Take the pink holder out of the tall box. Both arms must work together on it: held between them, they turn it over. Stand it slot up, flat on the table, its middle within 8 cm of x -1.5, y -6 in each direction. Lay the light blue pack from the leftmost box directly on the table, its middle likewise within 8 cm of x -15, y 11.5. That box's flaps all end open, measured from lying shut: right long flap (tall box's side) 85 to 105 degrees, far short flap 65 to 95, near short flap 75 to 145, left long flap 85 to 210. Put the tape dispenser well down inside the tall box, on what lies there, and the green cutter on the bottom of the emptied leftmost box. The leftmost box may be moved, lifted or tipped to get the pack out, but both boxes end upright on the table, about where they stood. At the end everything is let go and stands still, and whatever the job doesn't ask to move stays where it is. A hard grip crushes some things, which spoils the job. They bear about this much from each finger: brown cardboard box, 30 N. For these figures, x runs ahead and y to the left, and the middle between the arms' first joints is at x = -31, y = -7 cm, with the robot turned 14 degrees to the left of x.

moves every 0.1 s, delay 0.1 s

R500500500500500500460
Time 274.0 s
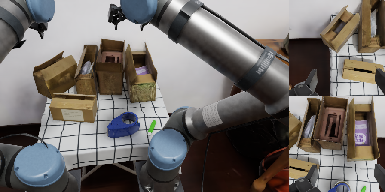C542 R493584428487587548598504520088 L409591414492589544599501517088

R500500500500500500460
R500500500500500500460
R500500500500500500471
R500500500500500500486
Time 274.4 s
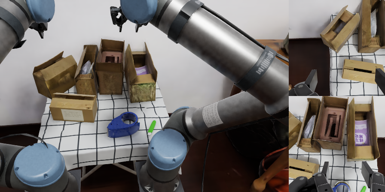C542 R493584428487587548598504520050 L409591414492589544599501517088

R500500500500500500493
hold
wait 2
R501507500499501500500
R506527499496504499500
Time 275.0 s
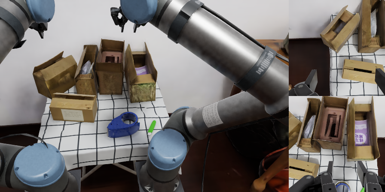C542 R493584428487587548598503520040 L409591414492589544599501517088

R513557497491508499500
R522585493486512499500
R531606486483516499500
R539617478481519499500
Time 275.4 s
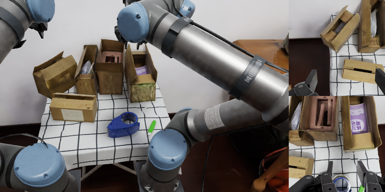C542 R499606427493592538599504510040 L409591414492589544599501517088

R546621468480521500500
R549616459480521501500
R548606453481520501500
R542589452483518501500
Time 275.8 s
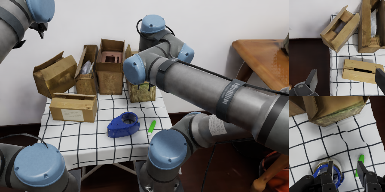C542 R515648415500599515599503483040 L409591414492589544599501517088

R533567458487515501500
R520542471492509500500
R508518487497504500500
R502504497
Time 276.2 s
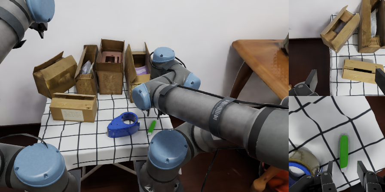C542 R526671401500600500594500467040 L409591414492589544599501517088

hold
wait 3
R499505500498500500500
R498517501495500501500
R498533500490500503500
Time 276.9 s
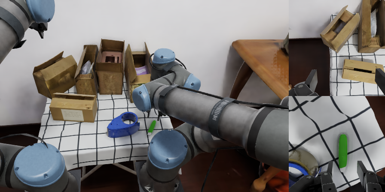C542 R526672401500600499594500467040 L409591414492589544599501517088

R499543498488500504500
R501543495488500504500
R501531496492501503500
R501515497496501502500
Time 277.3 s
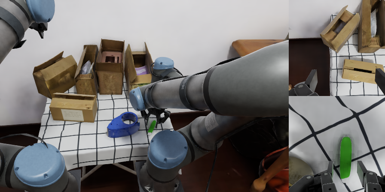C542 R525684400496599487594499467040 L409591414492589544599501517088

R500504500
hold
hold
hold
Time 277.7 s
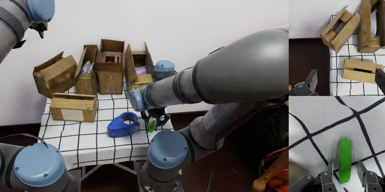C542 R526688400494598483594500466040 L409591414492589544599501517088

hold
R500500500500500500460
R500500500500500500460
R500500500500500500461
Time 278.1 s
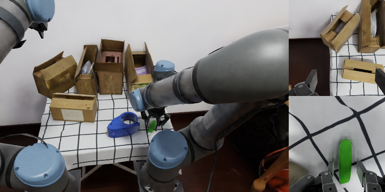C542 R526688400494598484594500466031 L409591414492589544599501517088

R500500500500500500478
R500500500500500500481
R500500500500500500481
R499495501501497500481
R499485503502490501490
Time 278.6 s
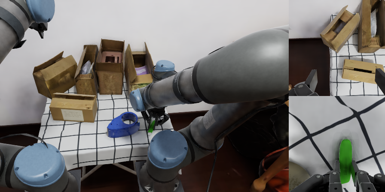C542 R526688400494598484594500466020 L409591414492589544599501517088

R500471504503481502490
R501463504504476502490
R502463502504476502490
R501473500503483501490
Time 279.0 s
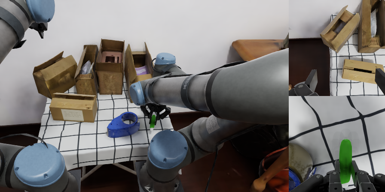C542 R526678401496599486599503488020 L409591414492589544599501517088

R501486500501491501490
R500496500
hold
hold
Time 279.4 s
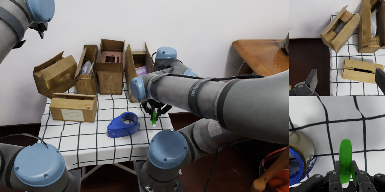C542 R526673400496599487600504499020 L409591414492589544599501517088

hold
R497495503501498500490
R490482511502492500490
R480464521503483500490
R471445528504474501490
R464431530504467501490
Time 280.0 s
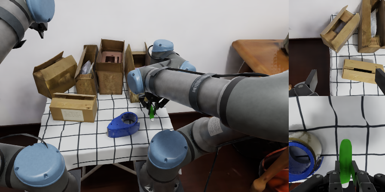C542 R522665405497599489599504512020 L409591414492589544599501517088

R460419528505463501490
R460413523505461501490
R463412516505462501490
R468417510505464501490
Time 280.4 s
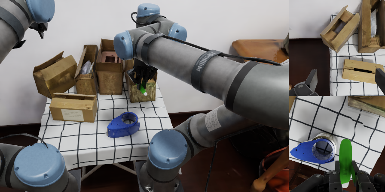C542 R508636415499600494584503555020 L409591414492589544599501517088

R474427504504468500490
R481443500503475500490
R489464499502484500490
R495485499501493500490
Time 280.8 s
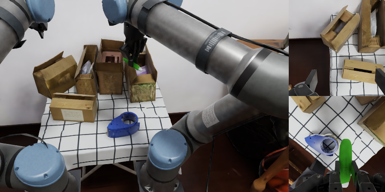C542 R499612416500600499558501581020 L409591414492589544599501517088

R499496500
hold
hold
hold
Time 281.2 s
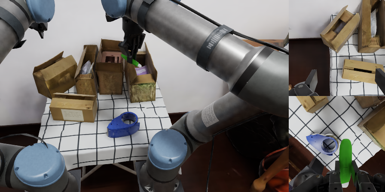C542 R498609416500600500555500584020 L409591414492589544599501517088

hold
L500500503499501500500
L499502511498504501500
L498506524495508503500
L495511537492512504500
L492517548490515505500
L488525556489518504500
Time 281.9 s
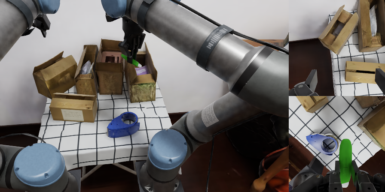C542 R498609416500600500555500584020 L408594423493592539600505506088

L484533562489520503500
L479542565488522502500
L474550565489522501500
L471556561490522500500
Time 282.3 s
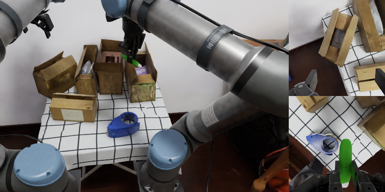C542 R498609416500600500555500584020 L402606445498596526598508480088

L470559555491520499500
L470558546492518498500
L473553537494515498500
L478543527496511497500
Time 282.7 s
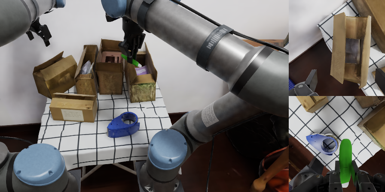C542 R498609416500600500555500584020 L391627464504599515590503456088

L486528517498507498500
L493513507499503499500
L498503502
hold
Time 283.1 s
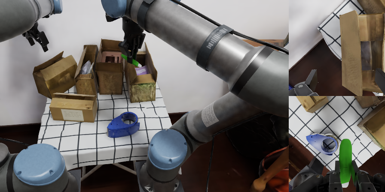C542 R498609416500600500555500584020 L387636469507599512586500448088

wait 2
L500517502
L499548503500502500500
L499562502
L499542500
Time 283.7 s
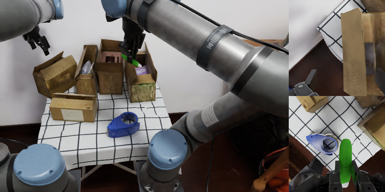C542 R498609416500600500555500584020 L387645470507599512585500447088

L500513499
hold
hold
hold
L500500499500500500460
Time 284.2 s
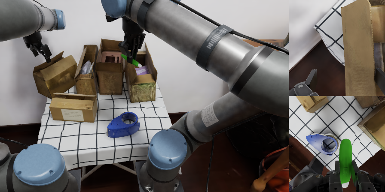C542 R498609416500600500555500584020 L386652470507599512585500447088

L500500499500500500460
L500499500500500500460
L500499500500500500460
L500499500500500500460
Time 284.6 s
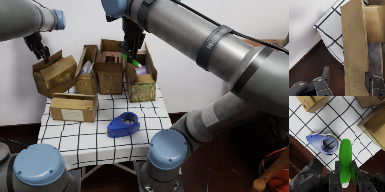C542 R498609416500600500555500584020 L386652470507599512585500447049

L500499500500500500460
L500500500500500500472
L500500500500500500488
L500500501500500500495
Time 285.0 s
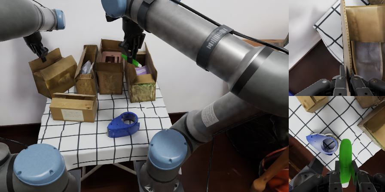C542 R498609416500600500555500584020 L386652470507599512585500447005

hold
hold
L500500500
L500497500
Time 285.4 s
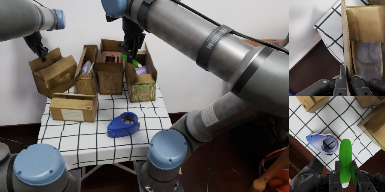C542 R498609416500600500555500584020 L386652470507599512585500447005

L500496500
L500497500
L500498500
hold
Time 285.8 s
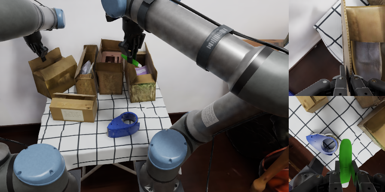C542 R498609416500600500555500584020 L386651470508599511585500447004

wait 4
L500500498500497500496
L499500493500489500496
L499500486500480500496
L498501482500474500496
L499501483500475500496
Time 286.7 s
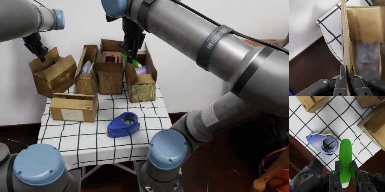C542 R498609416500600500555500584020 L386651467506599513592500461004

L499501488500482500496
L500501494500491500496
L500501498
hold
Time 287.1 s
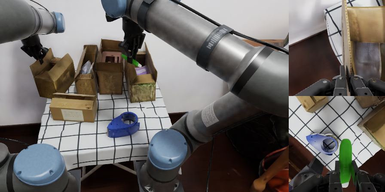C542 R498609416500600500555500584020 L386651463503599514598500480004

hold
hold
L500501500500500500540
L500500500500500500540
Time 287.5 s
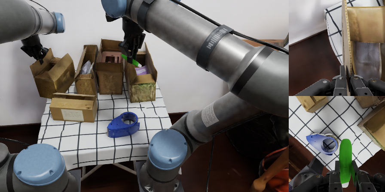C542 R498609416500600500555500584020 L386651463503599514598500480004

L500500500500500500540
L500500500500500500540
L500500500500500500531
L500500500500500500517
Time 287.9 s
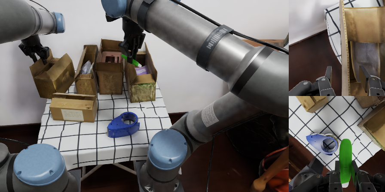C542 R498609416500600500555500584020 L386651463503599514598500480051

hold
hold
hold
L515482498
L541448493
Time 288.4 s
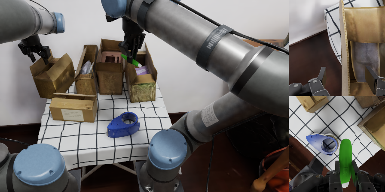C542 R498609416500600500555500584020 L386651463503599514598500480062

L552433490
L534454493
L510486497
hold
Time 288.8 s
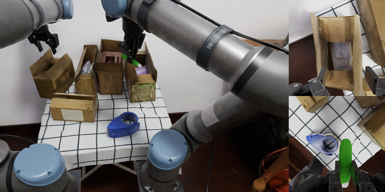C542 R498609416500600500555500584020 L400634460503599514598500480062

hold
hold
L499500500500500500460
L499500500500500500460
L500500500500500500460
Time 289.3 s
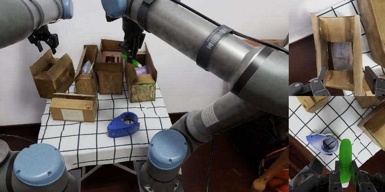C542 R498609416500600500555500584020 L400634460503599514598500480052

L500500500500500500460
L500500500500500500473
L500500500500500500481
hold
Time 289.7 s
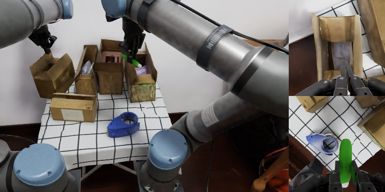C542 R498609416500600500555500584020 L399634460503599514598500480002

hold
hold
L499518502
L498552502
L497567500
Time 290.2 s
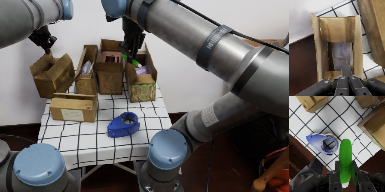C542 R498609416500600500555500584020 L399637461503599514598500480000

L498546498
L499515499
hold
hold
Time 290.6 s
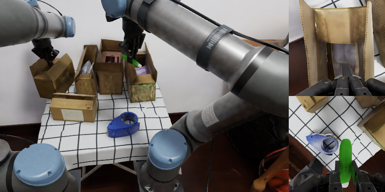C542 R498609416500600500555500584020 L399651461503599514598500480000

hold
L500501499500499500540
L500500499500499500540
L500500500500499500540
L500499500500500500540
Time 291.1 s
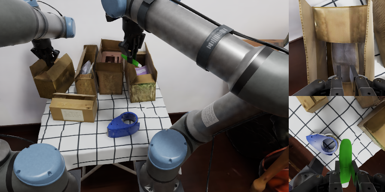C542 R498609416500600500555500584020 L399651460503599514598500481015

L500499500500500500540
L500499500500500500540
L500499500500500500533
L500499500500500500519
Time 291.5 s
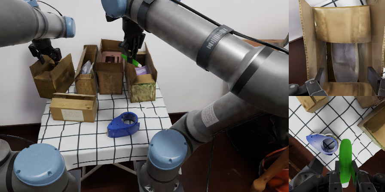C542 R498609416500600500555500584020 L399651460503599514598500481075

L500499500500500500506
hold
hold
hold
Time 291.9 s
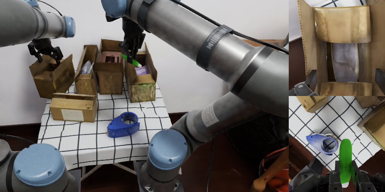C542 R498609416500600500555500584020 L399651460503599514598500481088

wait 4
L495501502
L490502503
L486504504
L486506503
L486506504
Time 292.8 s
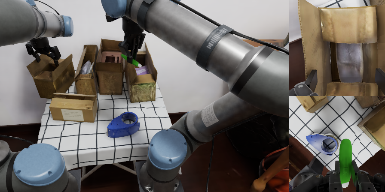C542 R498609416500600500555500584020 L395651461503599514598500481088

L486506503
L487507503
L488509503
L489510503
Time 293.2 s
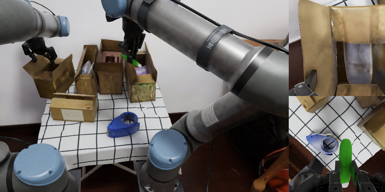C542 R498609416500600500555500584020 L390653462503599514598500481088

L489511503
L491512502
L492513502
L496510501
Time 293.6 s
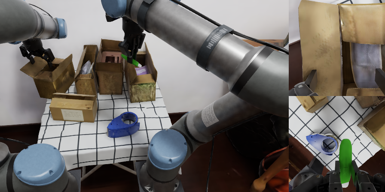C542 R498609416500600500555500584020 L387656463503599514598500481088

L497511500
L498511499
L498513499
L499509499
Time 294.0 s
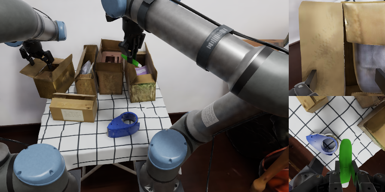C542 R498609416500600500555500584020 L385659464503599514598500481088

L500505500
L504499499
L508496498
L512493497
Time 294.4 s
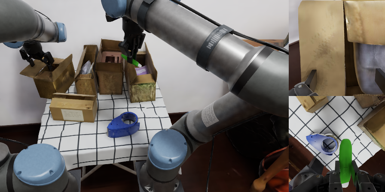C542 R498609416500600500555500584020 L385660464503599514598500481088

L512492497
L512492497
L512491497
L508495498
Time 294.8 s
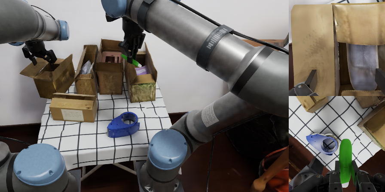C542 R498609416500600500555500584020 L390657463503599514598500481088

L504498499
hold
hold
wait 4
L503504498498500499460
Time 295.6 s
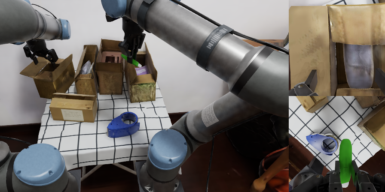C542 R498609416500600500555500584020 L392656462503599514598500481088

L507507496497501498460
L510509496497501497460
L511508497497501496460
L511510496497500496460
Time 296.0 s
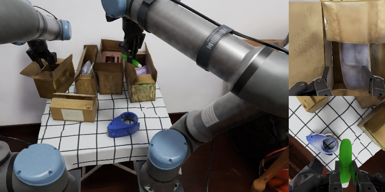C542 R498609416500600500555500584020 L394658461505599511598497480049

L511509496496500496460
L510508496497501497472
L509508495496501497488
L506506493496501497500
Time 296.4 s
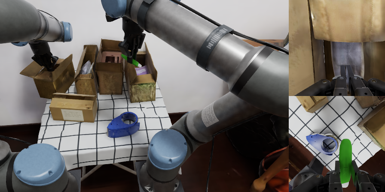C542 R498609416500600500555500584020 L397661460510599506598492480002

L503506490495501497500
L499504489494501498500
L497503488494501498500
L498501493496500499500
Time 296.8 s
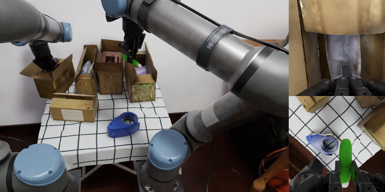C542 R498609416500600500555500584020 L398664456513599499597487480000

L499500497
L500495500
L499490499
L499485498
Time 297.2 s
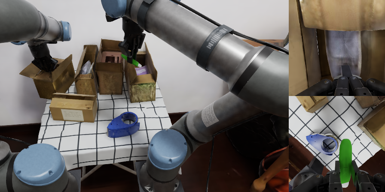C542 R498609416500600500555500584020 L398663454514599497597486480000

L499483497
L498483496
L498484495
L497485494
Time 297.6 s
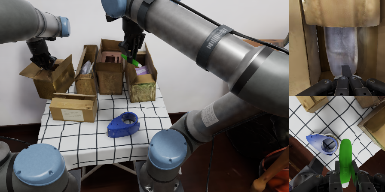C542 R498609416500600500555500584020 L398659453514599497597486480000

L497486493
L496486492
L497487491
L496489490
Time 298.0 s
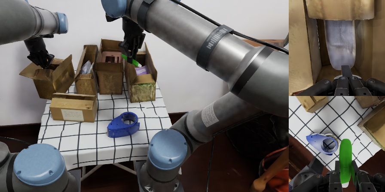C542 R498609416500600500555500584020 L397654450514599497597486480000

L496490489
L495491489
L496492489
L497495492
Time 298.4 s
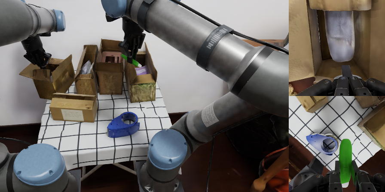C542 R498609416500600500555500584020 L396651446514599497597486480000

L498496492
L498496492
L498495491
L498496494
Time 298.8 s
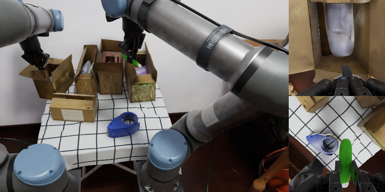C542 R498609416500600500555500584020 L395650443514599497597486480000

L499497500501505501500
L500497504501509501500
L500497506501511502500
L500497506501509501500
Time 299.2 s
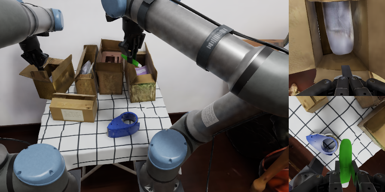C542 R498609416500600500555500584020 L395649443512599497596487474000

L500498506501508502500
L501497505501508501500
L501498505500508501500
L500498504500507501500
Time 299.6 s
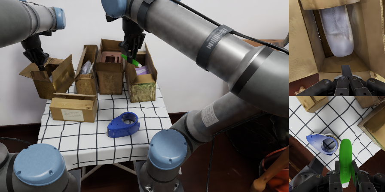C542 R498609416500600500555500584020 L395648445510599496593489465000

L500498505501506501500
L500498504501505501500
L500498504501504501500
L500498503500504501500
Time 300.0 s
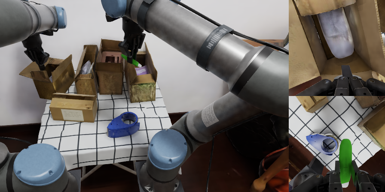C542 R498609416500600500555500584020 L395648446509600496590490457000

L500498503500505501500
L501498503501505500500
L501498504501505501500
L500499504501504501500
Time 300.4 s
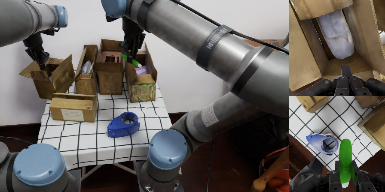C542 R498609416500600500555500584020 L395647447508600496588491452000

L500498503500505501500
L500498503500505500500
L501498503501505501500
L500498504501505501500
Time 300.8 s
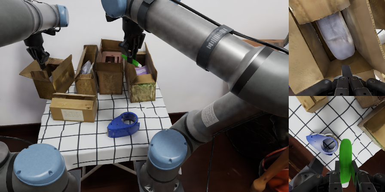C542 R498609416500600500555500584020 L395647448507600496585492447000

L500499503501503501500
L500498502
hold
hold
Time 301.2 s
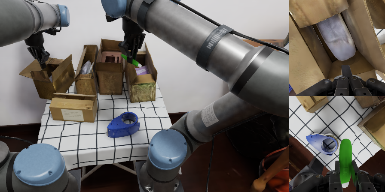C542 R498609416500600500555500584020 L395647448506600496583493445000

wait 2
L500502503504507501500
L501503507509514502500
L501504509512519503500
L501503510512519503500
L501504510512519504500
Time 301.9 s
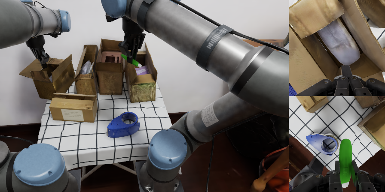C542 R498609416500600500555500584020 L396648451503600506573502432000

L502504510512519504500
L502504510512519504500
L502504510512519503500
L502504510512519503500
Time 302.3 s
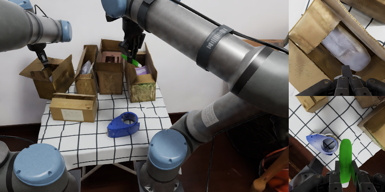C542 R498609416500600500555500584020 L396650455502598520554516418000

L502504509512519503500
L502504510512519503500
L502504510512519503500
L502504510512518503500
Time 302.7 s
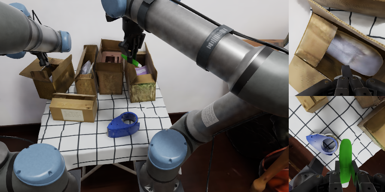C542 R498609416500600500555500584020 L397651458504594534533531411000

L502505509511518503500
L502506509512519503500
L502506509512519504500
L502506509512519504500
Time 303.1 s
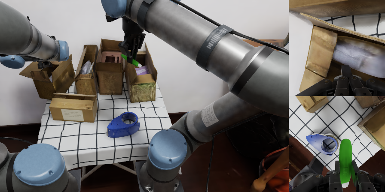C542 R498609416500600500555500584020 L398653462510588546510545411000

L502505509511518503500
L501508507508514502500
L501511506505509501500
L501514504502504501500
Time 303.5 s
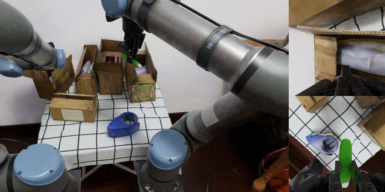C542 R498609416500600500555500584020 L398655465517582554491556418000

L501515503
L501515502
L501516503
L501513506
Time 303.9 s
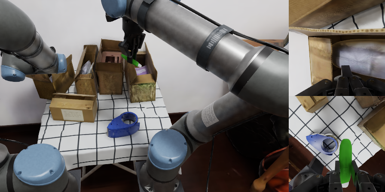C542 R498609416500600500555500584020 L399660466518581555489557419000

L502511508
L502507512
L503505514
L502503514
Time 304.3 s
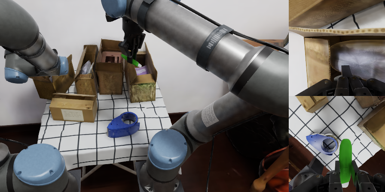C542 R498609416500600500555500584020 L399664469518582555489557419000

L503503513
L501499509
L501496505
L500491502
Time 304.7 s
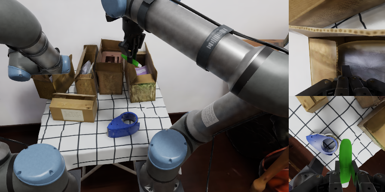C542 R498609416500600500555500584020 L400664473518582555489557419000

L500487501
L500484502
L500483501
L500483503
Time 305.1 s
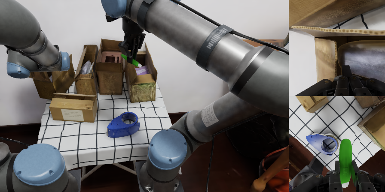C542 R498609416500600500555500584020 L400660473518582555489557419000

L501484504
L501485508
L502486509
L502487511
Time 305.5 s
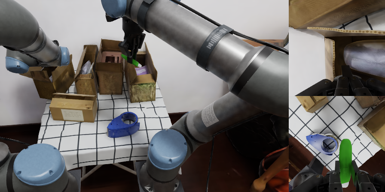C542 R498609416500600500555500584020 L400656474518582555489557419000

L503489511
L502490513
L502493512
L501496509
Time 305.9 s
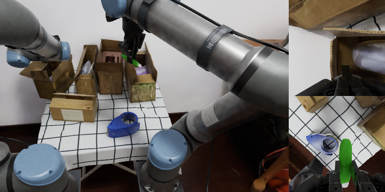C542 R498609416500600500555500584020 L401651479518582555489557419000

L502498508
L502498509
L502499510
L501499506
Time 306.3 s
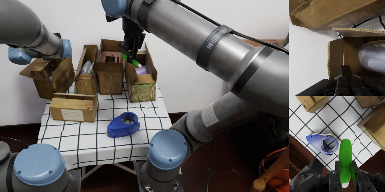C542 R498609416500600500555500584020 L402650482518582555489557419000

L500497503
L500494501
L498490497
L497487494
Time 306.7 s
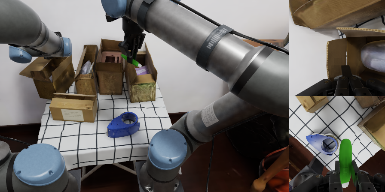C542 R498609416500600500555500584020 L402650483518582555489557419000

L496486491
L497487491
L498492494
L499496497
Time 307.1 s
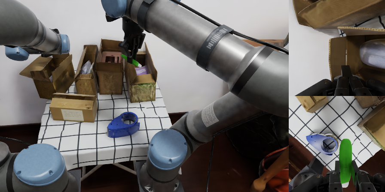C542 R498609416500600500555500584020 L401646481518582555489557419000

hold
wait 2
L498498500498500500500
L495496500496501500500
L491492501494502500500
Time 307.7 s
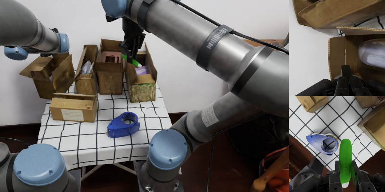C542 R498609416500600500555500584020 L400645480518582554489556418000

L489489499492504500500
L488487498491504499500
L487485495489505499500
L487483493489504498500
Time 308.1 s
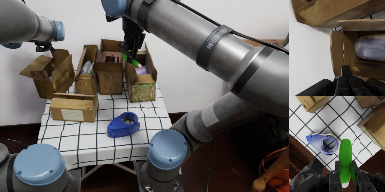C542 R498609416500600500555500584020 L396641479521587544485547413000

L487479490488505498500
L487477486489505497500
L487474483489505497500
L489474481489505496500
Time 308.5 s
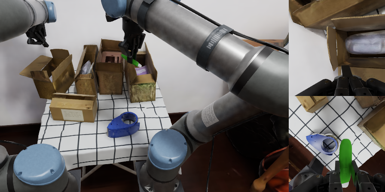C542 R498609416500600500555500584020 L392633475525592530481535408000

L491473481489504496500
L493474480491504496500
L494476481492503496500
L495479483494503497500
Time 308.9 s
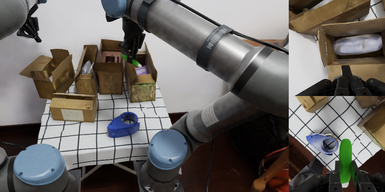C542 R498609416500600500555500584020 L389623468531594516478524406000

L496482488495502497500
L498490492497502498500
L499495497
hold
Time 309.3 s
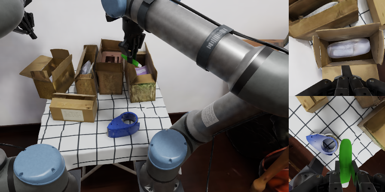C542 R498609416500600500555500584020 L387618463535593510476519405000

hold
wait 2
L496508497498501499500
L487526489492504495500
L476548476484507488500
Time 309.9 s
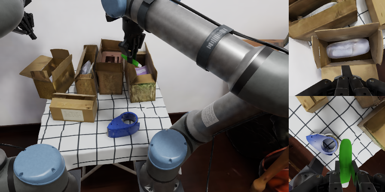C542 R498609416500600500555500584020 L387619462536593508475518405000

L468561466480508481500
L468561461480507477500
L473550464484505478500
L483533475490503484500
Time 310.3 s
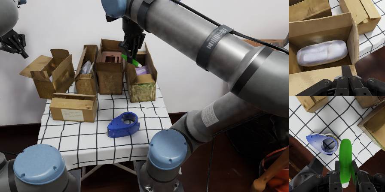C542 R498609416500600500555500584020 L376639451555582484468503405000

L492515488496501492500
L498504497
hold
hold
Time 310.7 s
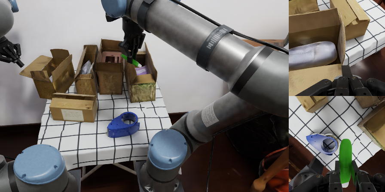C542 R498609416500600500555500584020 L373645446563574478467500406000

hold
L500500500500500500528
L500500500500500500528
L500500500500500500526
L500500500500500500513
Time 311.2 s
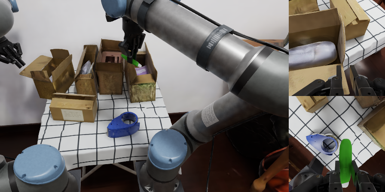C542 R498609416500600500555500584020 L373645446563574478467500406022

hold
hold
L505506499
L516520497500501500500
L531537493
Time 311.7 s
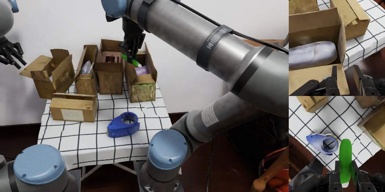C542 R498609416500600500555500584020 L374647446563574478467500406028

L540545489500502500500
L540543486
L530530489500502500500
L515513494
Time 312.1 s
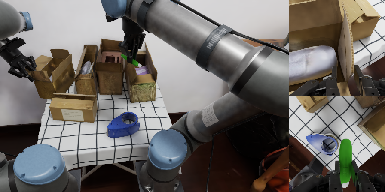C542 R498609416500600500555500584020 L387662442563574476465500406028

L504502499
hold
hold
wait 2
L500499499500500500472
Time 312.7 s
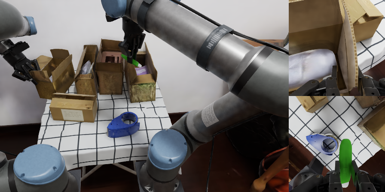C542 R498609416500600500555500584020 L389664441563574476464500407028

L500500499500500500472
L500500499500500500473
L500500500500500500490
L500500500500500500495
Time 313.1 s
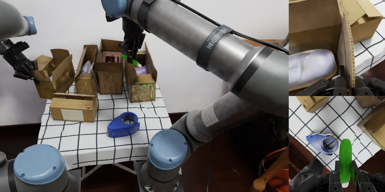C542 R498609416500600500555500584020 L389664441563574476464500407006

L500500500500500500495
L501499500500500501495
L501497500499498501495
L502493500498496502495
L503490499496494502495
L504485498495492503495
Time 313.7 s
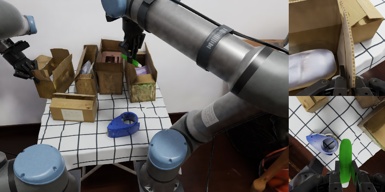C542 R498609416500600500555500584020 L389663441562575476466499406006

L505483497493490503495
L506479497493488504495
L507477496492487505495
L508474495491485506495
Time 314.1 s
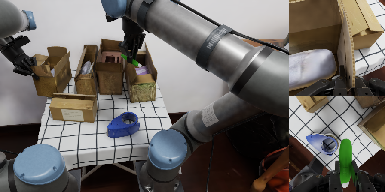C542 R498609416500600500555500584020 L391656440562576478479489403006

L508472494490484506495
L509470493489482506495
L510469492489481505495
L511468491488480506495
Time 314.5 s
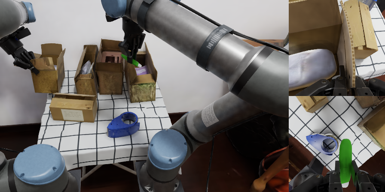C542 R498609416500600500555500584020 L394646438560578481501476403006

L511467490488479506495
L512466489488478506495
L512467487488477505495
L513467486488477505495
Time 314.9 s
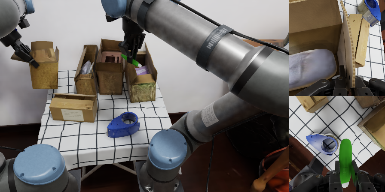C542 R498609416500600500555500584020 L397636434558580485525465410006

L513467485487477505495
L513467485487477505495
L513468484487476504495
L514469483488476504495
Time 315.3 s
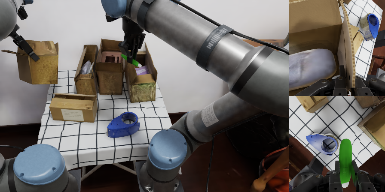C542 R498609416500600500555500584020 L402622429557582489554453430006

L514471482488476504495
L514472482489477503495
L513474482489477503495
L513475482490478502495
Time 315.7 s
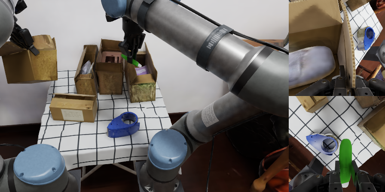C542 R498609416500600500555500584020 L406612422555583494574448457006

L512476483490479502495
L511478483490480501495
L511480484491481501495
L511483485491482501495
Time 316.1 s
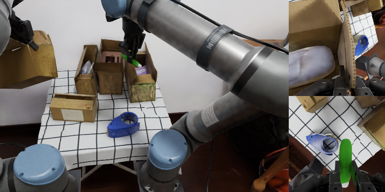C542 R498609416500600500555500584020 L410603416554584498583446484006

L510485486493484501495
L508486487493486500495
L507488488494488500495
L506490490495489500495
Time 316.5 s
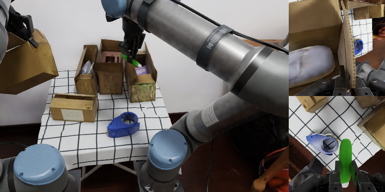C542 R498609416500600500555500584020 L414598411553585501584447505006

L505492493496491500495
L504495494497493500495
L503497497498496500495
L502498498
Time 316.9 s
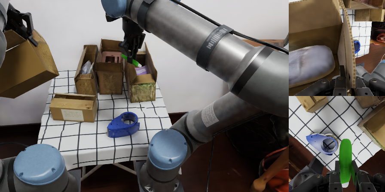C542 R498609416500600500555500584020 L415595408553585503583447517006

hold
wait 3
L501501501
L504506500498497499495
L508512500496493498495
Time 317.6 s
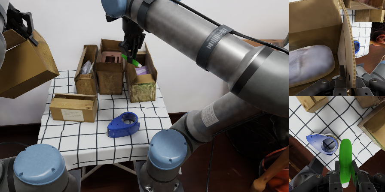C542 R498609416500600500555500584020 L416595408553585503583448518006

L513518498494488496495
L518523497492485495495
L521528495490482495495
L524531494488481494495
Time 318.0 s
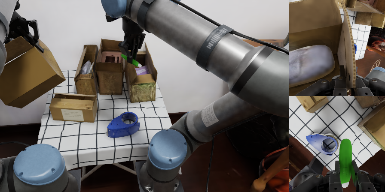C542 R498609416500600500555500584020 L420602407556583504577446535006

L525533492487480494495
L527535490486479492495
L527537487485478493495
L527537485484479492495
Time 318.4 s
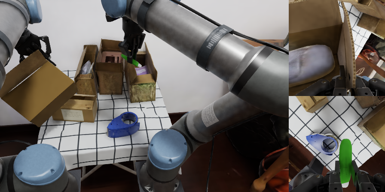C542 R498609416500600500555500584020 L429615404561579506560449561006

L526535483484480493495
L525533483485481493495
L522530482486483494495
L519526484487486494495
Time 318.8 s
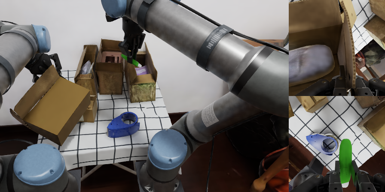C542 R498609416500600500555500584020 L439627398566574507538459583006

L515521485489488494495
L512516489491491496495
L508510493495494498495
L504504497498498499495
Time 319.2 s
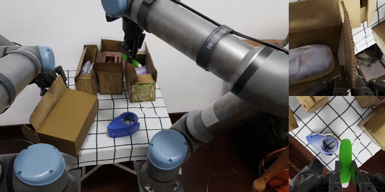C542 R498609416500600500555500584020 L444635393570571507523469592006

hold
hold
hold
hold
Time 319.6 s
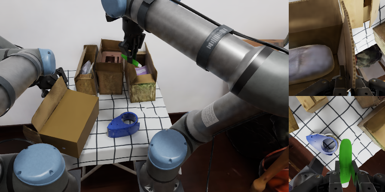C542 R498609416500600500555500584020 L444636393570571507522469593005

L501504501499500498495
L503515502496499493495
L506529504492498485495
L508541504489495478495
L507545504488492474495
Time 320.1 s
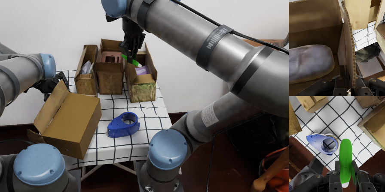C542 R498609416500600500555500584020 L446642394578563504517473595005

L505544502489489474495
L502538501491488475495
L501530500493488480495
L500519500496491487495
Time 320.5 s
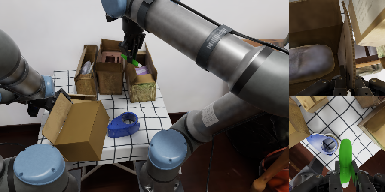C542 R498609416500600500555500584020 L448657394593536509497483599005

L500509500498496494495
L499502500
hold
hold
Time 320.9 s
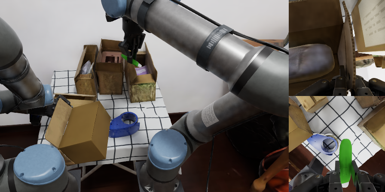C542 R498609416500600500555500584020 L448660394595528513491487599005

hold
hold
L498501500500500498495
L496502500500500496495
L495502500500500494495
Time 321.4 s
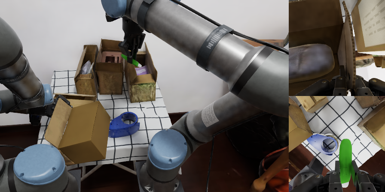C542 R498609416500600500555500584020 L447661394595527513491487599005

L495502500501500494495
L495501500501500494495
L495501500500500494495
L496501501500500496495
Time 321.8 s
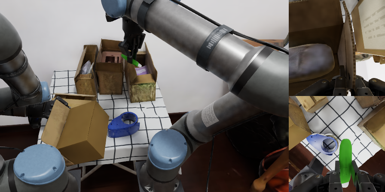C542 R498609416500600500555500584020 L445661394597521513490487599005

L496501500500499497495
L497500500500499497495
L497499500500500496495
L497499501500500496495
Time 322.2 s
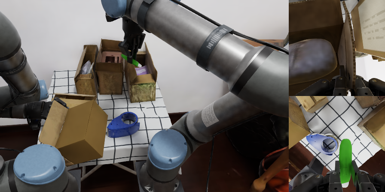C542 R498609416500600500555500584020 L444661394598516513489487599005

L497499500500500497495
L497500500500500497495
L497500500
L497500500500500497495
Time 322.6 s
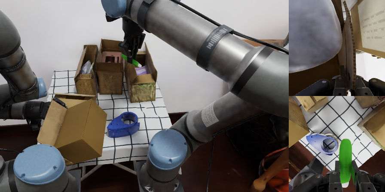C542 R498609416500600500555500584020 L443661394598512513488487599005

L497500499
L498500500500500496495
L497500500500500497495
hold
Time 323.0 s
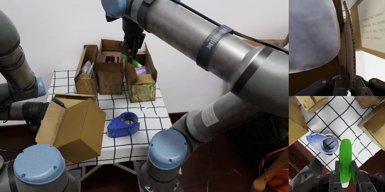C542 R498609416500600500555500584020 L442661394599509513488488599005

L498500500500500498495
L498500500
L497500500500500497495
L497500499500500497495
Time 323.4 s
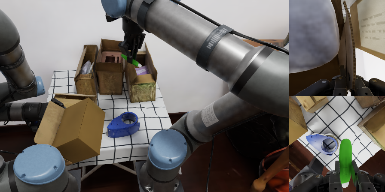C542 R498609416500600500555500584020 L441661394599506513488488599005

hold
hold
hold
hold
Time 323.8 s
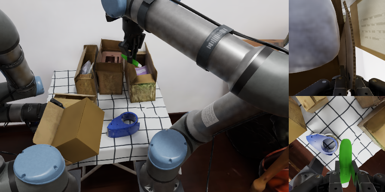C542 R498609416500600500555500584020 L440661394599503513487488598005

hold
L511500500
L532500499
L540499499
L527498499
L508499500
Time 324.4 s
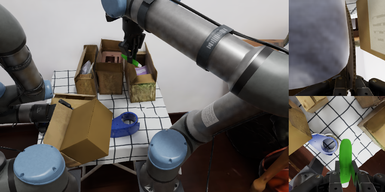C542 R498609416500600500555500584020 L450661394599503513488488599005

hold
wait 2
L499495501
L499482502500500502495
L498465503500501504495
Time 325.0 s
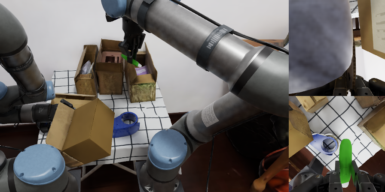C542 R498609416500600500555500584020 L451660394599503513488488599005

L499450501500501506495
L500442497500501507495
L502439492500500507495
L503443489500499507495
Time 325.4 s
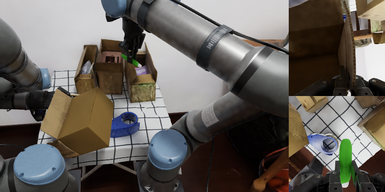C542 R498609416500600500555500584020 L451642394599510512489488599005

L504454488500499506495
L503470491500499504495
L501487495
L500496499
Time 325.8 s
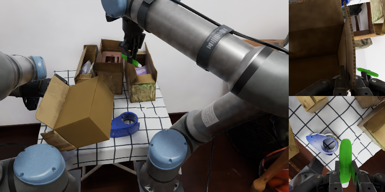C542 R498609416500600500555500584020 L452628390598517513489487599005

hold
hold
hold
L498498502503502502495
L493493504510506507495
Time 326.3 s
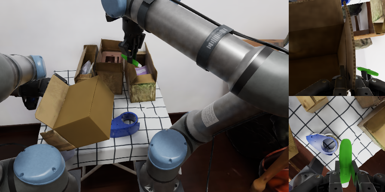C542 R498609416500600500555500584020 L452627390598517513489487599005

L485485508520513514495
L474478511530519521495
L463472515536524526495
L452468517540527529495
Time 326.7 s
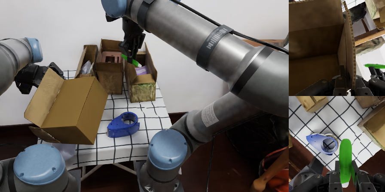C542 R498609416500600500555500584020 L447622392596529505505467594005

L444464518539529531495
L438461518537530532495
L437459517533528532495
L441460514527525528495
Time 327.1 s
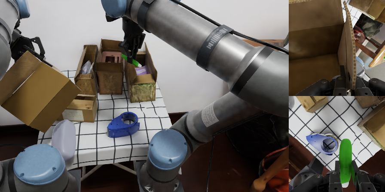C542 R498609416500600500555500584020 L426608399574567496558438553005

L451465510520519523495
L468476506512512514495
L485489503505505507495
L496497501
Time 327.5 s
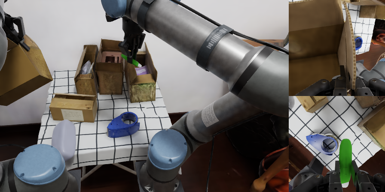C542 R498609416500600500555500584020 L410597403554584500582448524005

hold
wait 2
L500501501
L499502503501503500495
L498504505502505499495
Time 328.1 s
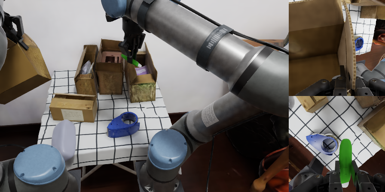C542 R498609416500600500555500584020 L409596403553585500582448523005

L496507507504508499495
L496509509505510499495
L494511513506512499495
L493513515507515499495
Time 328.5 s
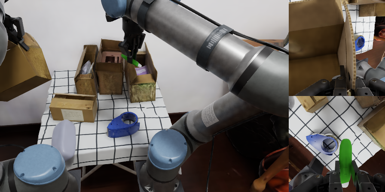C542 R498609416500600500555500584020 L408599406554584499584447512005

L492515516508517499495
L492517517509519498495
L491519519510520498495
L490521521511521497495
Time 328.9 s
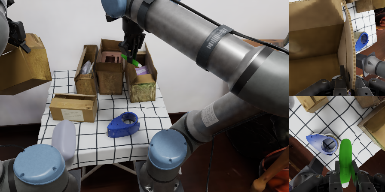C542 R498609416500600500555500584020 L405604411555583495583445489005

L490523521512522497495
L489525521512523497495
L490527521512524496495
L489529522513525496495
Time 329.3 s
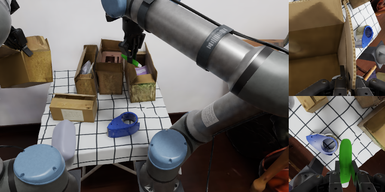C542 R498609416500600500555500584020 L402613419556582492573446458005

L489531522513525495495
L489531521514525495495
L489533520514525495495
L490534519515525495495
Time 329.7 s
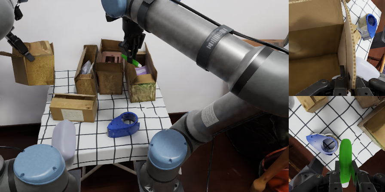C542 R498609416500600500555500584020 L398624427558580488552452430005

L490535519514525494495
L491535518514524494495
L491535517514524493495
L492534515514523494495
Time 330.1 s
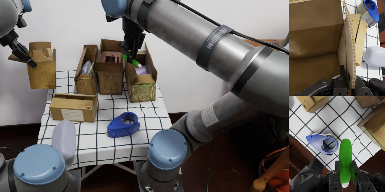C542 R498609416500600500555500584020 L395636433559579484524463410005

L492534514513522493495
L493533513512520494495
L494532511512519494495
L495529510512518494495
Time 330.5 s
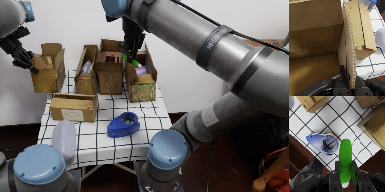C542 R498609416500600500555500584020 L392648438561577480496478403005

L495527508511517494495
L495525507509515494495
L496522506508512495495
L497519505507510496495
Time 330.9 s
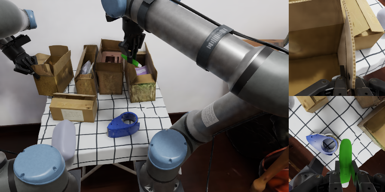C542 R498609416500600500555500584020 L391657441562575477475492404005

L498515504506508497495
L498512502504506498495
L499507502502504499495
L499504501
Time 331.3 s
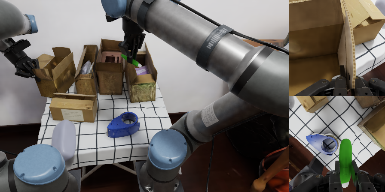C542 R498609416500600500555500584020 L390662443562574476465499406005

hold
hold
hold
hold
L500500499500500500523
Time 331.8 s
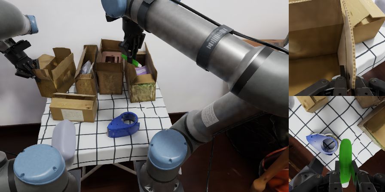C542 R498609416500600500555500584020 L390663443562574476464500407005

L500500499500500500523
L500500499500500500523
L500499500500500500510
hold
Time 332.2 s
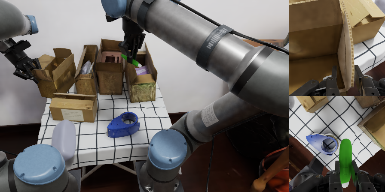C542 R498609416500600500555500584020 L390663443562574476464500407028

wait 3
L494493503
L481478509
L464458514
L455447513
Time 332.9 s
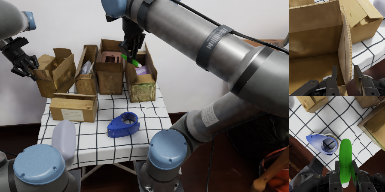C542 R498609416500600500555500584020 L388660444562575476464500407028

L457447509
L470462504
L486483501
L496497499
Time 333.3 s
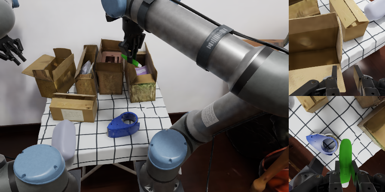C542 R498609416500600500555500584020 L373641448562575476464500407028

L500502500
hold
hold
hold
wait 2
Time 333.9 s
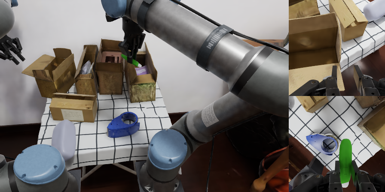C542 R498609416500600500555500584020 L372641448562575476464500407028

hold
L488497493503499503500
L457487475509498511500
L418471449517495523500
L392456426521492533500
L389448412520489538500
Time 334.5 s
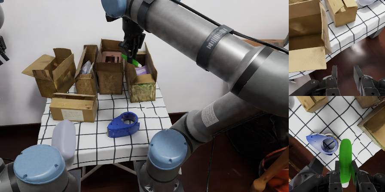C542 R498609416500600500555500584020 L354635437549587489467506406028

L405449413515488535500
L437461435509490525500
L472480467504495512500
L494494491501499503500
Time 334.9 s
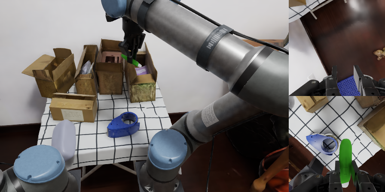C542 R498609416500600500555500584020 L324620411514599508476512404028

hold
hold
hold
hold
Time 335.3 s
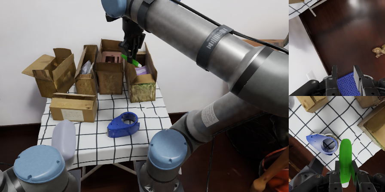C542 R498609416500600500555500584020 L322619409511599509476512404028

R496499503500499500490
R485497511500495500490
R466493523500490500490
R447491535500485499490
R430493545500480499490
R417499551500477499490
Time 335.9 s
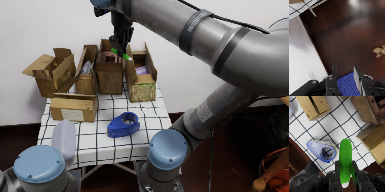C542 R485607425501600499543500590020 L322619409511599509476512404028

R406508554499474499490
R398518553499473498490
R394528551499473498490
R395537545499474499490
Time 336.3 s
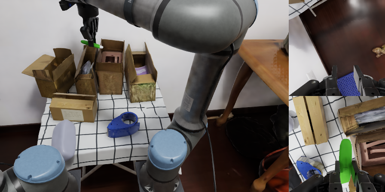C542 R451610444503600499513501599020 L322619409511599509476512404028

R401544539499475499490
R412547531499477499490
R426545523499481499490
R444537516499486499490
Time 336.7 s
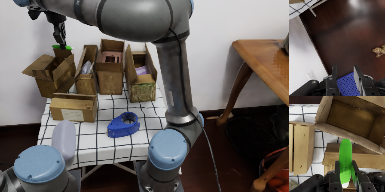C542 R420623457504600499485502599020 L322619409511599509476512404028

R465525509499491499490
R484511503500495500490
R497503501
R500500500
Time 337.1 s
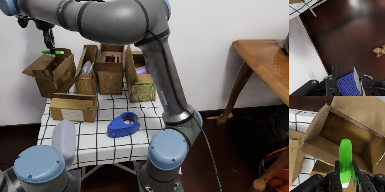C542 R405634461505600498472503596020 L322619409511599509476512404028

hold
hold
R498510501
R492540505
R487579508
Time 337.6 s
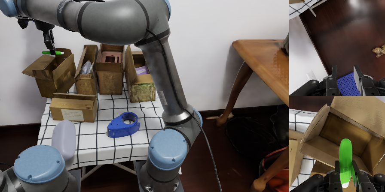C542 R405636461505600499471502596020 L322619409511599509476512404028

R488610507
R494617503500499499490
R500604499
R502572498
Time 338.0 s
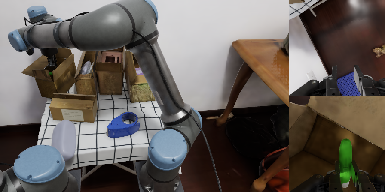C542 R401671464505600499471502596020 L322619409511599509476512404028

R502535498
R501511499
R500502499
hold
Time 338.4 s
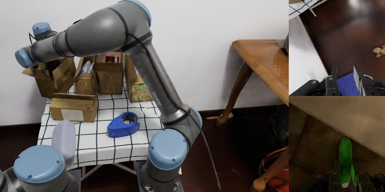C542 R402684463505600499471502596020 L322619409511599509476512404028

hold
R500501500499500500514
R500501500499500500508
R500501500500500500508
hold
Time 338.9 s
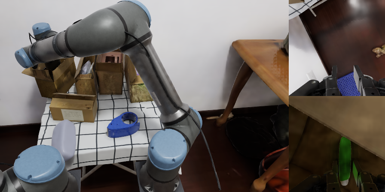C542 R402685463505600498470503595027 L322619409511599509476512404028

hold
hold
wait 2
R499488500
R497459501
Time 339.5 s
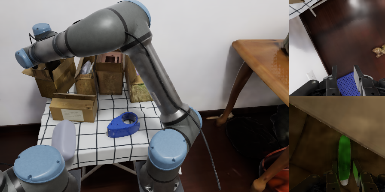C542 R402685463506600499471503596028 L322619409511599509476512404028

R497421501
R501392499
R508384495
R513395492
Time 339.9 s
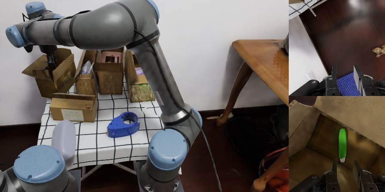C542 R402657463506600499471503596028 L322619409511599509476512404028

R512427493
R507465496
R502491499
hold
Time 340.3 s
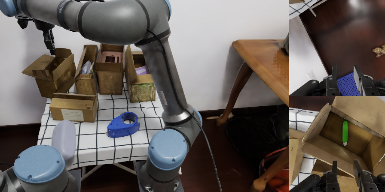C542 R405634461505600499471503596028 L322619409511599509476512404028

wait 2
R503498498
R512493493500504500500
R525486485500508500500
R539479476500513501500
R553476468501516501500
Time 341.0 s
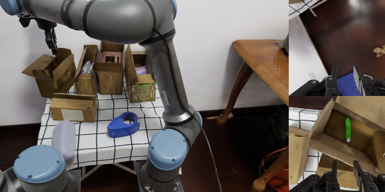C542 R411630457505600499476502597028 L322619409511599509476512404028

R565475460501520501500
R575479454501523501500
R583484448501525501500
R588493445502526501500
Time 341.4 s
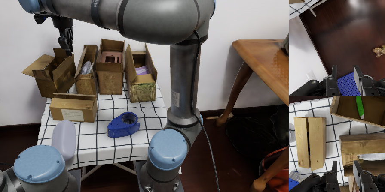C542 R434622442504600499501501600028 L322619409511599509476512404028

R591503442501527501500
R591514442501527501500
R588523443501527501500
R583531447501526501500
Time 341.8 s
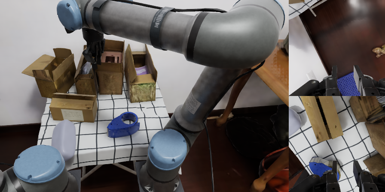C542 R467624421502600499534500594028 L322619409511599509476512404028

R576538452501524501500
R566541457500522501500
R556541463500519501500
R544537471500516501500
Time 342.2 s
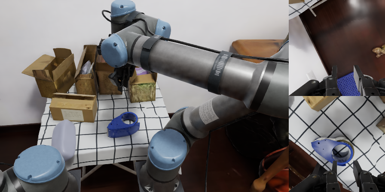C542 R493637404501600500560500580028 L322619409511599509476512404028

R532530479501512500500
R519519488500508500500
R508509495500504500500
R503503499
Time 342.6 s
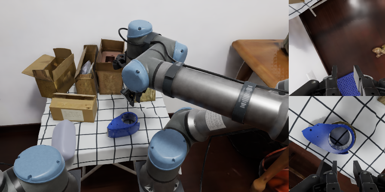C542 R504647397500600500571500571028 L322619409511599509476512404028

hold
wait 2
R498505501
R493518505
R487535509
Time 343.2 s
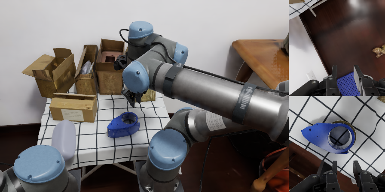C542 R504648397500600500571500570028 L322619409511599509476512404028

R484551511
R486559509
R491562506
R496557503
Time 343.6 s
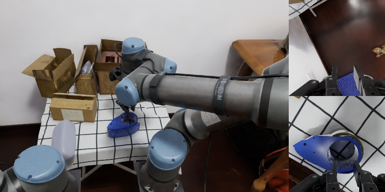C542 R499666400499600500571500570028 L322619409511599509476512404028

R500546500500501499500
R501529499
R501513499
R500503500
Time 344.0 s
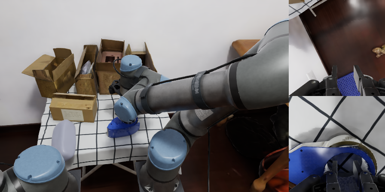C542 R498680400500600500572500570028 L322619409511599509476512404028

hold
hold
hold
R500500500500500500540
R500500500500500500540
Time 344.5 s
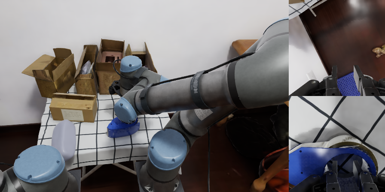C542 R498681400500600500572500570028 L322619409511599509476512404028

R500500500500500500540
R500500500500500500540
R500500500500500500540
R500500500500500500540
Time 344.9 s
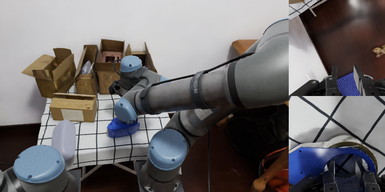C542 R498681400500600500572500570036 L322619409511599509476512404028

R499497501500500500540
R497487502500500500540
R495472504500500500540
R494457505500500501540
R496445503500500501540
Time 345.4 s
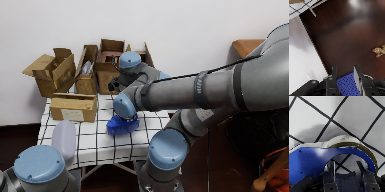C542 R497675401501600500572500570036 L322619409511599509476512404028

R500435500500500501540
R506428496501500500540
R513426491501500500540
R520428487500500500540
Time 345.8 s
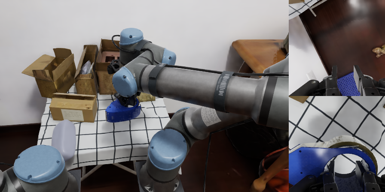C542 R498652401500600500572500570036 L322619409511599509476512404028

R525434484500500501540
R525443484500500501540
R522457485500500501540
R515473490500500500540
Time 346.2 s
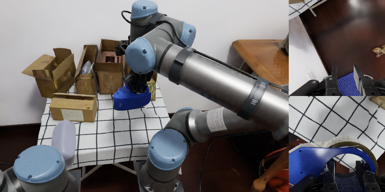C542 R506632396500600500572500570036 L322619409511599509476512404028

R507488495500500500540
R502496499500500500540
R500499501500500500540
R500499501500500500540
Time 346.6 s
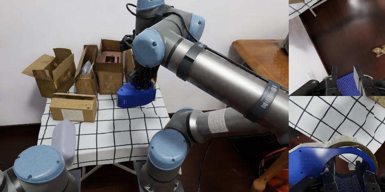C542 R510625393500600500572500570036 L322619409511599509476512404028

R499499500500500500540
R499499500500500500540
R500499500500500500540
R500500500500500500540
R500500500500500500540
R501499502500501500540
R505497508500503500540
R510495517500505500540
R517492526500507500540
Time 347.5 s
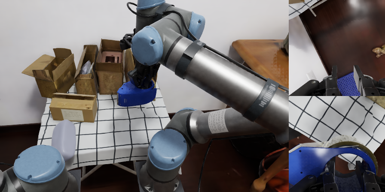C542 R511624395500600500573500568036 L322619409511599509476512404028

R525491533500509500540
R534490539500511500540
R544491543500512500540
R554492544501512500540
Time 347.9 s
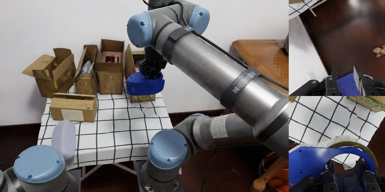C542 R520621407500600499580500559036 L322619409511599509476512404028

R564493542501513500540
R571495538500513500540
R575497532500513500540
R576500524500511500540
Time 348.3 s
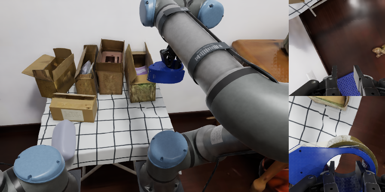C542 R540619420500600500588500547036 L322619409511599509476512404028

R572501516500510500540
R564501509500508500540
R551501505500507500540
R532501502500504500540
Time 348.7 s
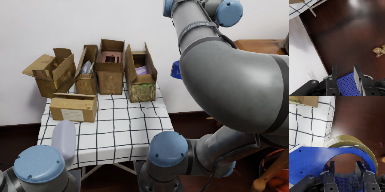C542 R568619427500600500594500535036 L322619409511599509476512404028

R515501501500502500540
R503500500500500500540
R501500500501500500540
R500500499500500500540
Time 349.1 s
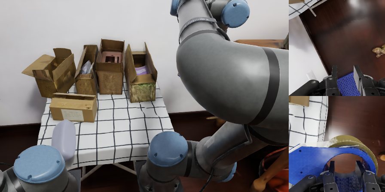C542 R574619427500600500595500532036 L322619409511599509476512404028

R500500500500500500540
R500500499500500500540
R500500501500500500540
R500500500500500500540
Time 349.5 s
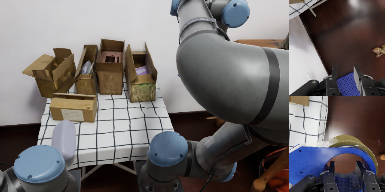C542 R574619427500600500595500532036 L322619409511599509476512404028

R500501500500500500540
R500499500500500500540
R500500500500500500540
R500500499500500500540
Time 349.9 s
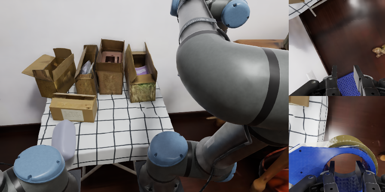C542 R574619427500600500595500532036 L322619409511599509476512404028

R500500500500500500540
R500500500500500500540
R500500500500500500540
R500500500500500500540
R500500500500500500540
R500500500500500500540
R500500500500500500540
R500500500500500500540 L503500505500501500500
R500500500500500500540 L512501519500505501500
R500500500500500500540 L526503540500511501500
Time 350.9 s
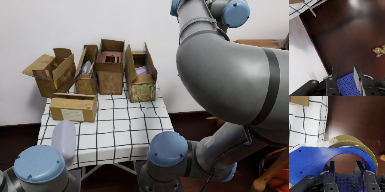C542 R574619427500600500595500532036 L323619410511599509475512404028

R500500500500500500540 L543505561499517502500
R500500500500500500540 L561508576499521502500
R500500500500500500540 L579509586499525503500
R500500500500500500540 L596510590499528503500
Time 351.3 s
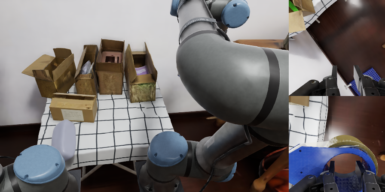C542 R574619427500600500595500532036 L340620431511599506456510411028

R500500500500500500540 L612511589498531503500
R500500500500500500540 L626511584499533504500
R500500500500500500540 L585507552500522503500
R500500500500500500540 L591507545500522503500
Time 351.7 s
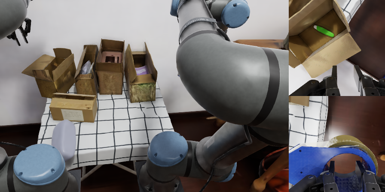C542 R574619427500600500595500532036 L379623462508600502426507433028

R500500500500500500540 L605509541499523503500
R500500500500500500540 L596507536499521502500
R500500500500500500540 L594507526500520502500
R500500500500500500540 L601507520501522502500
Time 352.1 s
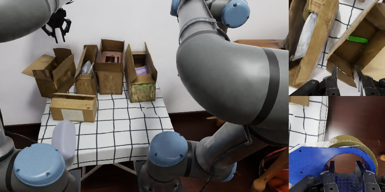C542 R574619427500600500595500532036 L412626475505600499411504454028

R500500500500500500540 L637509520501529503500
R500500500500500500540 L620508509501525503500
R500500500500500500540 L600507501501520503500
R500500500500500500540 L576506498501515502500
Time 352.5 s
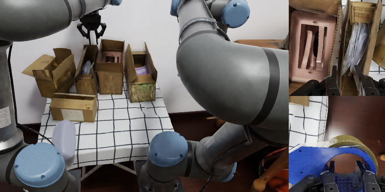C542 R574619427500600500595500532036 L454628480501600500401501483028

R500500500500500500540 L547504497500509501500
R500500500500500500540 L521503499500504500500
R500500500500500500540 L505501500
R500500500500500500540
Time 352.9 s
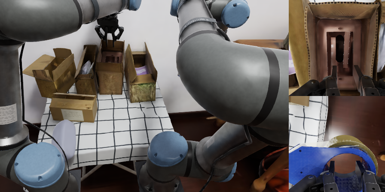C542 R574619427500600500595500532036 L470629479500600500400500494028

R500500500500500500540
R500500500500500500540
R500500500500500500540
R500500500500500500540 L501514502
R500500500500500500540 L503544505
R500500500500500500540 L503572506
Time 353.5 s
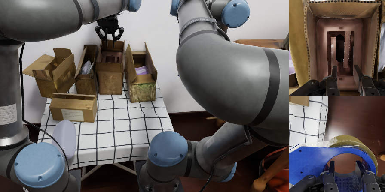C542 R574619427500600500595500532036 L470632479500600501400501494028

R500500500500500500540 L502569504499501501500
R500500500500500500540 L501539501
R500500500500500500540 L501512500
R500500500500500500540 L500502500
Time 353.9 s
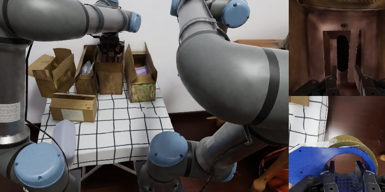C542 R574619427500600500595500532036 L470651481500600500400500495028

R500500500500500500540
R500500500500500500540
R500500500500500500540
R500500500500500500540 L500504500
R500500500500500500540 L500507500
R500500500500500500540 L500509500
R500500500500500500540 L500509500
R500500500500500500540 L500508500
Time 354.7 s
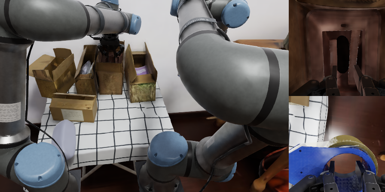C542 R574619427500600500595500532036 L470653481500600500400500495028

R500500500500500500540 L500508500
R500500500500500500540 L500507499
R500500500500500500540 L500506499
R500500500500500500540 L500506499
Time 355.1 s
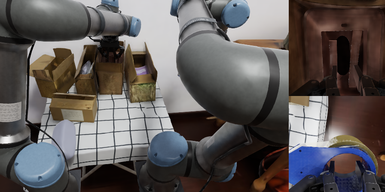C542 R574619427500600500595500532036 L470656481500600500400500495028

R500500500500500500540 L500505500
R500500500500500500540 L500505500
R500500500500500500540 L500504500
R500500500500500500540 L500505500
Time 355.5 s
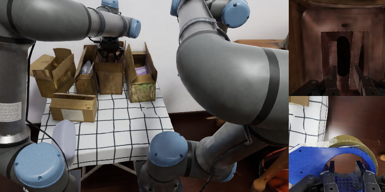C542 R574619427500600500595500532036 L470657481500600500400500495028

R500500500500500500540 L500504500
R500500500500500500540 L500504500
R500500500500500500540 L500503499
R500500500500500500540 L500504499
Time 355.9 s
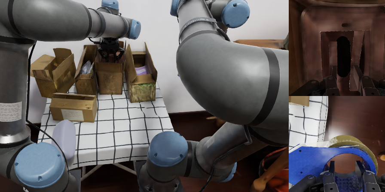C542 R574619427500600500595500532036 L471658481500600500400500495028

R500500500500500500540 L500504499
R500500500500500500540 L500503500
R500500500500500500540 L500503500
R500500500500500500540 L500503500
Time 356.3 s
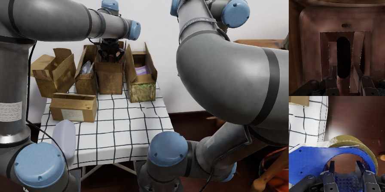C542 R574619427500600500595500532036 L470659481500600500400500495028

R500500500500500500540 L500504500
R500500500500500500540 L500504500
R500500500500500500540 L500503500
R500500500500500500540
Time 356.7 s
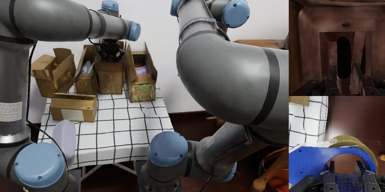C542 R574619427500600500595500532036 L471660481500600500400500495028

R500500500500500500540
R500500500500500500540
R500500500500500500540
R500500500500500500540 L500501499500500500540
R500500500500500500540 L500500500500500500540
R500500500500500500540 L500500500500500500540
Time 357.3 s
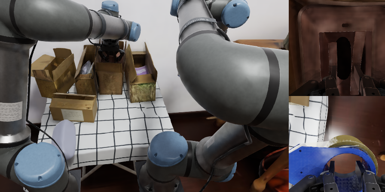C542 R574619427500600500595500532036 L470661481500600500400500495036

R500500500500500500540 L500499500500500500540
R500500500500500500540 L500499500500500500540
R500500500500500500540 L500499500500500500540
R500500500500500500540 L501489501500500500540
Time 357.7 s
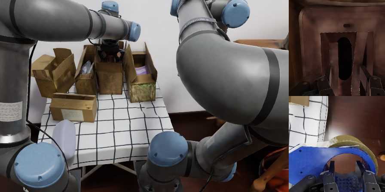C542 R574619427500600500595500532036 L470661481500600500400500495046

R500500500500500500540 L501460503500500499540
R500500500500500500540 L501422503500500499540
R500500500500500500540 L499391498501500499540
R500500500500500500540 L496383489501500500540
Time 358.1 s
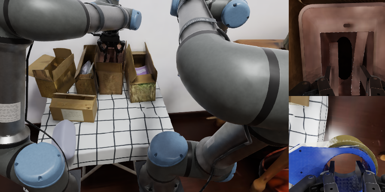C542 R574619427500600500595500532036 L471649481500600499400500495046

R500500500500500500540 L493394482501500500540
R500500500500500500540 L493426483500500500540
R500500500500500500540 L496464491500500500540
R500500500500500500540 L499490497500500500540
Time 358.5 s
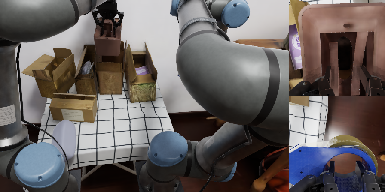C542 R574619427500600500595500532036 L469611476500600500400500495046

R500500500500500500540 L500499500500500500540
R500500500500500500540 L500499500500500500540
R500500500500500500540 L500499500500500500540
R500500500500500500540 L500500500500500500540
R500500500500500500540 L500500500500500500540
R500500500500500500540 L500500500500500500540
R500500500500500500540 L503499498501499500540
R500500500500500500540 L511496493503499500540
R500500500500500500540 L524491484505498499540
R500500500500500500540 L537485474507497499540
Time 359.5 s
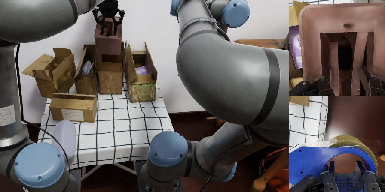C542 R574619427500600500595500532036 L471609475500600502400500494046

R500500500500500500540 L547482465509495498540
R500500500500500500540 L553480456511494496540
R500500500500500500540 L555480447513494494540
R500500500500500500540 L555480439514493492540
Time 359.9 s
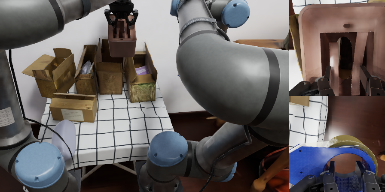C542 R574619427500600500595500532036 L485604464502599511401503489046

R500500500500500500540 L553482433513493489540
R500500500500500500540 L549484429512492486540
R500500500500500500540 L543488426511492483540
R500500500500500500540 L537492425509492481540
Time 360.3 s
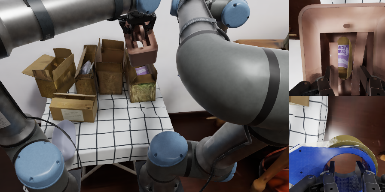C542 R574619427500600500595500532036 L506597437515594529404521481046

R500500500500500500540 L529497427507493480540
R500500500500500500540 L523500431504494479540
R500500500500500500540 L517504437502494479540
R500500500500500500540 L513506443499495479540
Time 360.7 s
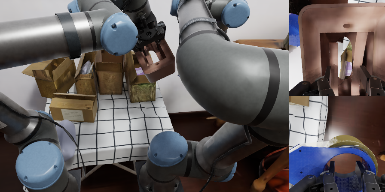C542 R574619427500600500595500532036 L517596412534586539414545476046

R500500500500500500540 L509508451498496481540
R500500500500500500540 L506509459497497483540
R500500500500500500540 L504509467497498486540
R500500500500500500540 L502507476497498489540
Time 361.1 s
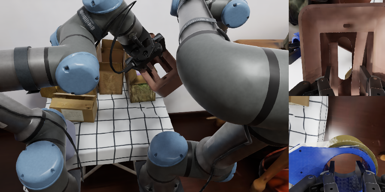C542 R574619427500600500595500532036 L520598396550577539427562471046

R500500500500500500540 L501504486498499493540
R500500500500500500540 L500502494499499497540
R500500500500500500540 L500501499500500499540
R500500500500500500540 L500500499500500500540
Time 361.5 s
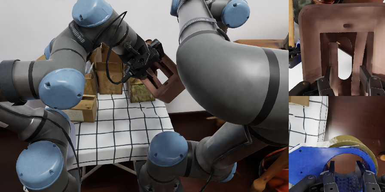C542 R574619427500600500595500532036 L520600389557573538434568468046

R500500500500500500540 L500500500500500500540
R500500500500500500540 L500500500500500500540
R500500500500500500540 L500499500500500500540
R500500500500500500540 L500500500500500500540
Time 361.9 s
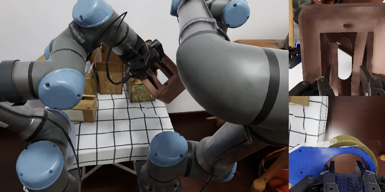C542 R574619427500600500595500532036 L520600389557573538434568468046

R500500500500500500540 L502504501499500501540
R500500500500500500540 L507515504497499504540
R500500500500500500540 L514531508494499510540
R500500500500500500540 L520549512490498515540
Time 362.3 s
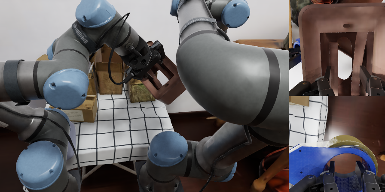C542 R574619427500600500595500532036 L522603390554575537432565466046

R500500500500500500540 L522564517487497518540
R500500500500500500540 L520578520484495519540
R500500500500500500540 L515587522482494520540
R500500500500500500540 L509592522480493520540
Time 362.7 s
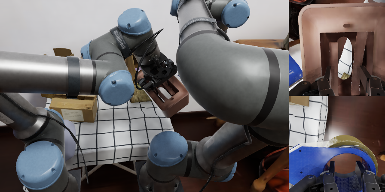C542 R574619427500600500595500532036 L528623395538589527423546456046

R500500500500500500540 L502593521480493518540
R500500500500500500540 L496588519480493516540
R500500500500500500540 L492577515483493513540
R500500500500500500540 L492560510486494510540
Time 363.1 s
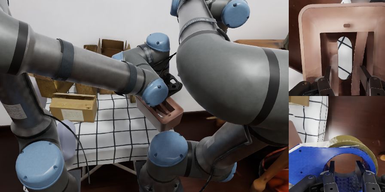C542 R574619427500600500595500532036 L530659403513599503421512440046

R500500500500500500540 L493539505491496506540
R500500500500500500540 L497518502496498502540
R500500500500500500540 L499505500499500500540
R500500500500500500540 L500500500500500500540
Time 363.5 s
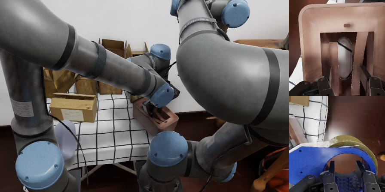C542 R574619427500600500595500532036 L528672405506600494423500436046

R500500500500500500540 L500500500500500500540
R500500500500500500540 L500500500500500500540
R500500500500500500540 L500500500500500500540
R500500500500500500540 L499500499499500500460
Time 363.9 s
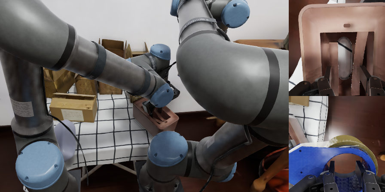C542 R574619427500600500595500532036 L528672406506600494423501436046

R500500500500500500540 L499500499499500500460
R500500500500500500540 L500499500500500500460
R500500500500500500540
R500500500500500500540
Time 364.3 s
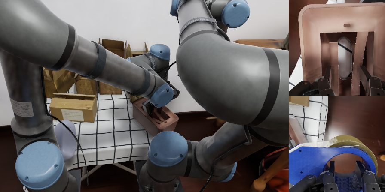C542 R574619427500600500595500532036 L528672405506600493423500436041

R500500500500500500540 L500500500500500500465
R500500500500500500540 L500500500500500500482
R500500500500500500540 L500500500500500500495
R500500500500500500540
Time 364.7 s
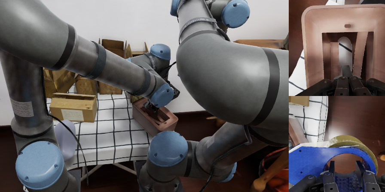C542 R574619427500600500595500532036 L528672405506600493423500436000

R500500500500500500540
R500500500500500500540
R500500500500500500540
R500500500500500500540 L501487500
R500500500500500500540 L501463500
R500500500500500500540 L500453500
R500500500500500500540 L500468500
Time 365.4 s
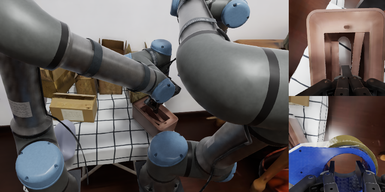C542 R574619427500600500595500532036 L528664405505600493423500436000

R500500500500500500540 L500491500
R500500500500500500540
R500500500500500500540
R500500500500500500540
R500500500500500500540 L500501499499499500500
R500500500500500500540 L499502499499496499500
R500500500500500500540 L498503498497492498500
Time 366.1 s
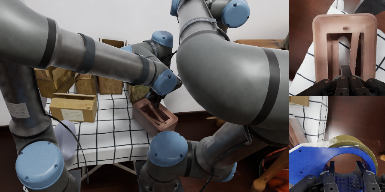C542 R574619427500600500595500532036 L528659405506600493423500436000

R500500500500500500540 L496504497496487497500
R500500500500500500540 L495503495494483496500
R500500500500500500540 L494504494493479496500
R500500500500500500540 L494504493491476495500
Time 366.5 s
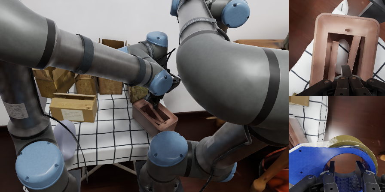C542 R574619427500600500595500532036 L527661404511599489435499424000

R500500500500500500540 L494504492489473495500
R500500500500500500540 L494503491488471494500
R500500500500500500540 L493502491487469495500
R500500500500500500540 L493501491485468495500
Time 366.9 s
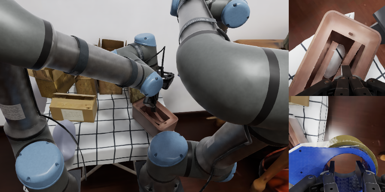C542 R574619427500600500595500532036 L525662401523596481464490407000

R500500500500500500540 L492499490483467495500
R500500500500500500540 L492497490482467495500
R500500500500500500540 L492495489481467495500
R500500500500500500540 L492493490480468495500
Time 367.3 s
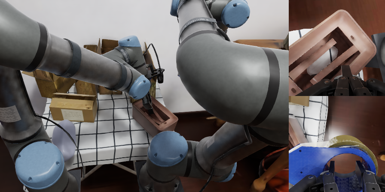C542 R574619427500600500595500532036 L522662398538589474502471404000

R500500500500500500540 L491492489479468495500
R500500500500500500540 L491491490478470496500
R500500500500500500540 L491490490477471496500
R500500500500500500540 L491488490478474497500
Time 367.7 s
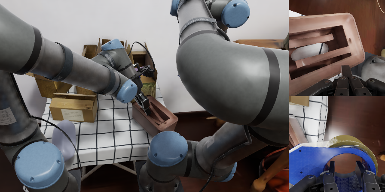C542 R574619427500600500595500532036 L519659394554579470535447423000

R500500500500500500540 L490487490478475497500
R500500500500500500540 L491487491479478497500
R500500500500500500540 L491488491480480497500
R500500500500500500540 L492488492482483497500
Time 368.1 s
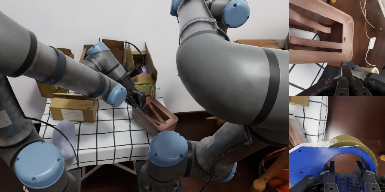C542 R574619427500600500595500532036 L516654391566568468551428454000

R500500500500500500540 L492489492484485498500
R500500500500500500540 L493490494486488498500
R500500500500500500540 L494492494488490498500
R500500500500500500540 L495493496491493498500
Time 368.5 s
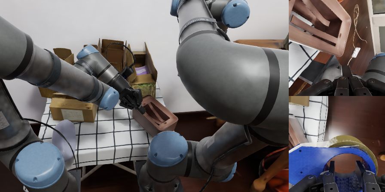C542 R574619427500600500595500532036 L514651389573560468555420477000

R500500500500500500540 L497496497494496499500
R500500500500500500540 L498499498
R500500500500500500540
R500500500500500500540
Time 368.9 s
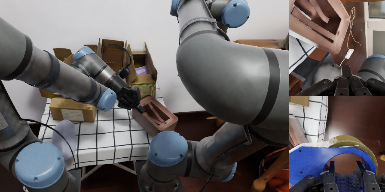C542 R574619427500600500595500532036 L513649388576556467555418487000

R500500500500500500540
R500500500500500500540
R500500500500500500540 L500503501
R500500500500500500540 L502512506498498500500
R500500500500500500540 L504524510496496499500
R500500500500500500540 L505536513494494499500
R500500500500500500540 L503542512493493498500
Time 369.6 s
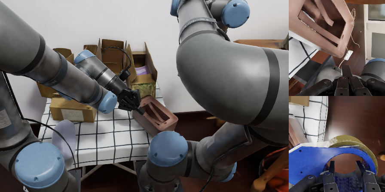C542 R574619427500600500595500532036 L514654390577555468555417491000

R500500500500500500540 L501544509492493498500
R500500500500500500540 L498541505492494498500
R500500500500500500540 L497534502493495499500
R500500500500500500540 L497523501496497500500
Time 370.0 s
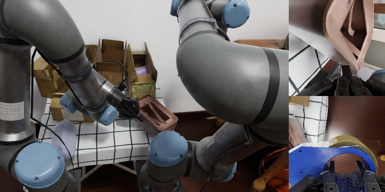C542 R574619427500600500595500532036 L514669393581550470553415503000

R500500500500500500540 L499511500
R500500500500500500540 L500503500
R500500500500500500540
R500500500500500500540
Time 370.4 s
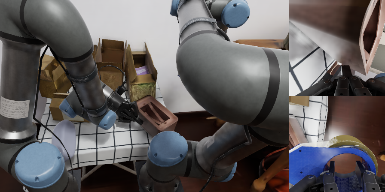C542 R574619427500600500595500532036 L513673393582549470553415506000

R500500500500500500540
R493498511501496501540
R473493539502485502540
R440487577504469503540
R402485606505454504540
R425491575504467503540
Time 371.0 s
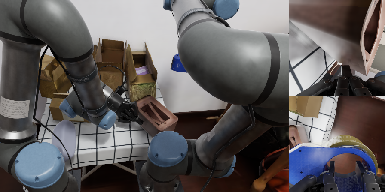C542 R561616444498600502584501554036 L513673393582549470553416506000

R402494576504462504540
R374497576505456504540
R384497568504460504540
R380503550504463503540
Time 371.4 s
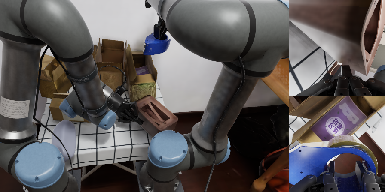C542 R522614474490599505546500589036 L513673393582549470553416506000

R375506537504464504540
R386505532504468503540
R413507515503476503540
R443505507502485502540
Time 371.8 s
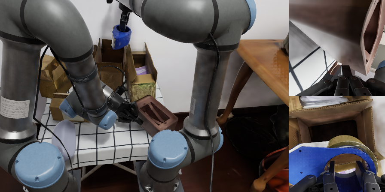C542 R483616487485599505508497600036 L513673393582549470553416506000

R450504506502487502540
R488501502500497500540
R500499501500499500540
R500499500500499500540
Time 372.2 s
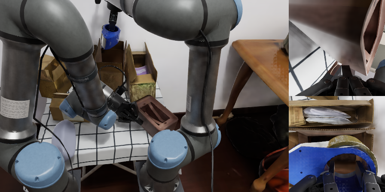C542 R469617488482598504496495600036 L513673393582549470553416506000

R500500500500500500540
R500500500500500500540
R500500500500500500540
R500500500500500500540
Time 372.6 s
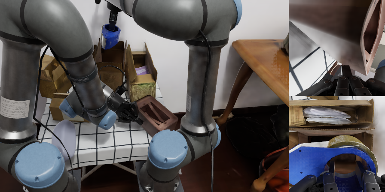C542 R469617488483598504495495600036 L513673393582549470553416506000

R499511502500500500540
R496541506500500500540
R495580509500500500540
R496608506500500500540
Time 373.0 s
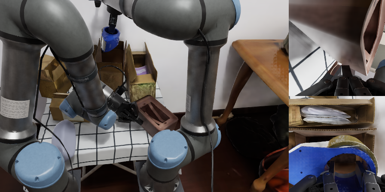C542 R469625490482598504495495600036 L513673393582549470553416506000

R501613499500500500540
R505600492500500500540
R506568491499500500540
R504533494499500500540
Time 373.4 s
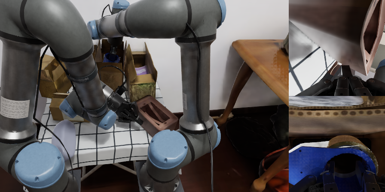C542 R469661489482598505495494600036 L513673393582549470553416506000

R501509498500500500540
R500502499500500500540
R500501500500500499540
R500500500500500499540
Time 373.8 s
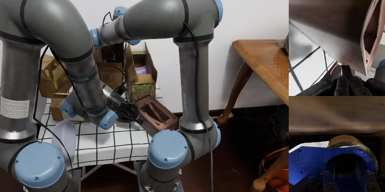C542 R469667488482598504495495600036 L513673393582549470553416506000

R500500500500500500540
R500500500500500500465
R500500499500500500465
R501500500500500500465
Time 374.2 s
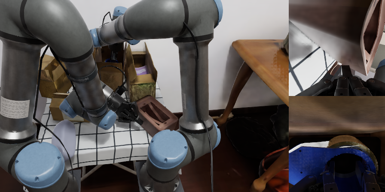C542 R469667488482598504495495600036 L513673393582549470553416506000

hold
hold
R500500500500500500475
R500500500500500500491
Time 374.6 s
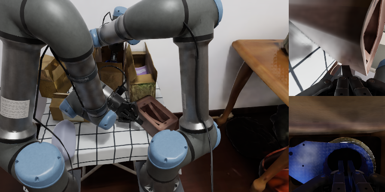C542 R469667488482598504495495600005 L513673393582549470553416506000

hold
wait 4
R499491501
R498469504
R496438506
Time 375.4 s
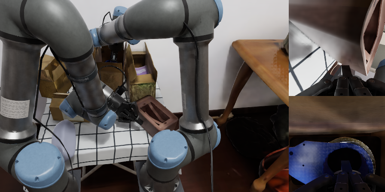C542 R469665488482598504495495600000 L513673393582549470553416506000

R497414505
R500406500
R503415496
R504440495
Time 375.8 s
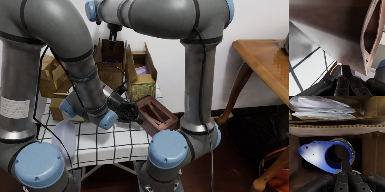C542 R469636489482598504495495600000 L513673393582549470553416506000

R502471497
R501492499
R500500500
hold
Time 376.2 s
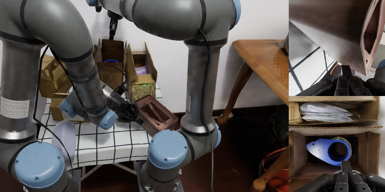C542 R470625488482598504495495600000 L513673393582549470553416506000

hold
R504501499499499500500
R515503497498497499500
R532507494495495498500
R549511489493493497500
R563514484490490498500
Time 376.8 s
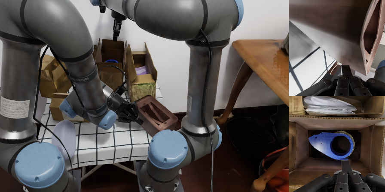C542 R476627487484599500491499600000 L513673393582549470553416506000

R571514477488488499500
R576513472486487501500
R577511465486488503500
R576509460486488506500
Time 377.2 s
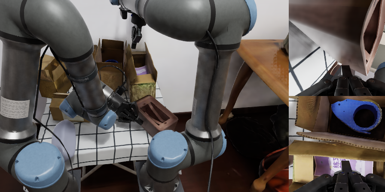C542 R502631479485597483477514596000 L513673393582549470553416506000

R572506456486488508500
R565504455487489510500
R556501456488491511500
R547499458490493511500
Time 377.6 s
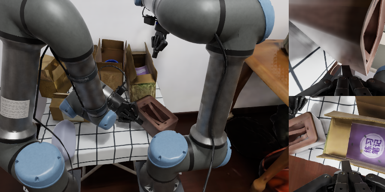C542 R527633463479591464461526588000 L513673393582549470553416506000

R537498464492494510500
R527498472494495508500
R515499483496497505500
R506500492498499502500
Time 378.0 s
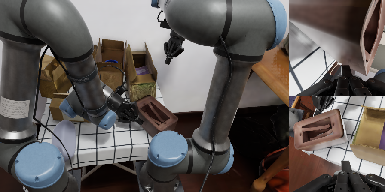C542 R540633451472584454452529583000 L513673393582549470553416506000

R501501498
hold
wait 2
R501511494497498502500
R503540478491493506500
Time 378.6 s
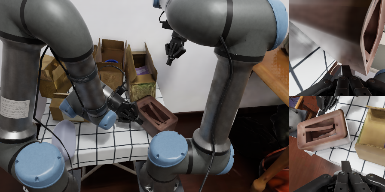C542 R541633450471583453451529582000 L513673393582549470553416506000

R506573453482487513500
R507593430476485519500
R506588417474486523500
R503570420477489522500
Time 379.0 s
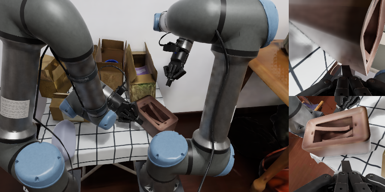C542 R542657432467566432434536566000 L513673393582549470553416506000

R501543442484493516500
R500519472492497507500
R500505492
hold
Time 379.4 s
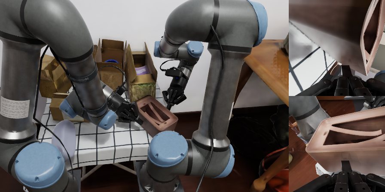C542 R543672414463546419423534555000 L513673393582549470553416506000

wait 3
R499501499 L501500501
R498500499
R498500498 L502500502
R498500498 L502500502
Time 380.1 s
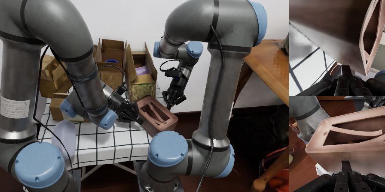C542 R543672414463546419423534554000 L514673393582549470553416506000

R498500498 L503500502
R498499499 L502500501
R498499500 L502500501
R497499499 L502500502
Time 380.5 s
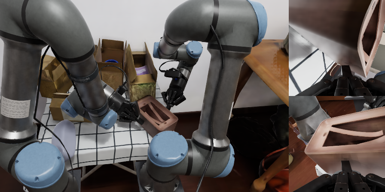C542 R542672413463546419423535554000 L514673394582549470553416506000

R497499499 L502500503
R497499498 L502500503
R498499499 L502500503
R498499499 L502501502
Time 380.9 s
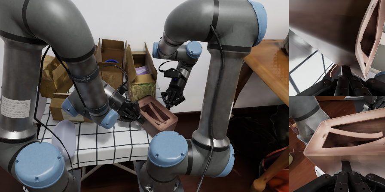C542 R541672412463546419423534554000 L515673394582549470553416506000

R498499499 L502501502
R498499499 L501500501
R498499499 L501499502
R498499499 L501499502
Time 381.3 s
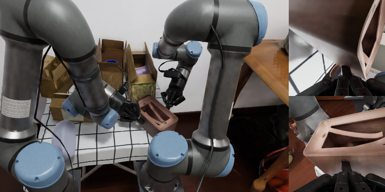C542 R541672412464546419423534554000 L515673394582549470553416507000

R498499499 L501499502
R498499499 L501499502
R498499499 L501499502
R498499499 L501499502
R498499499 L501499502
R498499499 L501499502
R498499499 L501499502
R498499499 L501499502
R498499499 L501499502
R499494498502501502500 L501494501503500501500
R499489497504501504500 L501489500505501503500
R499485496508502507500 L500484499508502506500
R499486495509502509500 L500484499510502508500
R499486494512503510500 L500484498513502509500
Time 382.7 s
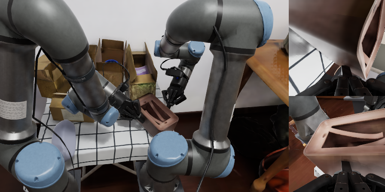C542 R541670412462549422422529556000 L515671394579553471557418503000

R500486494512503511500 L500484498514503509500
R499486493514504512500 L500484498515503510500
R499487493515503512500 L500484498516503511500
R499488492517504513500 L500484497518503512500
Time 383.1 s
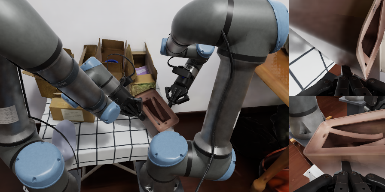C542 R542665409451555433422507562000 L515665393570569479567427486000

R499488493518504513500 L500484497519504513500
R499490493518504514500 L500486497519504513500
R499491493519503513500 L500488497519504512500
R498493493519503513500 L500490497519503511500
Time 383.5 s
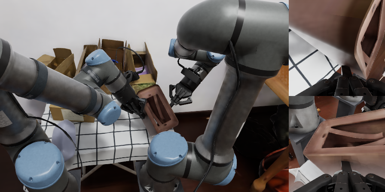C542 R542661407439560448426480564000 L514661392556582494577445468000

R498494493519504513500 L499491497520503511500
R498497494518504513500 L499493498520503512500
R498498493519504513500 L499494498520504512500
R498501494519504513500 L499497498520504511500
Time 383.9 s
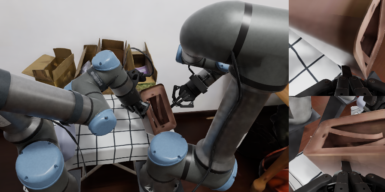C542 R541660405428560465434454559000 L513659390543589513582467454000

R497502494520504512500 L499498498520504511500
R497504495519504512500 L499501498520503510500
R497505495520503511500 L499502498520503511500
R497507495519503512500 L499505498520504510500
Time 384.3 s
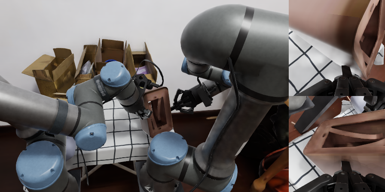C542 R541661403419556481443434549000 L512659390532590530583489446000

R497509496520503511500 L499506499520504510500
R497512496519504511500 L499508499519504509500
R497513497519504510500 L499509499519503509500
R497514497514503508500 L500511499516503507500
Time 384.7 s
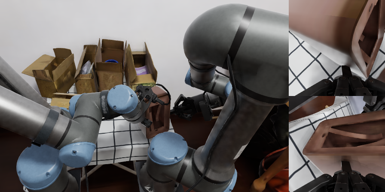C542 R540665402411546499456415530000 L511662389521582553580517442000

R498514498511502506500 L500512500512502505500
R498509498505501504500 L501508500506501502500
R499504498502500502500 L501502501
R504500501 L497499498
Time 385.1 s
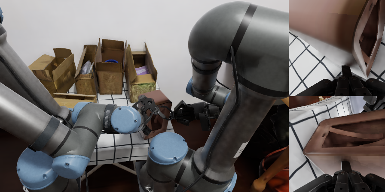C542 R540669402408539507463409520000 L511666389518576563577529443000

R509500503 L492498496
R509501505497498500500 L491500496495503498500
R505501504494496500500 L493502499489506497500
R501502503490493500500 L496505502484510497500
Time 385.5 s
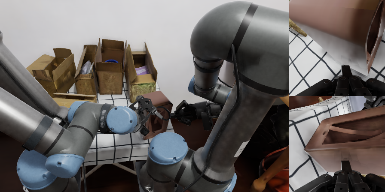C542 R542669402408539504463410521000 L509666387520577560576526441000

R499503504488492500500 L497505502482511497500
R498504504486490500500 L498507503482512499500
R498504504486490500500 L498506504481512499500
R498503504484489501500 L498506505483513499500
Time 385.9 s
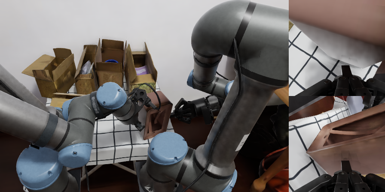C542 R541670403408538491461413530000 L508668388528587541569511429000

R498504504483488500500 L498506505484513498500
R498504504482487500500 L498506505488514497500
R498504504482487500500 L498506505489514495500
R498504504482488501500 L498506506491514491500
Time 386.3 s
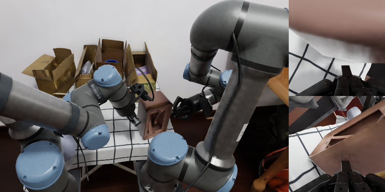C542 R540672404411533467455421542000 L507671390536592516554493416000

R498504505482488501500 L499506506491514488500
R498504504484488500500 L499506505492513485500
R498503504485489500500 L499505505492513484500
R498503503486490500500 L499504504491512483500
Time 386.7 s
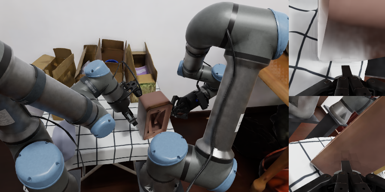C542 R540673406418523448449431551000 L506673391550586498537477410000

R499503504486491500500 L499503504491511483500
R499503504488491500500 L499503503490510483500
R499503504488492500500 L499503504490510483500
R498502503489492500500 L499503504489511483500
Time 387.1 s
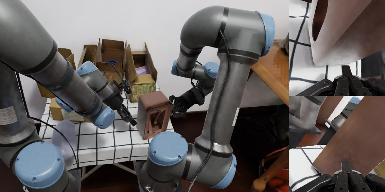C542 R539674407424513436442440556000 L506674392566573480517460410000

R499502503489493500500 L499503503489510484500
R499501502494495500500 L499502502493506490500
R500502502494496500500 L499501502493505491500
R499501502494496500500 L499501502493506491500
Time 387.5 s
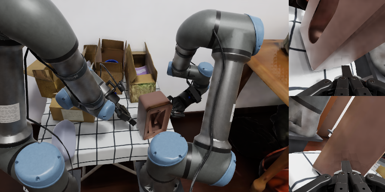C542 R539675408430505429438447558000 L505675393574557465500448415000

R499501503493495500500 L499501503492507490500
R498500501496497500500 L501501502496504494500
R498500500 L502500502
R498500499 L503500502
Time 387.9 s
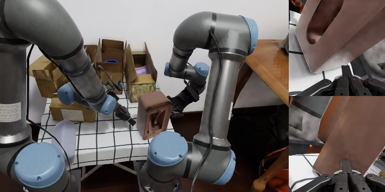C542 R538675408433501426435450558000 L505676394576547456490442419000

R497500499 L502499502
R497500499 L503500502
R497500499 L503500501
R497499500 L503500501
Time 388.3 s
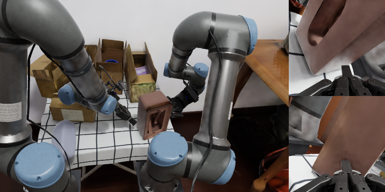C542 R538675407433500426435451558000 L506676394576547456489442419000

R497499500 L503499502
R497499500 L503499502
R497499499 L503500502
R498499499 L502500501
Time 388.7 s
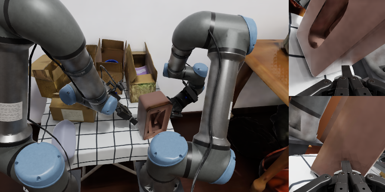C542 R537675407433500426435451558000 L507676395576547456489442419000

R498499500 L502500501
R498500500 L502499501
L502499501
L501499501
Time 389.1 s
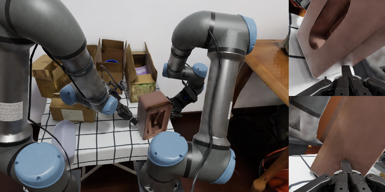C542 R536675407433500426435451558000 L508676395576547456490442419000

L501499501
L501499502
L501499502
L501499502
L501499501
L501499501
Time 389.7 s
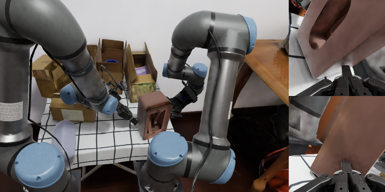C542 R536675407433501426435451558000 L508676395576547456490442419000

L501499501
L501499501
L501499501
L501499501
L501499501
R497495501503501502500 L500495503503501501500
R496491502505502503500 L498491505506501502500
R493488504509503504500 L495488508510503504500
R492489505510504505500 L494487510511503504500
R491490506513504506500 L493488510513504505500
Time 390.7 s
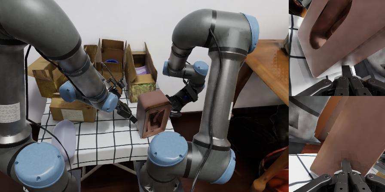C542 R535673408431503427438444556000 L506674396574553458490447416000

R491491506513504506500 L493488511513504505500
R491491506514504505500 L493489511515505505500
R491492506514505506500 L492490512515505505500
R491492506515505506500 L492490512516505504500
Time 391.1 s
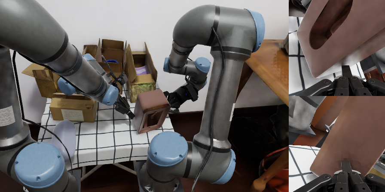C542 R532670409428510432445432548000 L503671400567564464489460409000

R491493506515505506500 L492490512516505505500
R490493506516505506500 L492491512517505505500
R490494506517506506500 L492491512518505505500
R490495506518506506500 L492492512519506505500
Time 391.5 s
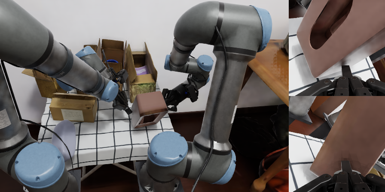C542 R529668412423517439453420536000 L499668404560575474485478404000

R490495507519506506500 L492492513520506505500
R490497507520506506500 L492494513521506505500
R489497507521507506500 L492495513522506504500
R490499506522507505500 L492496512522507504500
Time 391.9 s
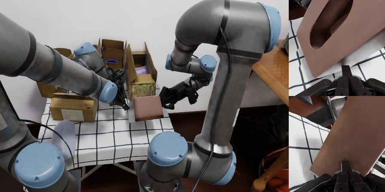C542 R526667414417525450461410519000 L495667408553584489479501402000

R490499506522506505500 L492497512523507504500
R490501505522506505500 L492499511523507503500
R490502505522506504500 L492500511523507503500
R490504504522507504500 L493501510522507503500
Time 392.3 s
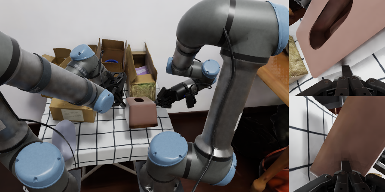C542 R523667415413531462467406499000 L492667411549587507472523407000

R491505504522507503500 L493502510523507503500
R491507503522507503500 L494505508523506502500
R491507503523506503500 L494506508523507501500
R491509502522506502500 L494509507521506501500
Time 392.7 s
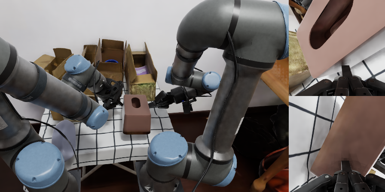C542 R519670417409537481469409472000 L488669415547583530463549421000

R491509502521506502500 L494509506521507501500
R493511501517505501500 L496511504517505500500
R494512501513504501500 L497512503514505500500
R496508500507502501500 L500508501507503500500
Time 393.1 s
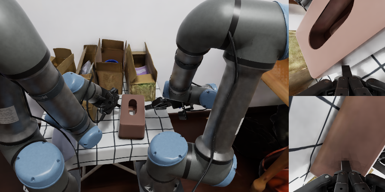C542 R516674417408538497468418453000 L486673418548575546457566438000

R498503500 L501503500503502500500
R500500500 L500500500
R500500500500500500500 L500500500
hold
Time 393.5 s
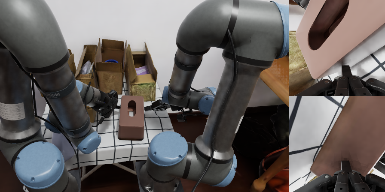C542 R516676417407537499468420450000 L485674418549573548456568441000

L502499500
hold
hold
R505499502 L496498500
R510498502501500500500 L490497500
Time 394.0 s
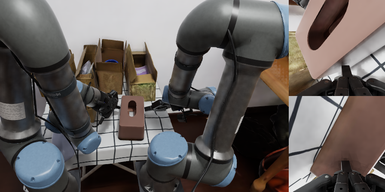C542 R516676417407538499468419451000 L485674418549573548456568442000

R513496502 L487494500
R511493501 L488492500
R509490501 L491489500
R509489500 L491488500
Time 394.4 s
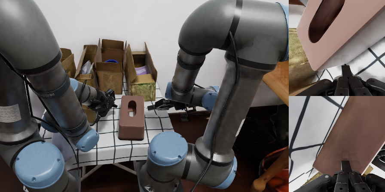C542 R520674418407538499468420450000 L482672418549573548456568442000

R509488500 L492487501
R509488500 L492487501
R508488501 L492488501
R508489501 L492488500
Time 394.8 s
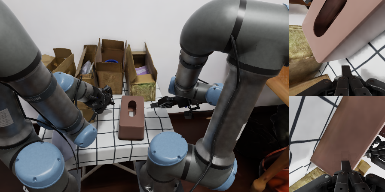C542 R523670418407538499468420450000 L479668418549573547456568442000

R508489500 L491488500
R509488500 L492487500
R506492500 L494491501
R503497500 L498495501
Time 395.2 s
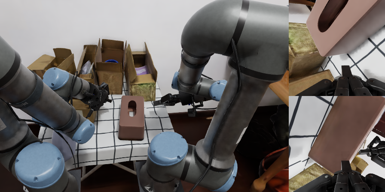C542 R526666418407538499468420450000 L476664418549573548456568442000

hold
hold
hold
R501495500500500500540 L499495500500499500540
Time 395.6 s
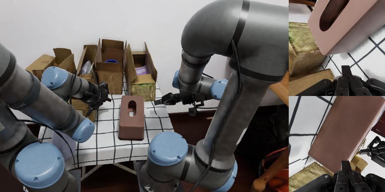C542 R526665418407538499468420450000 L475664418550573548456568442000

R503490500500500500540 L497490500500500500540
R504486500501500500540 L496486500500500500540
R504486500501500500540 L496485500501500500540
R504486501501500500540 L496485500501500500540
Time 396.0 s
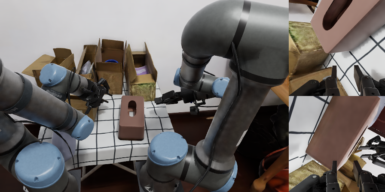C542 R527662418407538499468420450028 L475661418549573547456568441029

R504485501500500500540 L496486500500500500540
R503490501500500500534 L497491501500500500532
R501495500500500500520 L499496500500500500519
R500500501500500500507 L500500500500500500506
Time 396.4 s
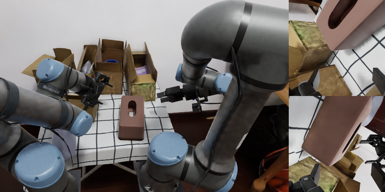C542 R528658418407538499468420450084 L473656418549573548456568442084

hold
hold
hold
hold
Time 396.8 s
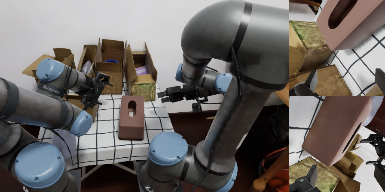C542 R528658418407538499468420450088 L473656418549573548456568442087

hold
hold
hold
hold
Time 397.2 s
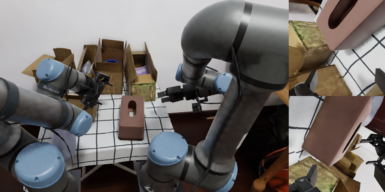C542 R528658418407538499468420450088 L473656418549573548456568442087

hold
hold
hold
hold
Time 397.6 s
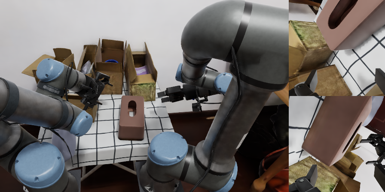C542 R528658418407538499468420450088 L473656418549573548456568442087

hold
hold
hold
hold
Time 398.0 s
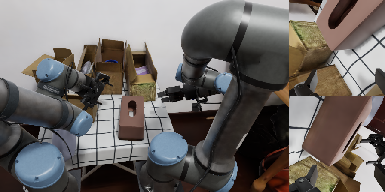C542 R528658418407538499468420450088 L473656418549573548456568442087

done
